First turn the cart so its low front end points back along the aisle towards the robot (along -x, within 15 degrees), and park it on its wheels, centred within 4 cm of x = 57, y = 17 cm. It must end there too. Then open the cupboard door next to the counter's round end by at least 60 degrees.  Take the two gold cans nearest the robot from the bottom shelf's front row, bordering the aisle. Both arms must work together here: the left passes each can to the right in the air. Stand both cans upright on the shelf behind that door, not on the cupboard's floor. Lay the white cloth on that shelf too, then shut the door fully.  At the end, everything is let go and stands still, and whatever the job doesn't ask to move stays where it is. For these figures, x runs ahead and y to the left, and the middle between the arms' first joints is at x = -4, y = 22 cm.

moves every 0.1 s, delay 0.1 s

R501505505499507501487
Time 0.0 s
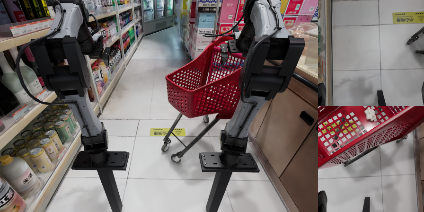C533 R576563421506588546600495498098 L431564426498590544600503499098

R502509511498513503487
R503516519496523505479
R506521525496532506485
R506524527496538506491
R507524526497541505500
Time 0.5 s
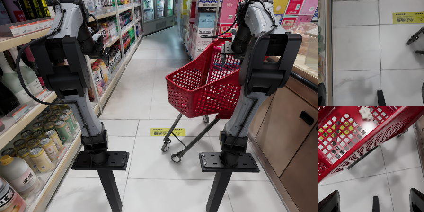C533 R576568427510591541598499480071 L431564426498590544600503499098

R506523525500543504500
R505523525502544502500
R504523524504544501500
R503523525505544500500
R502523524507544499500
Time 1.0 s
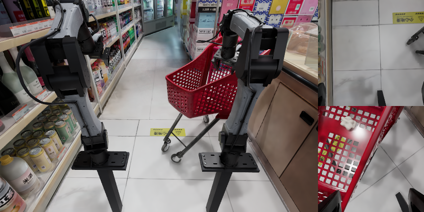C533 R576578438523593531578502437069 L431564426498590544600503499098

R501523524509544498500
R503514516509533498500
R506506508507522498500
R507498503505513497500
R505497503503507497500
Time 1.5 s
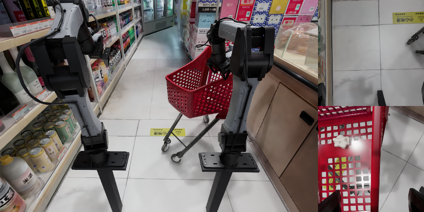C533 R575586445534591525549506413069 L431564426498590544600503499098

R503497503502505497500
R502498503502503498500
R502498503502502498500
R501498502
R500498502
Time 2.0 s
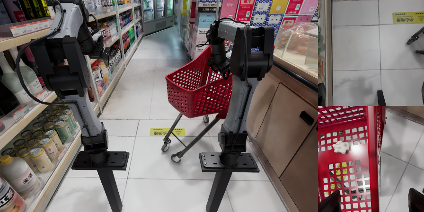C533 R576586446537590524544506411069 L431564426498590544600503499098

hold
hold
hold
R501506502500499501493
R502512502500500501493
R503524500498500500487
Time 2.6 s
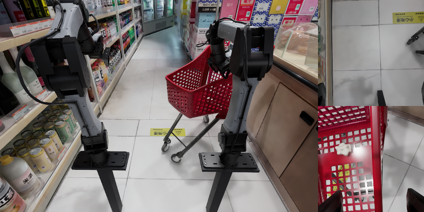C533 R576585447537589527544508411064 L431564426498590544600503499098

R504533497497499500490
R505536497497499500485
R505535496496499500489
R505523494496499501460
R505514493496499501460
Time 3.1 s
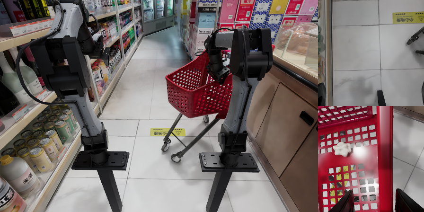C533 R577597449538589527544509411033 L431564426498590544600503499098

R504508495498499501477
R501505498499500502491
R501505498499500502491
R501505498500500502491
R498505503499497502491
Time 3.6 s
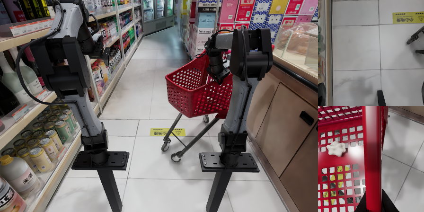C533 R577598448538589526545506411010 L431564426498590544600503499098

R495505507499493502491
R489505515499488502491
R484504523499482502491
R480504529498477502491
R475504533498474502490
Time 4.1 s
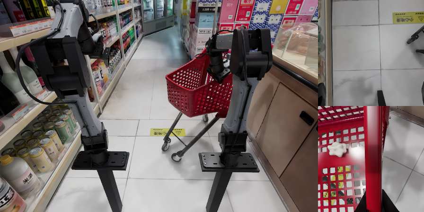C533 R578598451538588528549507413010 L431564426498590544600503499098

R469504535498470503490
R465504534497468503490
R461504533496466503490
R459504531496465504490
R457503530495464504490
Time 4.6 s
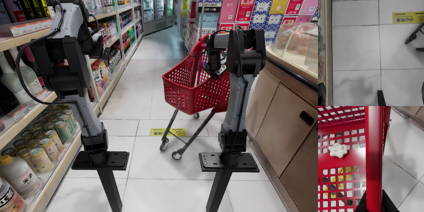C533 R576598463533587536565507424010 L431564426498590544600503499098

R456503529495463504490
R454503528496463504490
R454503527496463504490
R453503526496462504490
R452503526496462504490
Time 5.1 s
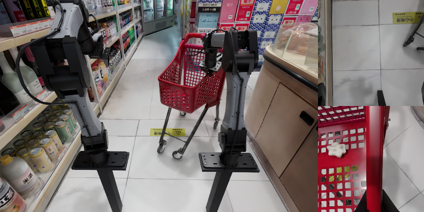C533 R570598474524588542582505443010 L431564426498590544600503499098

R452503525496463504490
R452503524496463504490
R454503521496464505490
R456503519496466505490
R459503514497470505490
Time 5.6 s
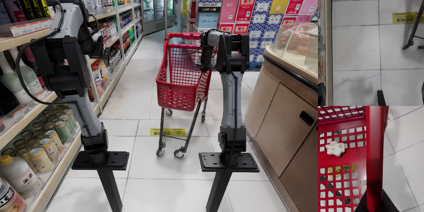C533 R563598485512588545594504467010 L431564426498590544600503499098

R462503509497473505490
R467503503497479505490
R472503499497483505490
R476503497497487505491
R478503497497490505491
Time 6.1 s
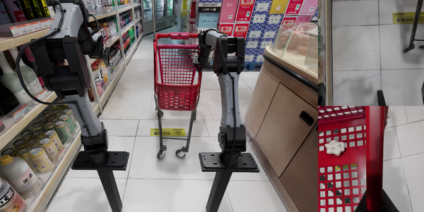C533 R557598489504589546599504484010 L431564426498590544600503499098

R480503497497491505491
R480503497497491505491
R481503497498492505491
R481503497498492505491
R481503497498492505491
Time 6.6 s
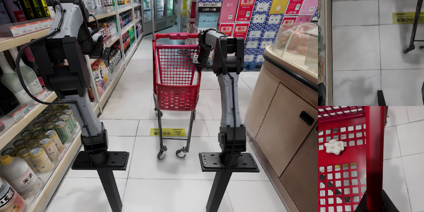C533 R557598489503589545599504486010 L431564426498590544600503499098

R482502498499493505491
R484502498499494505491
R486502498499495504491
R489502498499497504491
R494502498499499503491
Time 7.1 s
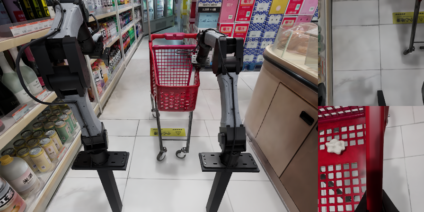C533 R553598489499589545600505492010 L431564426498590544600503499098

R499502499
R504502499499503501490
R508502500499505500490
R511502500499507500490
R512502500500507500490
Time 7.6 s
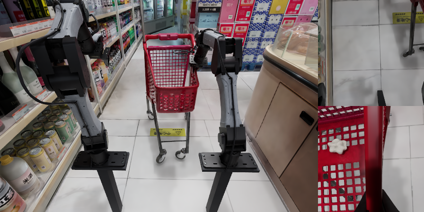C533 R549598488494589544600507499010 L431564426498590544600503499098

R512502501500507500490
R511503499499507500490
R510503499499507500490
R508503499499506500490
R508503499499506500540
R508503499499506500540
R509499501501504497526
R512491505504501493500
R512491505504499492500
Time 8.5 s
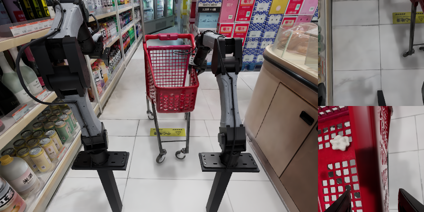C533 R548601486490591540599514492049 L431564426498590544600503499098

R511491505504498492500
R509491505504498493500
R505480501508498495500
R502469497512498496500
R500454485516499497500
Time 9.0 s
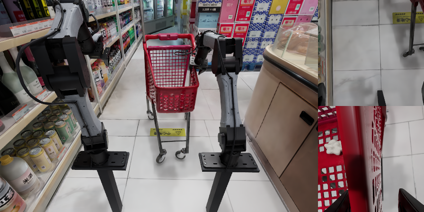C533 R551601488495590544599509493049 L431564426498590544600503499098

R499438478520499498500
R518444465519506496489 L490514497502496501500
R537460455514513493489 L481527494504493501500
R553485448507520492481 L468545487506487502500
R566499450504526492486 L460553483508484502500
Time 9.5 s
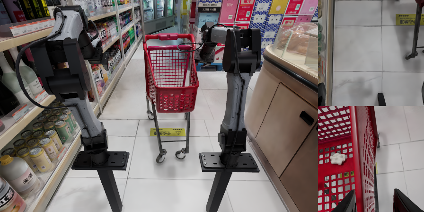C533 R557584478503577564599505489035 L427571426495588547600504504098

R570505450503529492482 L457559480508483502500
R569505450504529492488 L457562481508484502500
R568505451506530491488 L459563482508485502500
R568506452507530490493 L460564482508485502500
R566512454506530489500 L460564482508485501500
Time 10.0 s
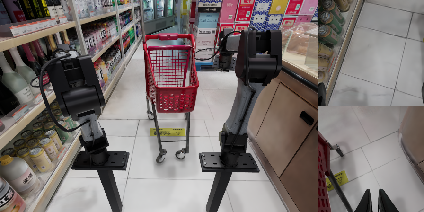C533 R587587460535571561589495455008 L407597421476580555594506532098

R565516456506530489500 L461565481508485501500
R562520458506529489494 L461565480508485500500
R560523459506529488494 L462568479506485499500
R558524460506529488500 L463568475505486498500
R557526461505529488500 L463567472505486497500
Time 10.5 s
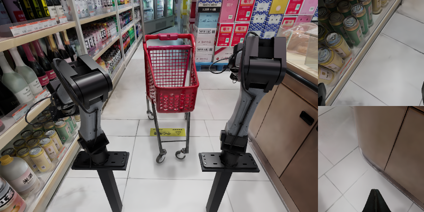C533 R615594447567556549564490424000 L386623415456568558583506556098

R556531462504529488500 L463564467504487496492
R555539462502528489500 L463563465504489496492
R554541460502528490500 L462557461503491497489
R553540460502527491500 L462553458502493497492
R548539461500522493500 L456543463502494500490
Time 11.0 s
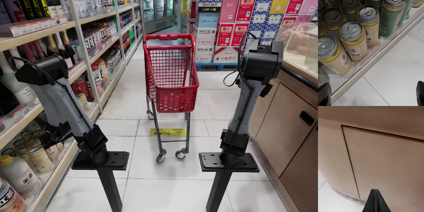C533 R641603435590535525529493405000 L367650399444566550567500574085

R543538462498517495500 L451537468503496503493
R536535465497510498500 L456535483502499503494
R530533470496505501500 L460534495502500503500
R526532475496500502500 L465529511502502503500
R525532480496497503500 L469528519501502503500
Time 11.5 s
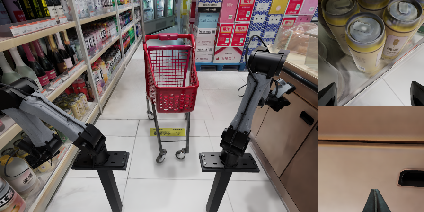C533 R661614420596526505507496400000 L349668389440565546560499580075

R513526489496496504500 L481517515
R503519498497495504500 L491508510
R497509505499495502500 L496502503
R495508506499495502500 L495500502
R495509505499496502500 L496500502
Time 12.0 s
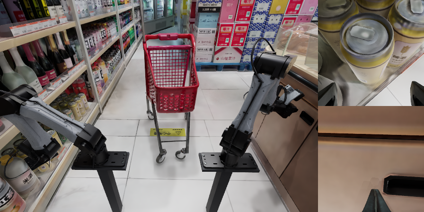C533 R667619415596528504506493400000 L344673392440564547561499579075

R495509504499497502500 L496501502
R496508502499498502500 L497501502
R497505501 L499501501
R498502501
R499502501
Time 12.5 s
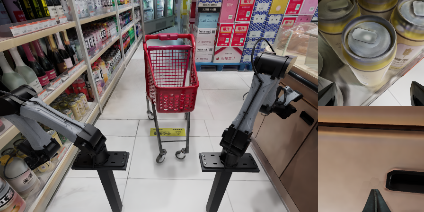C533 R667621416596529506509493401000 L342673393439564547561500580075

R499501500
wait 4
R500501502
R500501503
R501502504
R503502505
R503500504
R504497504
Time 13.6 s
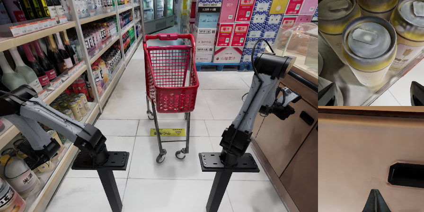C533 R666623416595531507510491401000 L342673393439564547561500580075

R505493504
R505493504
R505493504
R505493504
R504494504
R503496502
R502498500
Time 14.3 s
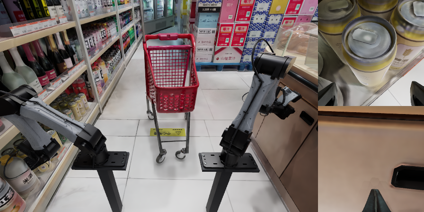C533 R666622417595530507510492401000 L342673393439564547561500580075

hold
hold
hold
hold
hold
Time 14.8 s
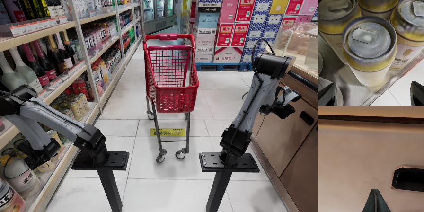C533 R667622417595529507509492401000 L342673393439564547561500580075

R505500492500502500500
R510500484500504500500
R514500475500506500500
R518500467500509500500
R517500467500508500500
R515500471500507500500
R511500476500506500500
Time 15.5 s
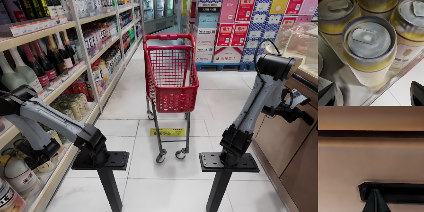C533 R672622408596530498500492400000 L342673393439564547561500580075

R509499480500505500500
R507497486501503499514
R506496491501502499510
R505496496501501498532
R504496499501501498525
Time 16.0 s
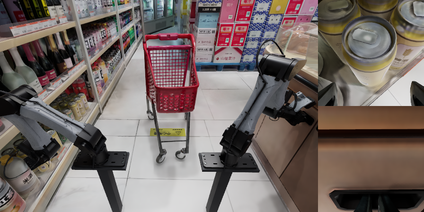C533 R674623403595531494497492400016 L342673393439564547561500580075

R505497500500501499522
R505497501499500499511
R504497501499500499514
R504497500499500499509
R504497502
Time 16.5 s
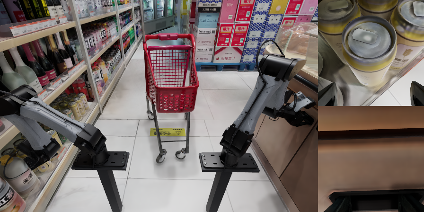C533 R674623403595530492494493400050 L342673393439564547561500580075

R504497503
R504497504499497499500
R504497504499497499500
R504497504499497499508
R504497504499497499508
R505497505500496499500
R505497505500496499500
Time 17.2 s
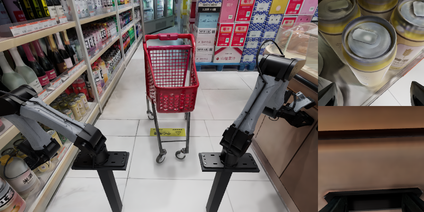C533 R674623402595530490492492401056 L342673393439564547561500580075

R505497506500496499500
R505497505500496499500
R505497505500496500500
R505497505500496499500
R505497506500496499500
R505497505500496499500
R505497505500496499500
R505497505500496499500
R505497505500496499500
R505497505500496500500
R505497505500496499500
R505497506500496499500
R505497505500496499500
R505497505500496499500
R501497505500497499500 L497504503
R497497505500499499500 L493507506
R489497505500504499500 L488512509
R482497503500509500500 L485515510
R473497504500513500500 L484518510
R467497504501514499500 L484519510500498498500
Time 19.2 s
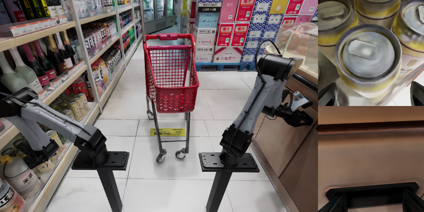C533 R671623402594529483485491402057 L338677397439562549563500578075

R464497506501513499500 L481517508500497498500
R464496508502512499500 L481517508500497498500
R466495510503507498500 L486512503499497499500
R467496511505503497500 L492507498499497499500
R469495510506494498500 L497504496499497499500
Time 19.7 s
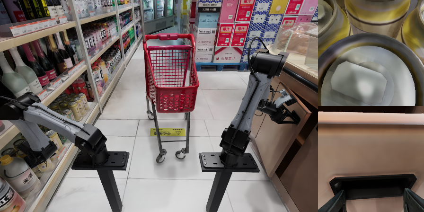C533 R658624405590529467470486406059 L332682402440563550563499578074

R471492505505488497500 L497503496499497499500
R462489496503480501500 L497503496499497499500
R452492493498472506500 L497503495499497499500
R455494484497467509480 L498502496
R463496477498465509480 L498502496
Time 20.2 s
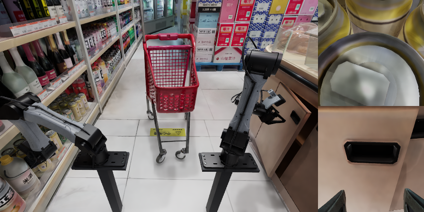C533 R643622405594531488489494401055 L332683402440563549563498578074

R478501464496462508460 L498501496
R490504455495460508467 L499501497
R512506468494461507476 L499501498
R528505490495460505491
R539506512496461505500
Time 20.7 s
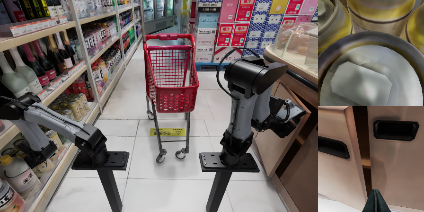C533 R642621382590541514518494402000 L332683402440564548562499579074

R548496523499463501500
R539492542500468500500
R526494554499474500500
R503495553499480500500
R487495544499485500500
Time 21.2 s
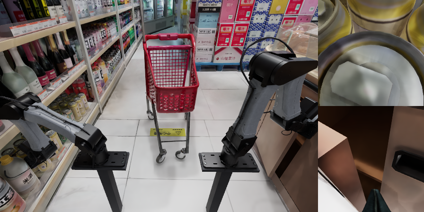C533 R660623390579548539547494412000 L332683402440564548562499579074

R473496535500487501500
R466492536501486500500
R459489537503484499500
R456488537504484499500
R453490537504484500500
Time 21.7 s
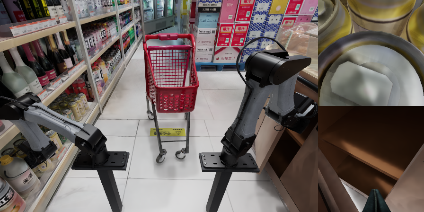C533 R653624397575552541552491415000 L332683402440564548562499579074

R451494532502486502500
R449499527500488504500
R449499526499489503500
R451499528498489503500
R453500529498490503500
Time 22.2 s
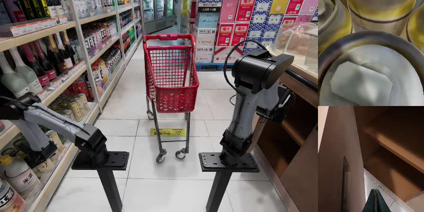C533 R634622413563555555569493428000 L332683402440564548562499579074

R456501532498490503500
R460499534498490502500
R467496536499491502500
R474491539500491501500
R478493539500492501500
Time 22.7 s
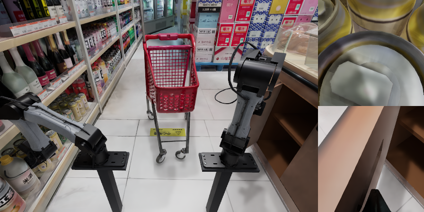C533 R615623427551561561580493441000 L332683402440564548562499579074

R479495538499491501500
R486495525500494501500
R493495513501497500500
R498496503
R499497502
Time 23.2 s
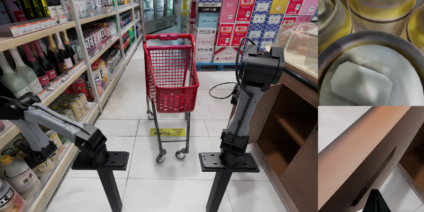C533 R609622438545563564585493448000 L332683402440564548562499579074

R499497502
R499497502
R499497502
R499497502
R499497501
R499498501
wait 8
L500500499500500500460
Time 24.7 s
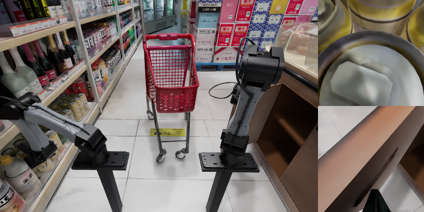C533 R609622438544562564585493448000 L332683402440564548562499579074

L500500500500500500460
L502499503500501500460
L502499504500501500460
L502499504500501500460
R499492493 L506491504500501503490
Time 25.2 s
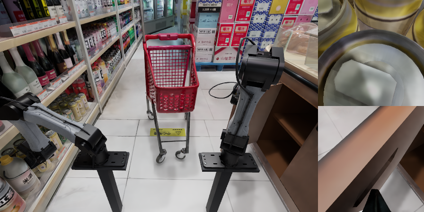C533 R609622438545562564585493448000 L331683400439564547561499580066

R497485485 L510483503500501505490
R491470477502497500514 L517470503501501509490
R485462471504494499513 L518457506501502512490
R472456477508486497540 L514443509502503516490
R459456484511479495537 L512434515503505518490
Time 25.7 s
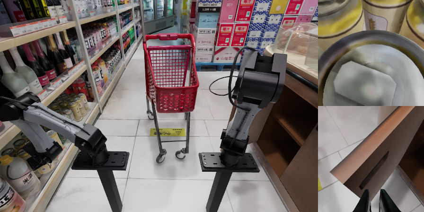C533 R605608432543558569587495450020 L336680396432561541556506583066

R449466488510474496540 L514434519504507519490
R444473490509471496532 L514435520504507519490
R439483490507468498533 L508450519503507515490
R436490489506467499519 L498459517503506512490
R434499487505466501512 L512458518503506507490
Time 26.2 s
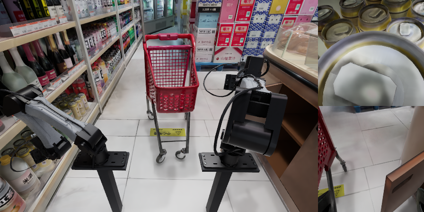C533 R586586427522538590597495478088 L344667396425551542555513582066

R433504485504466502506 L533452520503506502490
R432509483504466503500 L546441531504508500490
R432513483503466504500 L549438538506510498490
R433514481502466504500 L542429548508510499490
R434514480501466504500 L536422555510510501490
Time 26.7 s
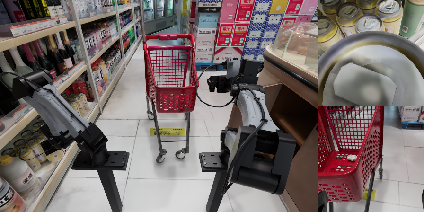C533 R559580420482525595598496520097 L363657401435562544562510578066

R435514480501467503500 L534416559511511503490
R437514480501468503500 L535415558512511503490
R439513480502470503500 L539416552512513503490
R441513480501471503500 L539414550512515503490
R442515480500471503500 L540408548514518505490
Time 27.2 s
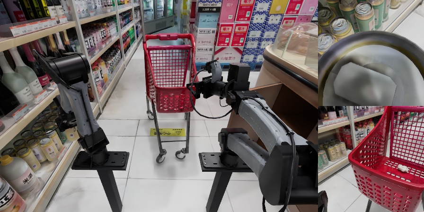C533 R532577410440514579579493561097 L383636417450569552575504566066

R443517482499472502500 L544404547515522506490
R463524490494482500500 L549404543515525506490
R483526496492492498500 L554405540514527504490
R497522501493498498500 L561407537513530503490
R499519501494499499500 L566407536514532503490
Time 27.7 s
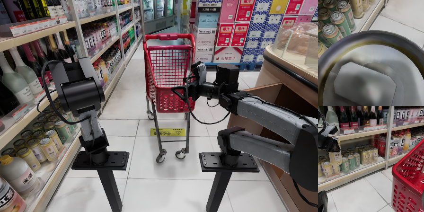C533 R515576404420508559559491581097 L403612426467570563589502545066

R499519501495499499500 L572411531514534503490
R499519502494500498500 L577415525514535502490
R500516502495500498500 L582422516513536501490
R500509501497500499500 L585427511513537500490
R500506500 L587433504512537499490
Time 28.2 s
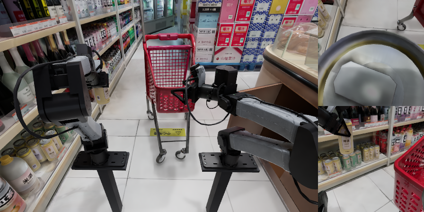C533 R515580404419511558558494581097 L430591433495571570600500507066

R500503500 L588437500512538498490
L589444495511537497490
L589451491510537496490
L589459483508537495490
L587463478508537495490
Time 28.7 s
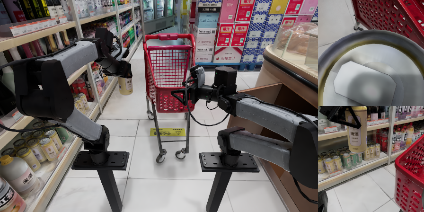C533 R515581404419511558558494582097 L462578431526570566593500463066

L587467471508537494490
L587471465507537493490
L586474461507537492490
L586474460507536491490
L560471471507526491490
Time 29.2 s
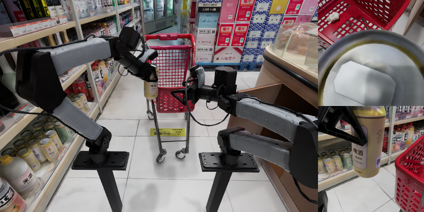C533 R515581404419511558558495582097 L493579419552571547567500426066

L535469482506516491490
L517467491507509491490
L513465494507507491490
L512467494507507491490
L512468494507507491490
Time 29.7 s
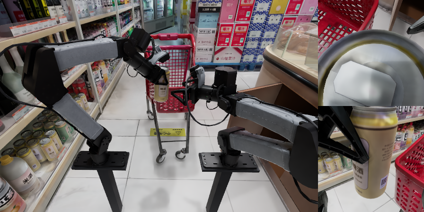C533 R515581404419511558558495582097 L502579414558571540557499418066

L510473493506506492490
L507480492504505494490
L503487493502503496490
L501492497501501497490
L500497499
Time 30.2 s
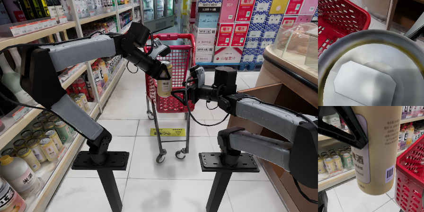C533 R515581404419511558558495582097 L505572413565565540553499415066

hold
hold
hold
R495500503
R490500507501500499500
R483499513
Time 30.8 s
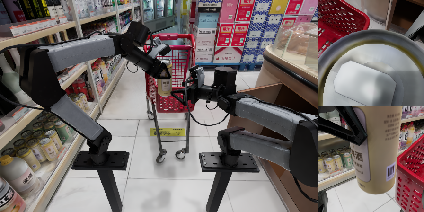C533 R514582404419512557557495582097 L505571413566564540552499415066

R480497517502502498500
R479494520503504498496
R479487523505505498500
R479480525507505499500
R478479525508505499500
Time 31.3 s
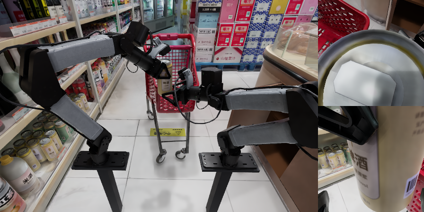C533 R504586408417518554554496584094 L505571413566564540552499415066

R486480519507505500500
R494480513507504501500
R500477509508504502500
R499476507508502503500
R499477506507502502500
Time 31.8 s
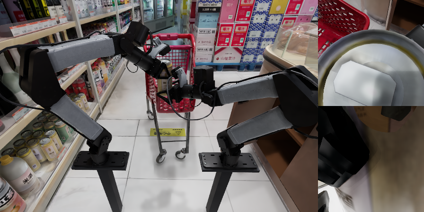C533 R500588413419520555556494583094 L505571413566564540552499415066

R499478505507502502500
R499483504505502502500
R500490502503501501500
R500493501
R500494500
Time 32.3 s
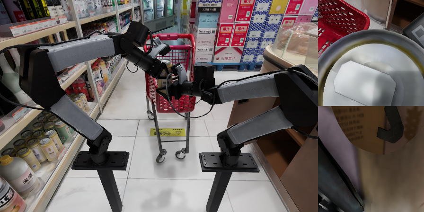C533 R500583414420516558557491582094 L505571413566564540552499415066

R500497499
hold
hold
hold
hold
R500501500500500500460
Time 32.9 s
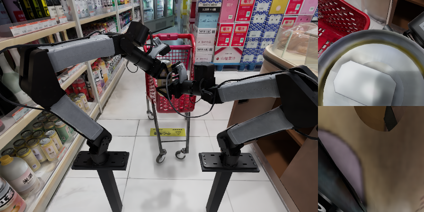C533 R500582414420515558557490581094 L505571413566564540553499415066

R500501500500500500460
R500501500500500500460
R499501499500499500460
R499501499500499500460
R499501499500499500460
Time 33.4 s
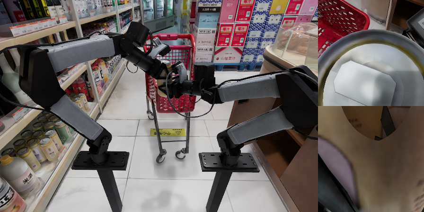C533 R500582415421515559558490581066 L505571413566564540552499415066

L500500501500500501527
L500500501500500501527
L500500500500500501522
R500498499 L500504500
R500498499 L500505501
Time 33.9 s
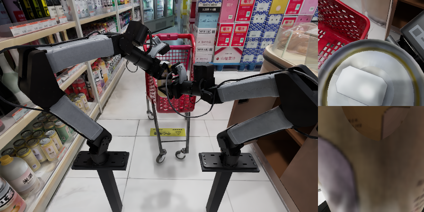C533 R500583415421516559558490581066 L505570413567562541552500415091

R500498499 L501504501
R514495506500506501490 L492496495
R527493513500512502490 L483489490
R547489523500520504490 L467477487501498500500
R561486530500527505490 L454466485503496498500
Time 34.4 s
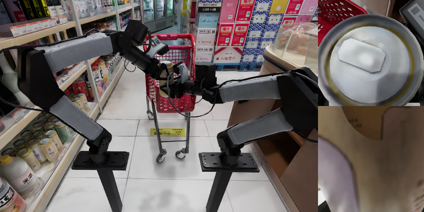C533 R504582416423516562561490578066 L502570410564567539553498415091

R568489530499531504490 L445474497504488497500
R569492527498532504490 L443489509505482497500
R570495523498533503490 L442510518502476499500
R572497520498534503490 L443526521498474500500
R573499517498534502490 L443532525496473500500
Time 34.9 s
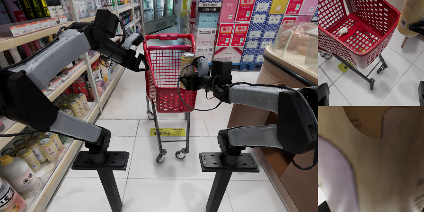C533 R529578428452515586587493550066 L478561413553561559573501432091

R574500515498535502490 L442532527497472500500
R575502512498535502490 L441532526497471500500
R576502510498535501490 L440532524497470499500
R578505505498536501490 L438534522496469499500
R579509501498536501490 L437537520496468499500
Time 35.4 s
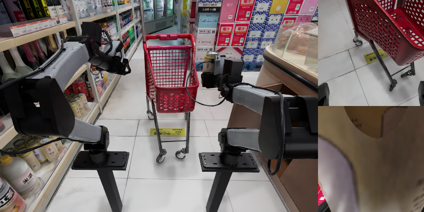C533 R558579434492517598599494509066 L454570425527560576594501466091

R581518494497535502490 L435544515496468498500
R583525487496535503490 L433551511495467498500
R581534479495534503490 L432561503494467497500
R578538475495532504490 L432565497494468497500
R576540471495530504490 L435573487493471497500
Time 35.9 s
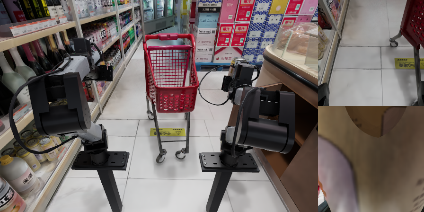C533 R590588432535522591594494466066 L428583434493558581600501508091

R574541470494529504490 L439575481493473497500
R571543473495527504490 L443576477494475496500
R569545476495525504490 L445577475494476496500
R567551480495522505490 L447578472494477495500
R564555483494520505490 L449578471493477495500
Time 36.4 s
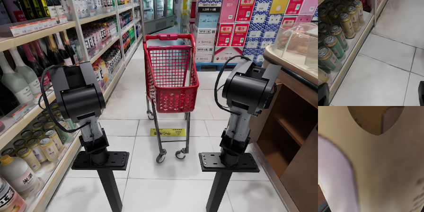C533 R621604423564527572576494435066 L402608430465559573590501543091

R561555490495517505490 L451578468493479494500
R562549498497515503490 L452577465494479494500
R567540504500514500490 L454576461494481494500
R567539505500513500490 L457575459494483494500
R566539505501513499490 L458571456495486494495
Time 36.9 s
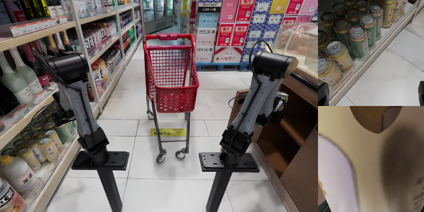C533 R645629422573537557563494423066 L376634422446560559574501567091

R565536507501512498490 L458566456496489495495
R565525513504510495490 L456557463498493497494
R564514518506508493490 L457552469499497498500
R562504522507506491490 L464548483500500498500
R559500523507505491490 L470543496500502499500
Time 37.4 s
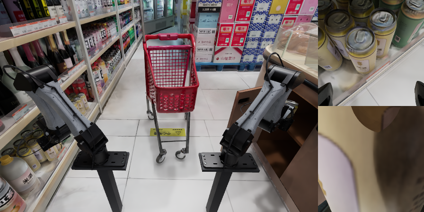C533 R669644430579533552557493418066 L354659406438563546560500580084

R556498522506505492490 L477538510500503499500
R553500521505505494490 L480535515
R551500520504504495490 L491524509
R551499519504504494490 L502516503499501497500
R551497519504504494490 L510512499499501497500
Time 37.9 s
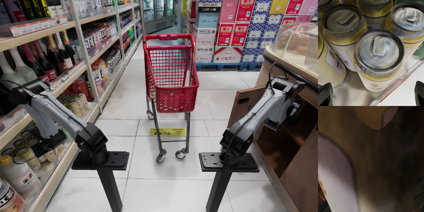C533 R689646443582523553555493417066 L341670410437561547560501580084

R552496519505504494490 L510511499499501497500
R547498517504504494490 L510511498499501496500
R543499514504504494490 L509510498499501497500
R529503505503504496490 L508508499499501497500
R519505498502504497490 L507507499
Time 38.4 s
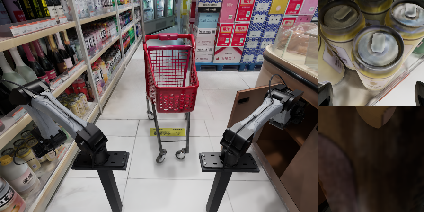C533 R705649453583516553555494416066 L342672410437563547560500580084

R513501494502504498490 L506504500
R511501493501504499490 L505503499
R509501492501504500490 L505503499
R509501491501504500490 L504502499
R509501491500504500490 L502501500
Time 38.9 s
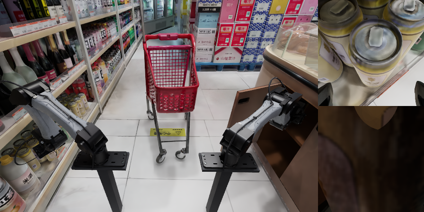C533 R707650454583514553554494416066 L344673409439564547560500580084

R509501491500504500490 L501501500
R508501492500503500490
R506501493
R504501495
R501501498
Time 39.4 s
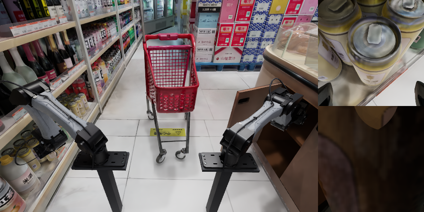C533 R709650452585514551552493415066 L344673409439564547561499580084

hold
hold
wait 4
R499501501500500500519 L496503503
R499501501500500500519 L493506506
R499501501500500500516 L486510511
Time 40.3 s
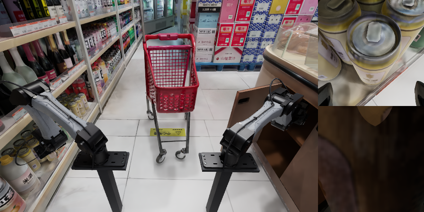C533 R710649452585513551552493415075 L344674410440565547561499579084

R497506500 L479510515
R491506496 L476511516
R484504492 L476512515
R475504485499500503500 L476512514
R471494483 L476512514501497502500
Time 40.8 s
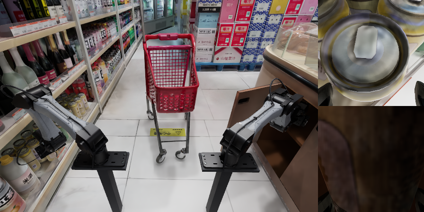C533 R707652450585513550551493414083 L339681416441565548563499578084

R472477483 L481506509501497502500
R473470484 L487501504501497501500
R483476490 L490498500501496501500
R491485495 L490496500501496501500
R496490498 L490497500501496501500
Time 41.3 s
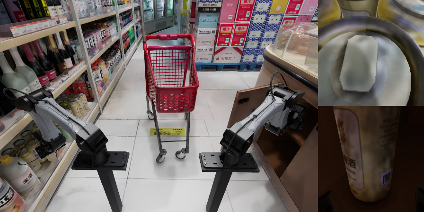C533 R697649443586514550551494414083 L336684418441565549564500577084

R497489499 L491496500501497501500
R498488499 L493497500
R498488500 L496499499
R499488500 L497499499
R499491501 L498499499
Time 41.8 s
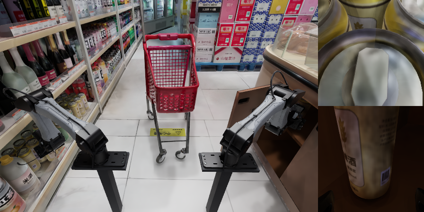C533 R697648443586514550551494414083 L334684419440564548562499579084

R499497500
hold
R499503500
R499502500
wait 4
L500500501500500500460
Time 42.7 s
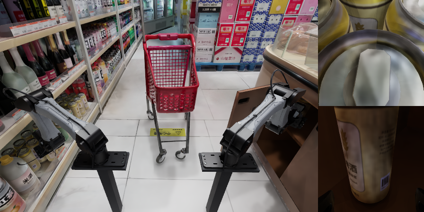C533 R697647443586513550551494414083 L334684419440564547561499579084

L500500501500500500460
L500500501500500500460
L500499500500500500460
L499499500500500500460
R486496492499500502500 L502491500500500503490
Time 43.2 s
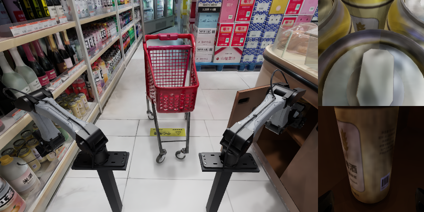C533 R697647443586513550551494414083 L334684418439564547561500579065

R473491484498500503500 L505482499500500506490
R456481474496500505500 L510469498500500509490
R447470469496500506500 L511455500501500513490
R441466466496501506500 L511443505501501516490
R440467465496501506500 L513438511502503518490
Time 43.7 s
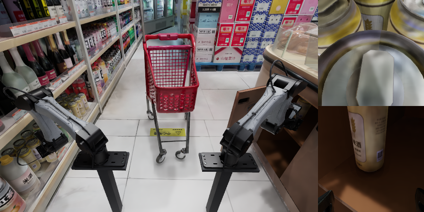C533 R679642432584524549552494415083 L337679414433560543557505582065

R438469468497500506500 L515438514502504518490
R438468472497498505500 L515438513502503519490
R439462482499494502500 L507451510502502515490
R439457489500491500500 L496461508502501512490
R440454497502488498500 L509460508503500506490
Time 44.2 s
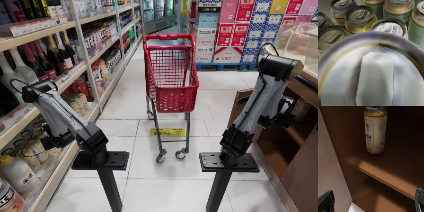C533 R652626419581531551555494417083 L345667416427551546559513579065

R440451502503486497500 L529453511503501502490
R438453506503483497500 L544442516504503499490
R436454507503481496500 L546435521506504498490
R433457511503478496500 L542423520508505499490
R430461513503475496500 L538414520510506499490
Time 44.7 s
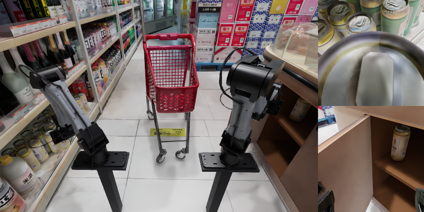C533 R625604419570525567570495429083 L364657418436561547565511575065

R430467516503471497507 L537409521511508501490
R430473517502469497507 L538408524512511502490
R430479519501468498506 L543413525511515502490
R430477520502467498500 L547417526511518502490
R432473516503467498505 L549418529511521503490
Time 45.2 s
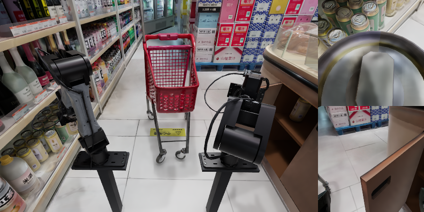C533 R595592423540519589591496460091 L384631421450567554576504565065

R433473512503468498500 L548413535512523504490
R434474505504467498500 L548407537514525506490
R435477500503467498500 L550406536514526506490
R435481493503467498500 L555411532512528505490
R434482488503466498500 L559415528512529505490
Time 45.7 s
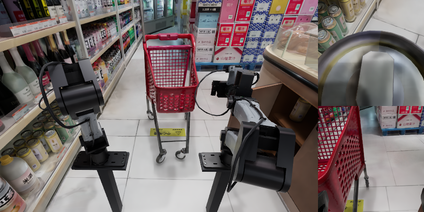C533 R568586425500517599600497500095 L407608428472569566592499540065

R436484483503466498500 L564419523512530504490
R436486480503466499500 L569422518512531503490
R436486477503465499500 L573428512512532503490
R437488475503466499500 L575433508512533502490
R438490475503466499500 L577439502511533501490
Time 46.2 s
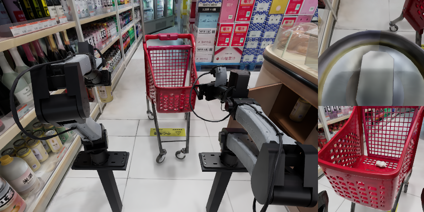C533 R542584417458514590590497543095 L434589433501570572600498501065

R440490474503467500500 L577443498511533500490
R441492475502468500500 L578450494510533499490
R441498475500468499500 L577457491508532499490
R461500484498478498500 L577464485507532498490
R481500493498489498500 L577467482508532497490
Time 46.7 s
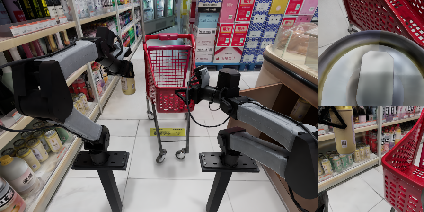C533 R518582405424510564564495577095 L465577429531569565591498458065

R494496499500495499500 L577472475508532496490
R496494500501497499500 L577475471508532495490
R496494500501497499500 L577477468507532495490
R497495501 L577477468508532494490
R497494501 L552475479508522493490
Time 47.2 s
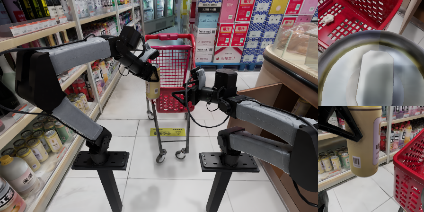C533 R516583404420512559559496580095 L495577417555571545565498424065

R498495500 L527474489507512493490
R499497500 L510471497507505493490
L507470501508503493490
L507471501508503493490
L507472501508503493490
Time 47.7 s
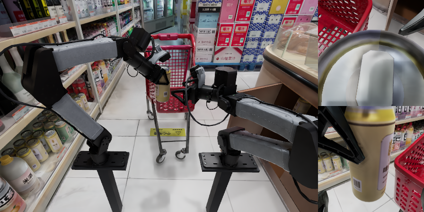C533 R515581404419511558558495581095 L503578413561570538555497417065

L505475500507503494490
L503482497504503496490
L501489496503502497490
L501493497
L501497498
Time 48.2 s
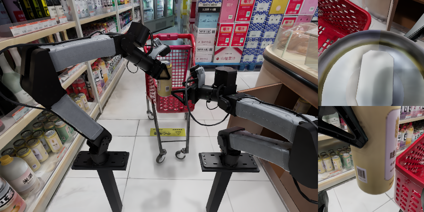C533 R515581404419511558558494581095 L505572413565565540553500415065

hold
L500502500
L500502501
L500502501
L500502500
L500502500
L499502500
L499502500
L500502500
L500502500
R495500504 L499502500
R490500507 L499502500
R483499513501501499500 L499502500
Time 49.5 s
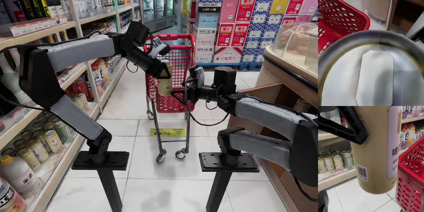C533 R514581404418512557556495582095 L505571413566564540552500415065

R481498517502503498500 L499502500
R480498521502504498500 L499502500
R480498522502505497500 L500502500
R480498522502505497496 L500502500
R480497522503505498500 L500502500
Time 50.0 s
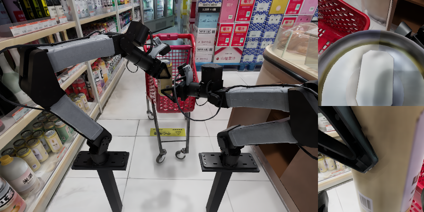C533 R503582409417514554554493584095 L505571413566564540552500415065

R490496516503505499500 L499502500
R498498510502505499500 L500502500
R503494505503504501500 L500502500
R502494504502503501500 L499502500
R502495503 L499502500
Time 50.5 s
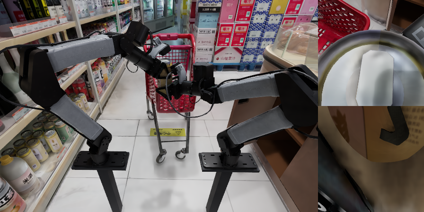C533 R499583414419517557556491582092 L505571413566564540552500415065

R502495502 L500502500
R501496501
R501496501
R501496500
R501497500
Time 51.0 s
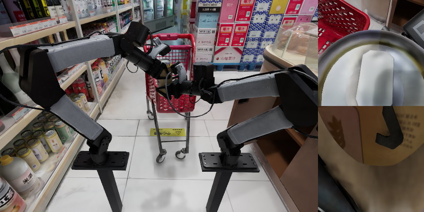C533 R499582414420516558557491581092 L505571413566564540552500415065

R500498500
R500498500
hold
hold
R500501500500499500460
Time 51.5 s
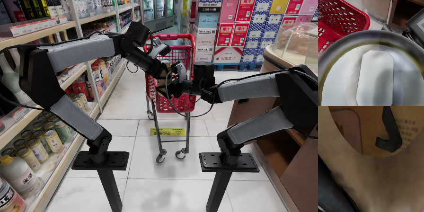C533 R499582415420515558558490581092 L505571413566564540552500415065

R500501500500499500460
R500501500500500500460
R499501498500499500460
R499501498500499500460
R499501499500499500460
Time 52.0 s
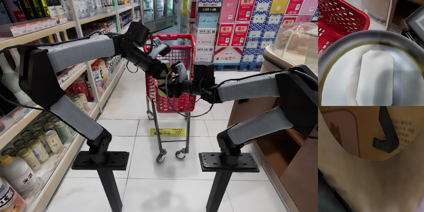C533 R500581415421515559558490581064 L505571413566564540552500415065

L499500501500500500528
R499501498 L499500501500500500528
L499501500499500500523
L499506500497500502500
L499507500497500502500
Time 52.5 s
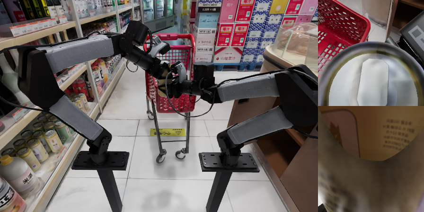C533 R499582415421516559558490581064 L505569413567562542552501415092

L500506500497500502500
R513497506500505501490 L493498496
R527495513500511502490 L486490492
R546491521500520503490 L476475487
R560488528500526504490 L468462483504501497500
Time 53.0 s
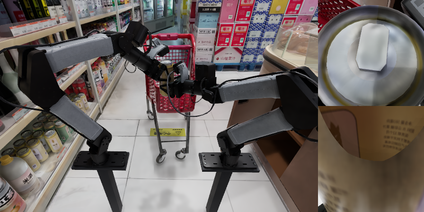C533 R503582417423516562562491578064 L502571410564567538553498415092

R567488529499530504490 L465455480505501496500
R570491529499532504490 L466456479505502497500
R570494524499532503490 L480470487504503498500
R571496520499533502490 L493484494504504498500
R572499516498534501490 L500496498502503499500
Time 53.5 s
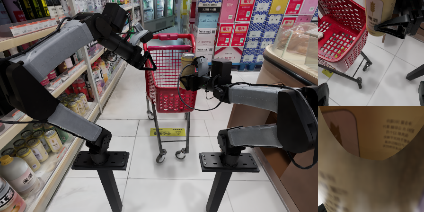C533 R529578428451515586586494550064 L489557404565564540554498416092

R572499514499534501490
R574500512499535501490
R575501511499535500490
R577506506498535500490
R578509502497535501490
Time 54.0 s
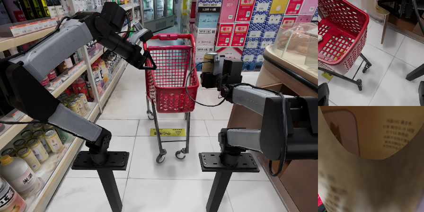C533 R556579434491517598599494510064 L489556404566563540552498415092

R580517495496535501490
R581524490496535502490
R581531482495533502490
R579535476495532502490
R576538472495530503490
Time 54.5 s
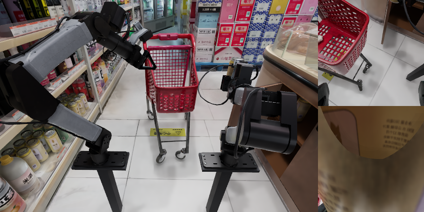C533 R588587432533522592594495468064 L489556403567563540552499415092

R573539471495529503490
R571541471495528503490
R569543471494527503490
R567547473494526504490
R565550474495525504490
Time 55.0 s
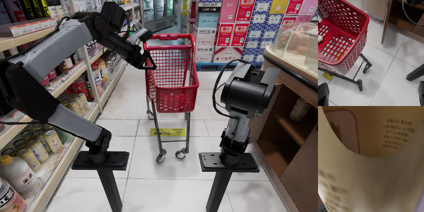C533 R619603423563528572576494436064 L489556403567563540552499415092

R562553476496524504490
R561553478496524504490
R563549482497523503490
R567541486499524501490
R569537487501523499490
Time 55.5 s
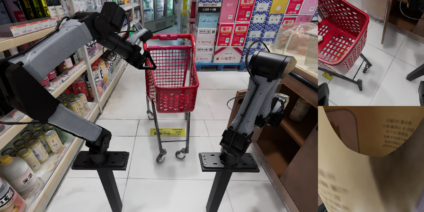C533 R642627416578537551557493418064 L489556403567563540552499415092

R568537485501523498490
R568529488502519495490
R568520492503515493490
R567508499504510490490
R566502503505507489490
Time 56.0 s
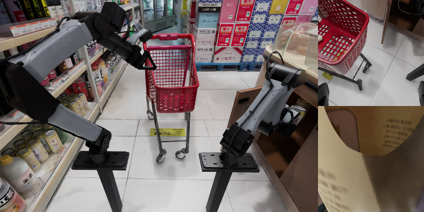C533 R668643415587535535539493408064 L489556403566563540552499415092

R561499507504505489490
R556499510502503491490
R553499512501502492490
R552499513501501493490
R552499512502501493490
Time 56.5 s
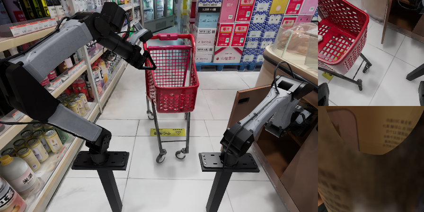C533 R692645421592523532534494406064 L489556403566563540552499415092

R553499511502502493490
R548501509501502493490
R543502508501502494490
R528505503501502495490
R517506498500502496490
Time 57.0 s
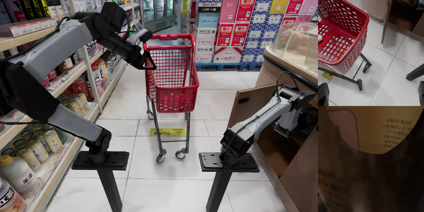C533 R709648427593516533534494406064 L489556403566563540552499415092

R510503495500502497490
R509500494
R507500493
R507500493
R507500493
R507500493
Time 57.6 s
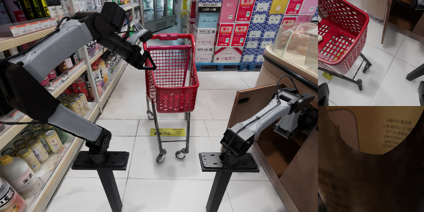C533 R711649428593515533534494406064 L489556403566563540552499415092

R506500494
R504500495
R502500497
hold
hold
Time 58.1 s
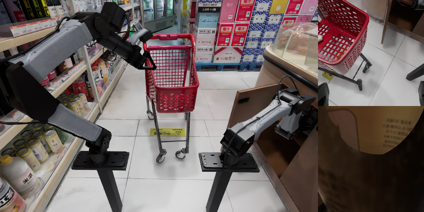C533 R712649427594513532533494406064 L489556403566563540552499415092

hold
R501500500500500500520
R501500500500500500520
R500500499500500500517
R496509498499500503500
R495511498498500504500
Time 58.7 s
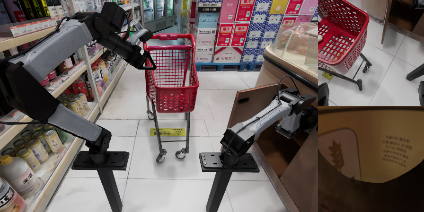C533 R714646427594510532533494406083 L489556403566563540552499415092

R495511498498500503500
R495510498498500503500
R496508498499500503500
R486504495
R477498492
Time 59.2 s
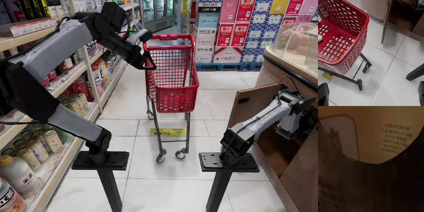C533 R712650426594513532533494406083 L489556403566563540552499415092

R463487488
R458468488502500497500
R449455489501499499500
R441453492500497502500
R433452496499495505500
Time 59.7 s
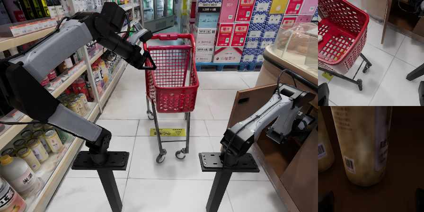C533 R692651417593521531533492406083 L489556403566563540552499415092

R430453497499494507500
R430452498499493507500
R430452498499492507500
R432447502500489505500
R435443505501486504500
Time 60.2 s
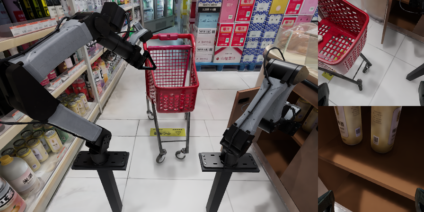C533 R660636413585538537544490411083 L489556403566563540552499415092

R438437510502482502500
R438434514503479500500
R436434518504476499500
R434436519503475499500
R432442523501474500500
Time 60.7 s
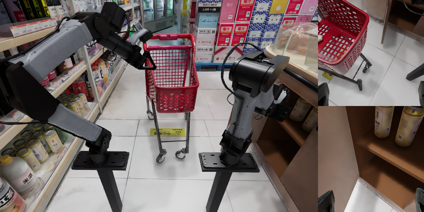C533 R632614413571547552563492423083 L489556403566563540552499415092

R432443527500474500500
R433440535500474500500
R433439537500475500500
R433445537498476501506
R433450536497478502506
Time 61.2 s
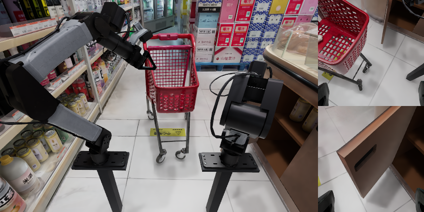C533 R600599422543559569588491453084 L489556403566563540552499415092

R434455536497480502506
R433458537496482503500
R433469538495484503500
R432475541496486504500
R432486543496488503500
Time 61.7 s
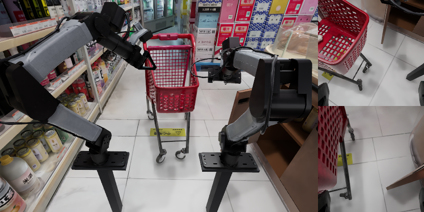C533 R568588435515569570599491488091 L489556403566563540552499415092

R432492545497490503500
R434501546497492502500
R434505546497493502500
R436508549498493502500
R436510552499493502500
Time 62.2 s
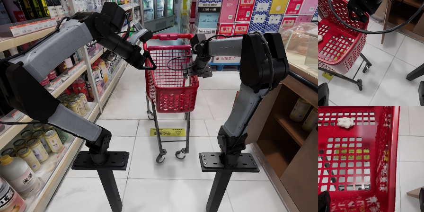C533 R539592452502577564599491508091 L489556403566563540552499415092

R445520555500494502500
R453530557500496502500
R469543557500498502500
R477550557501499502500
R483554555502499503500
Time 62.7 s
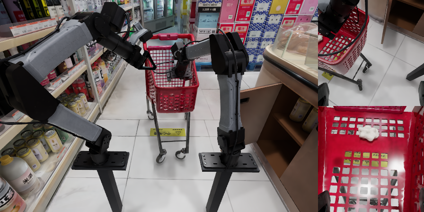C533 R522608474498579561599491515091 L489556403566563540552499415092

R485555555502498502500
R488555556
R489555557
R490533540502499502500
R493513521502498502500
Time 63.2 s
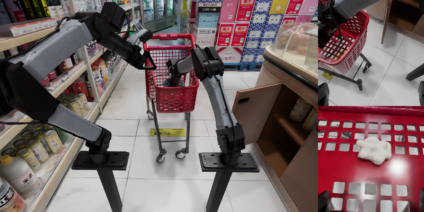C533 R518635495498580560599491515091 L489556403566563540552499415092

R493493512503498503500
R492486513504499503500
R493488511504499503500
R495492509503499502500
R496497505
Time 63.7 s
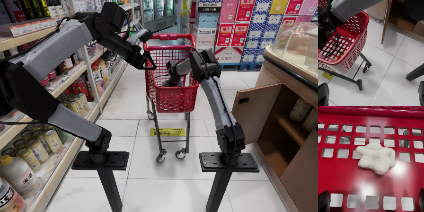C533 R517636498497579561599492515091 L489556403566563540552499415092

R497499504
R498501502
R499504500
R500504500
R500502500
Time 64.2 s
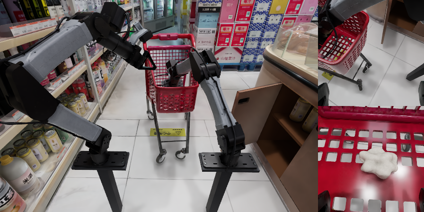C533 R516635499495578562599493516091 L489556403566563540552499415092

hold
hold
hold
R502504506
R503510511
R504519516
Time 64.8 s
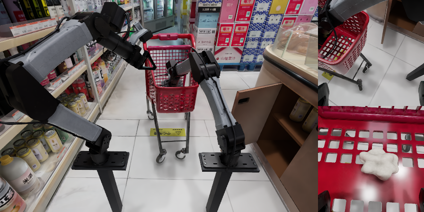C533 R515636500495578562598493516091 L489556403566563540552499415092

R505525518
R503526518
R500524517
R499522517
R498523516
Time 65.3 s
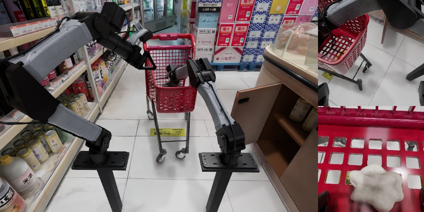C533 R516645509495578563599493515091 L489556403566563540552499415092

R500517509
R502510502
R502503499
R502501498
R502502498
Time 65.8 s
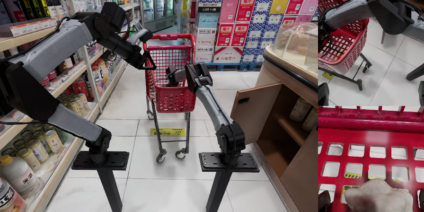C533 R515649512495577563599493516091 L489556403566563540552499415092

R502503497
R502502498
R501502499
R501502499
hold
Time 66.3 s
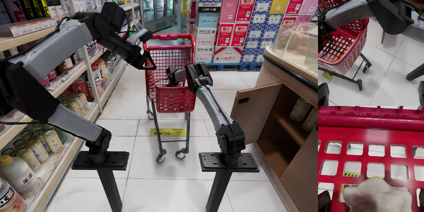C533 R516650512495578562599493516091 L489556403566563540552499415092

hold
R500501499500501500460
R500501499500501500460
R500501499500501500460
R500501499500501500460
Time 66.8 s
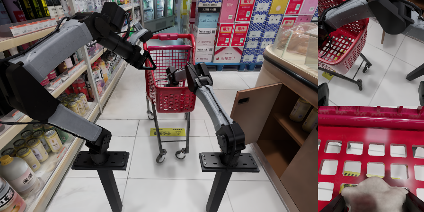C533 R516650512495578562599493516054 L489556403566563540552499415092

R500501499500501500460
R500501499500500500460
hold
R500491493
R501481487
R503463475
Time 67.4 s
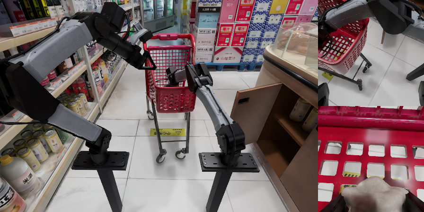C533 R516650511495578562599493516054 L489556403566563540552499415092

R504446469
R504427464
R503410461505501502490
R501401458506501502490
R500402455506500502490
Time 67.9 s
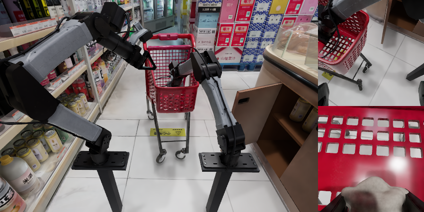C533 R520635495497582557599493516054 L489556403566563540552499415092

R501409452506500501490
R503417449505501501490
R506420448505501500490
R507421448505502501490
R520428447506504501490
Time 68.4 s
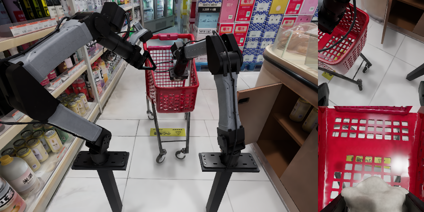C533 R522604475496581558598494516054 L489556403566563540552499415092

R532436446507507501490
R550454447507510500490
R561468450508513499490
R573481452507516499490
R574486453507516498490
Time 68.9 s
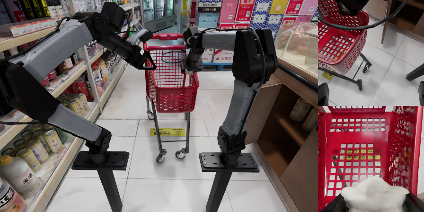C533 R537585454500577564600494507054 L489556403566563540552499415092

R574491455508517498490
R573495457508516498490
R573503460507518497490
R570510462506518496490
R567519464506519496490
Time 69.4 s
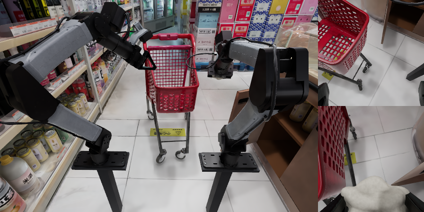C533 R570585437521571567597494477054 L489556403566563540552499415092

R566524466505519496490
R565527466504520496490
R564529467504520496490
R562531469504520497490
R562533470504520497490
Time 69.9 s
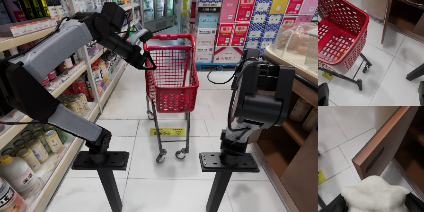C533 R602596424547564561582493444054 L489556403566563540552499415092

R560539474503519497490
R558548477501518498490
R554556481500517498490
R552559484499517498490
R549563485499518499490
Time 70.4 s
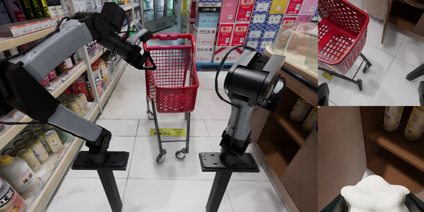C533 R631613417568555549561494421054 L489556403566563540552499415092

R550564485499519499490
R551562484499521499490
R554558485499521498490
R561540493501519496490
R565528498502517495490
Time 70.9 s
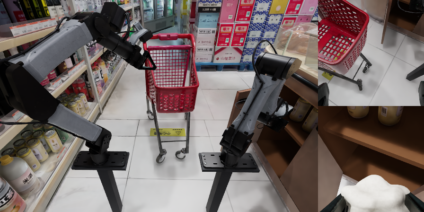C533 R653642413578555531541492409053 L489556403566563540552499415092

R564516502503513495490
R563509505502510495490
R560506506502508497490
R559507507501507498490
R550509506501505498490
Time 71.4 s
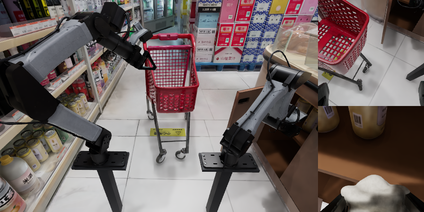C533 R678652415583552520528493404053 L489556403566563540552499415092

R543510506501504498490
R529512504500503498490
R520513503
R511507501
R508500500
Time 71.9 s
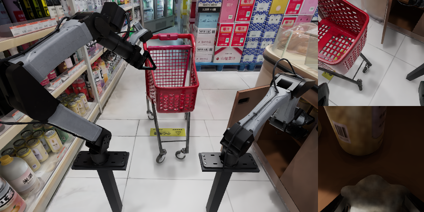C533 R690659417584552517524493403053 L489556403566563540552499415092

R508495500
R507495500
R507495499
R505496499
R504497499
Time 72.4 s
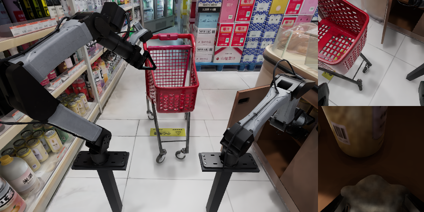C533 R691659417584551517524493403053 L489556403566563540552499415092

R503498499
hold
hold
hold
hold
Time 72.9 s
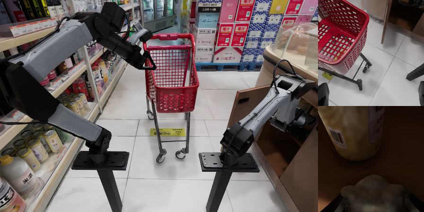C533 R692659416585551516523493403053 L489556403566563540552499415092

hold
R500500501500499500520
R500500501500499500520
R500500501500500501516
hold
hold
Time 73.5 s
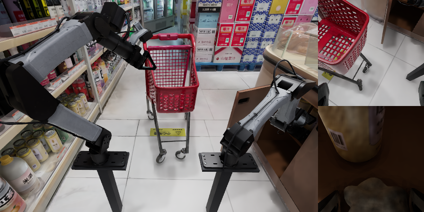C533 R693658417585550516523492403071 L489556403566563540552499415092

R498501500
R490496498
R482491496
R466481493501499500500
R459465492
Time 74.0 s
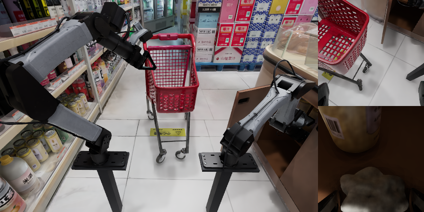C533 R689660415584553516523492403071 L489556403566563540552499415092

R451452495502498497500
R446442501503496496500
R441438504504493495500
R439438503504493494500
R435444504503491495491
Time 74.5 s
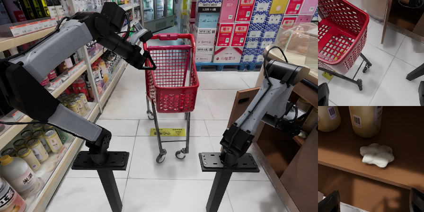C533 R667644412583552521529491405071 L489556403566563540552499415092

R432450505503489496491
R428458508502486498479
R426465510502484499483
R425470513502482499473
R425472514502481499480
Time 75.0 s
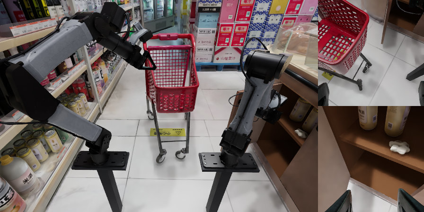C533 R638626416578549538547492412042 L489556403566563540552499415092

R425474514502481499473
R426475514503481499481
R431480518503482499487
R436485521503482500495
R443493526502483500495
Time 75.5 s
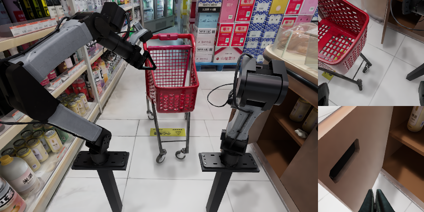C533 R606616426563548561573492432003 L489556403566563540552499415092

R449493532502483500500
R463492544502488500500
R475490556503492500500
R497490556504500500500
R514493551503505500500
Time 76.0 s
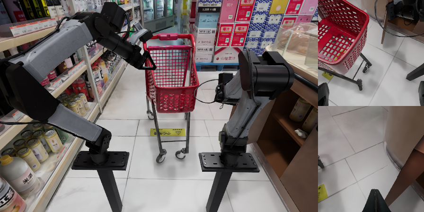C533 R589615443548549572585491449000 L489556403566563540552499415092

R533493535503510500500
R545493522504512500500
R534492509504510500500
R516494504503505500500
R503494502
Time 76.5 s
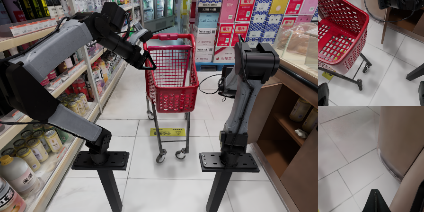C533 R601615455556549567580491440000 L489556403566563540552499415092

R501494502
R501494502
R500494502
R500495502
R500495502
R500497501
R500498500
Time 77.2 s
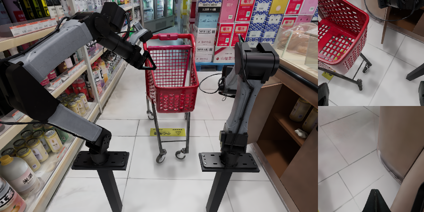C533 R601614455557548567579492439000 L489556403566563540552499415092

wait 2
R502499495500501500500
R506499491
R512499478500505500500
R517499465501508499500
R519502453501510499500
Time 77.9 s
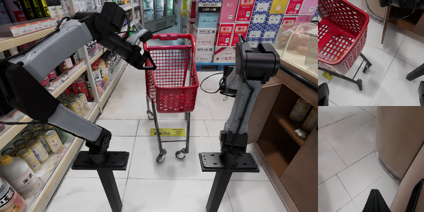C533 R604613453559546566577493437000 L489556403566563540552499415092

R521505447500512498500
R526506443500515497500
R529507442500516497500
R534508441500517497500
R537508441500517496500
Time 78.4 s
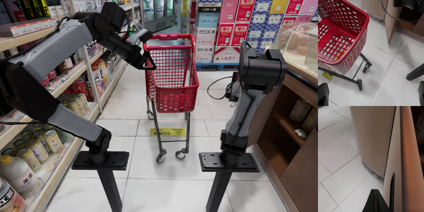C533 R614611435570541558565495424000 L489556403566563540552499415092

R541509443500517495500
R543510446498516495500
R545512452497515496500
R546516457496514497500
R545520463495512497500
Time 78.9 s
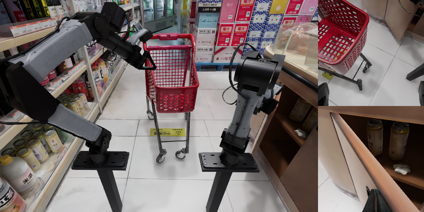C533 R636608415587529539542497409000 L489556403566563540552499415092

R544519469495510497500
R542515479496508498500
R541508487497506497500
R536505493498504497500
R533505495498503497500
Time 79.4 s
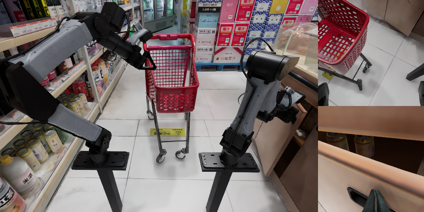C533 R656612404595524522524495403000 L489556403566563540552499415092

R527506497498502498500
R524506497497501499500
R519506499
R517505500497500501500
R515506501
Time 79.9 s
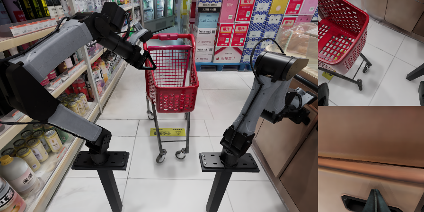C533 R668612402597520516517495402000 L489556403566563540552499415092

R514508501497499502500
R508509500497499502500
R505509500497498502500
R504507499498499502500
R504507499498499502500
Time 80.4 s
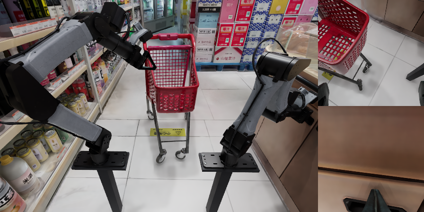C533 R671612403597520516517495402000 L489556403566563540552499415092

R495507500497499502500
R485507502497499503500
R469505505497499504535
R454504506497500505535
R444497508498500505540
R443494505500501504540
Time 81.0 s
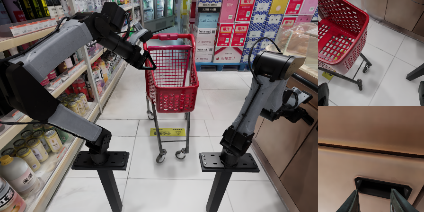C533 R662614405595525517520492402039 L489556403566563540552499415092

R461496498501503503540
R479500493501504501534
R490505490500504501519
R490507492499502502506
R490507494
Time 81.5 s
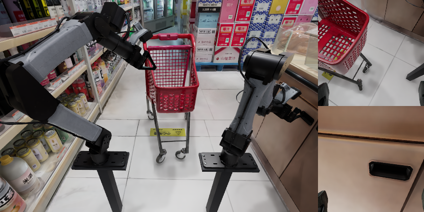C533 R653610407595526516518493402097 L489556403566563540552499415092

R490506495
R493504497
R496501498
R498501499
hold
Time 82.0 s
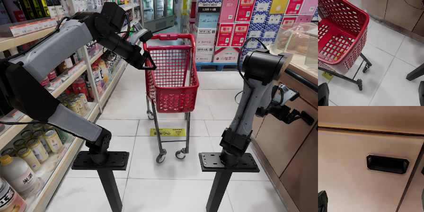C533 R650612406595528515518493402097 L489556403566563540552499415092

hold
hold
hold
hold
hold
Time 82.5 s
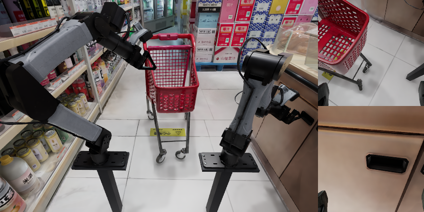C533 R650612406595528515518493402097 L489556403566563540552499415092

hold
hold
hold
hold
hold
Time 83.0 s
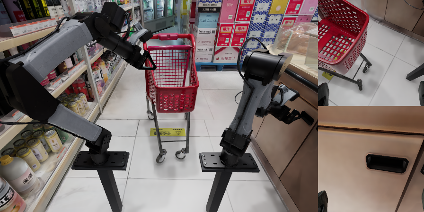C533 R650612406595528515518493402097 L489556403566563540552499415092

hold
hold
hold
hold
hold
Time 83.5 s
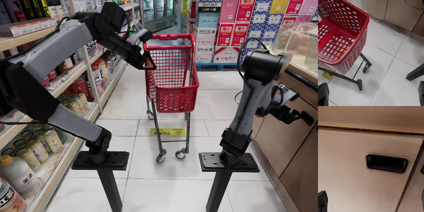C533 R650612406595528515518493402097 L489556403566563540552499415092

done
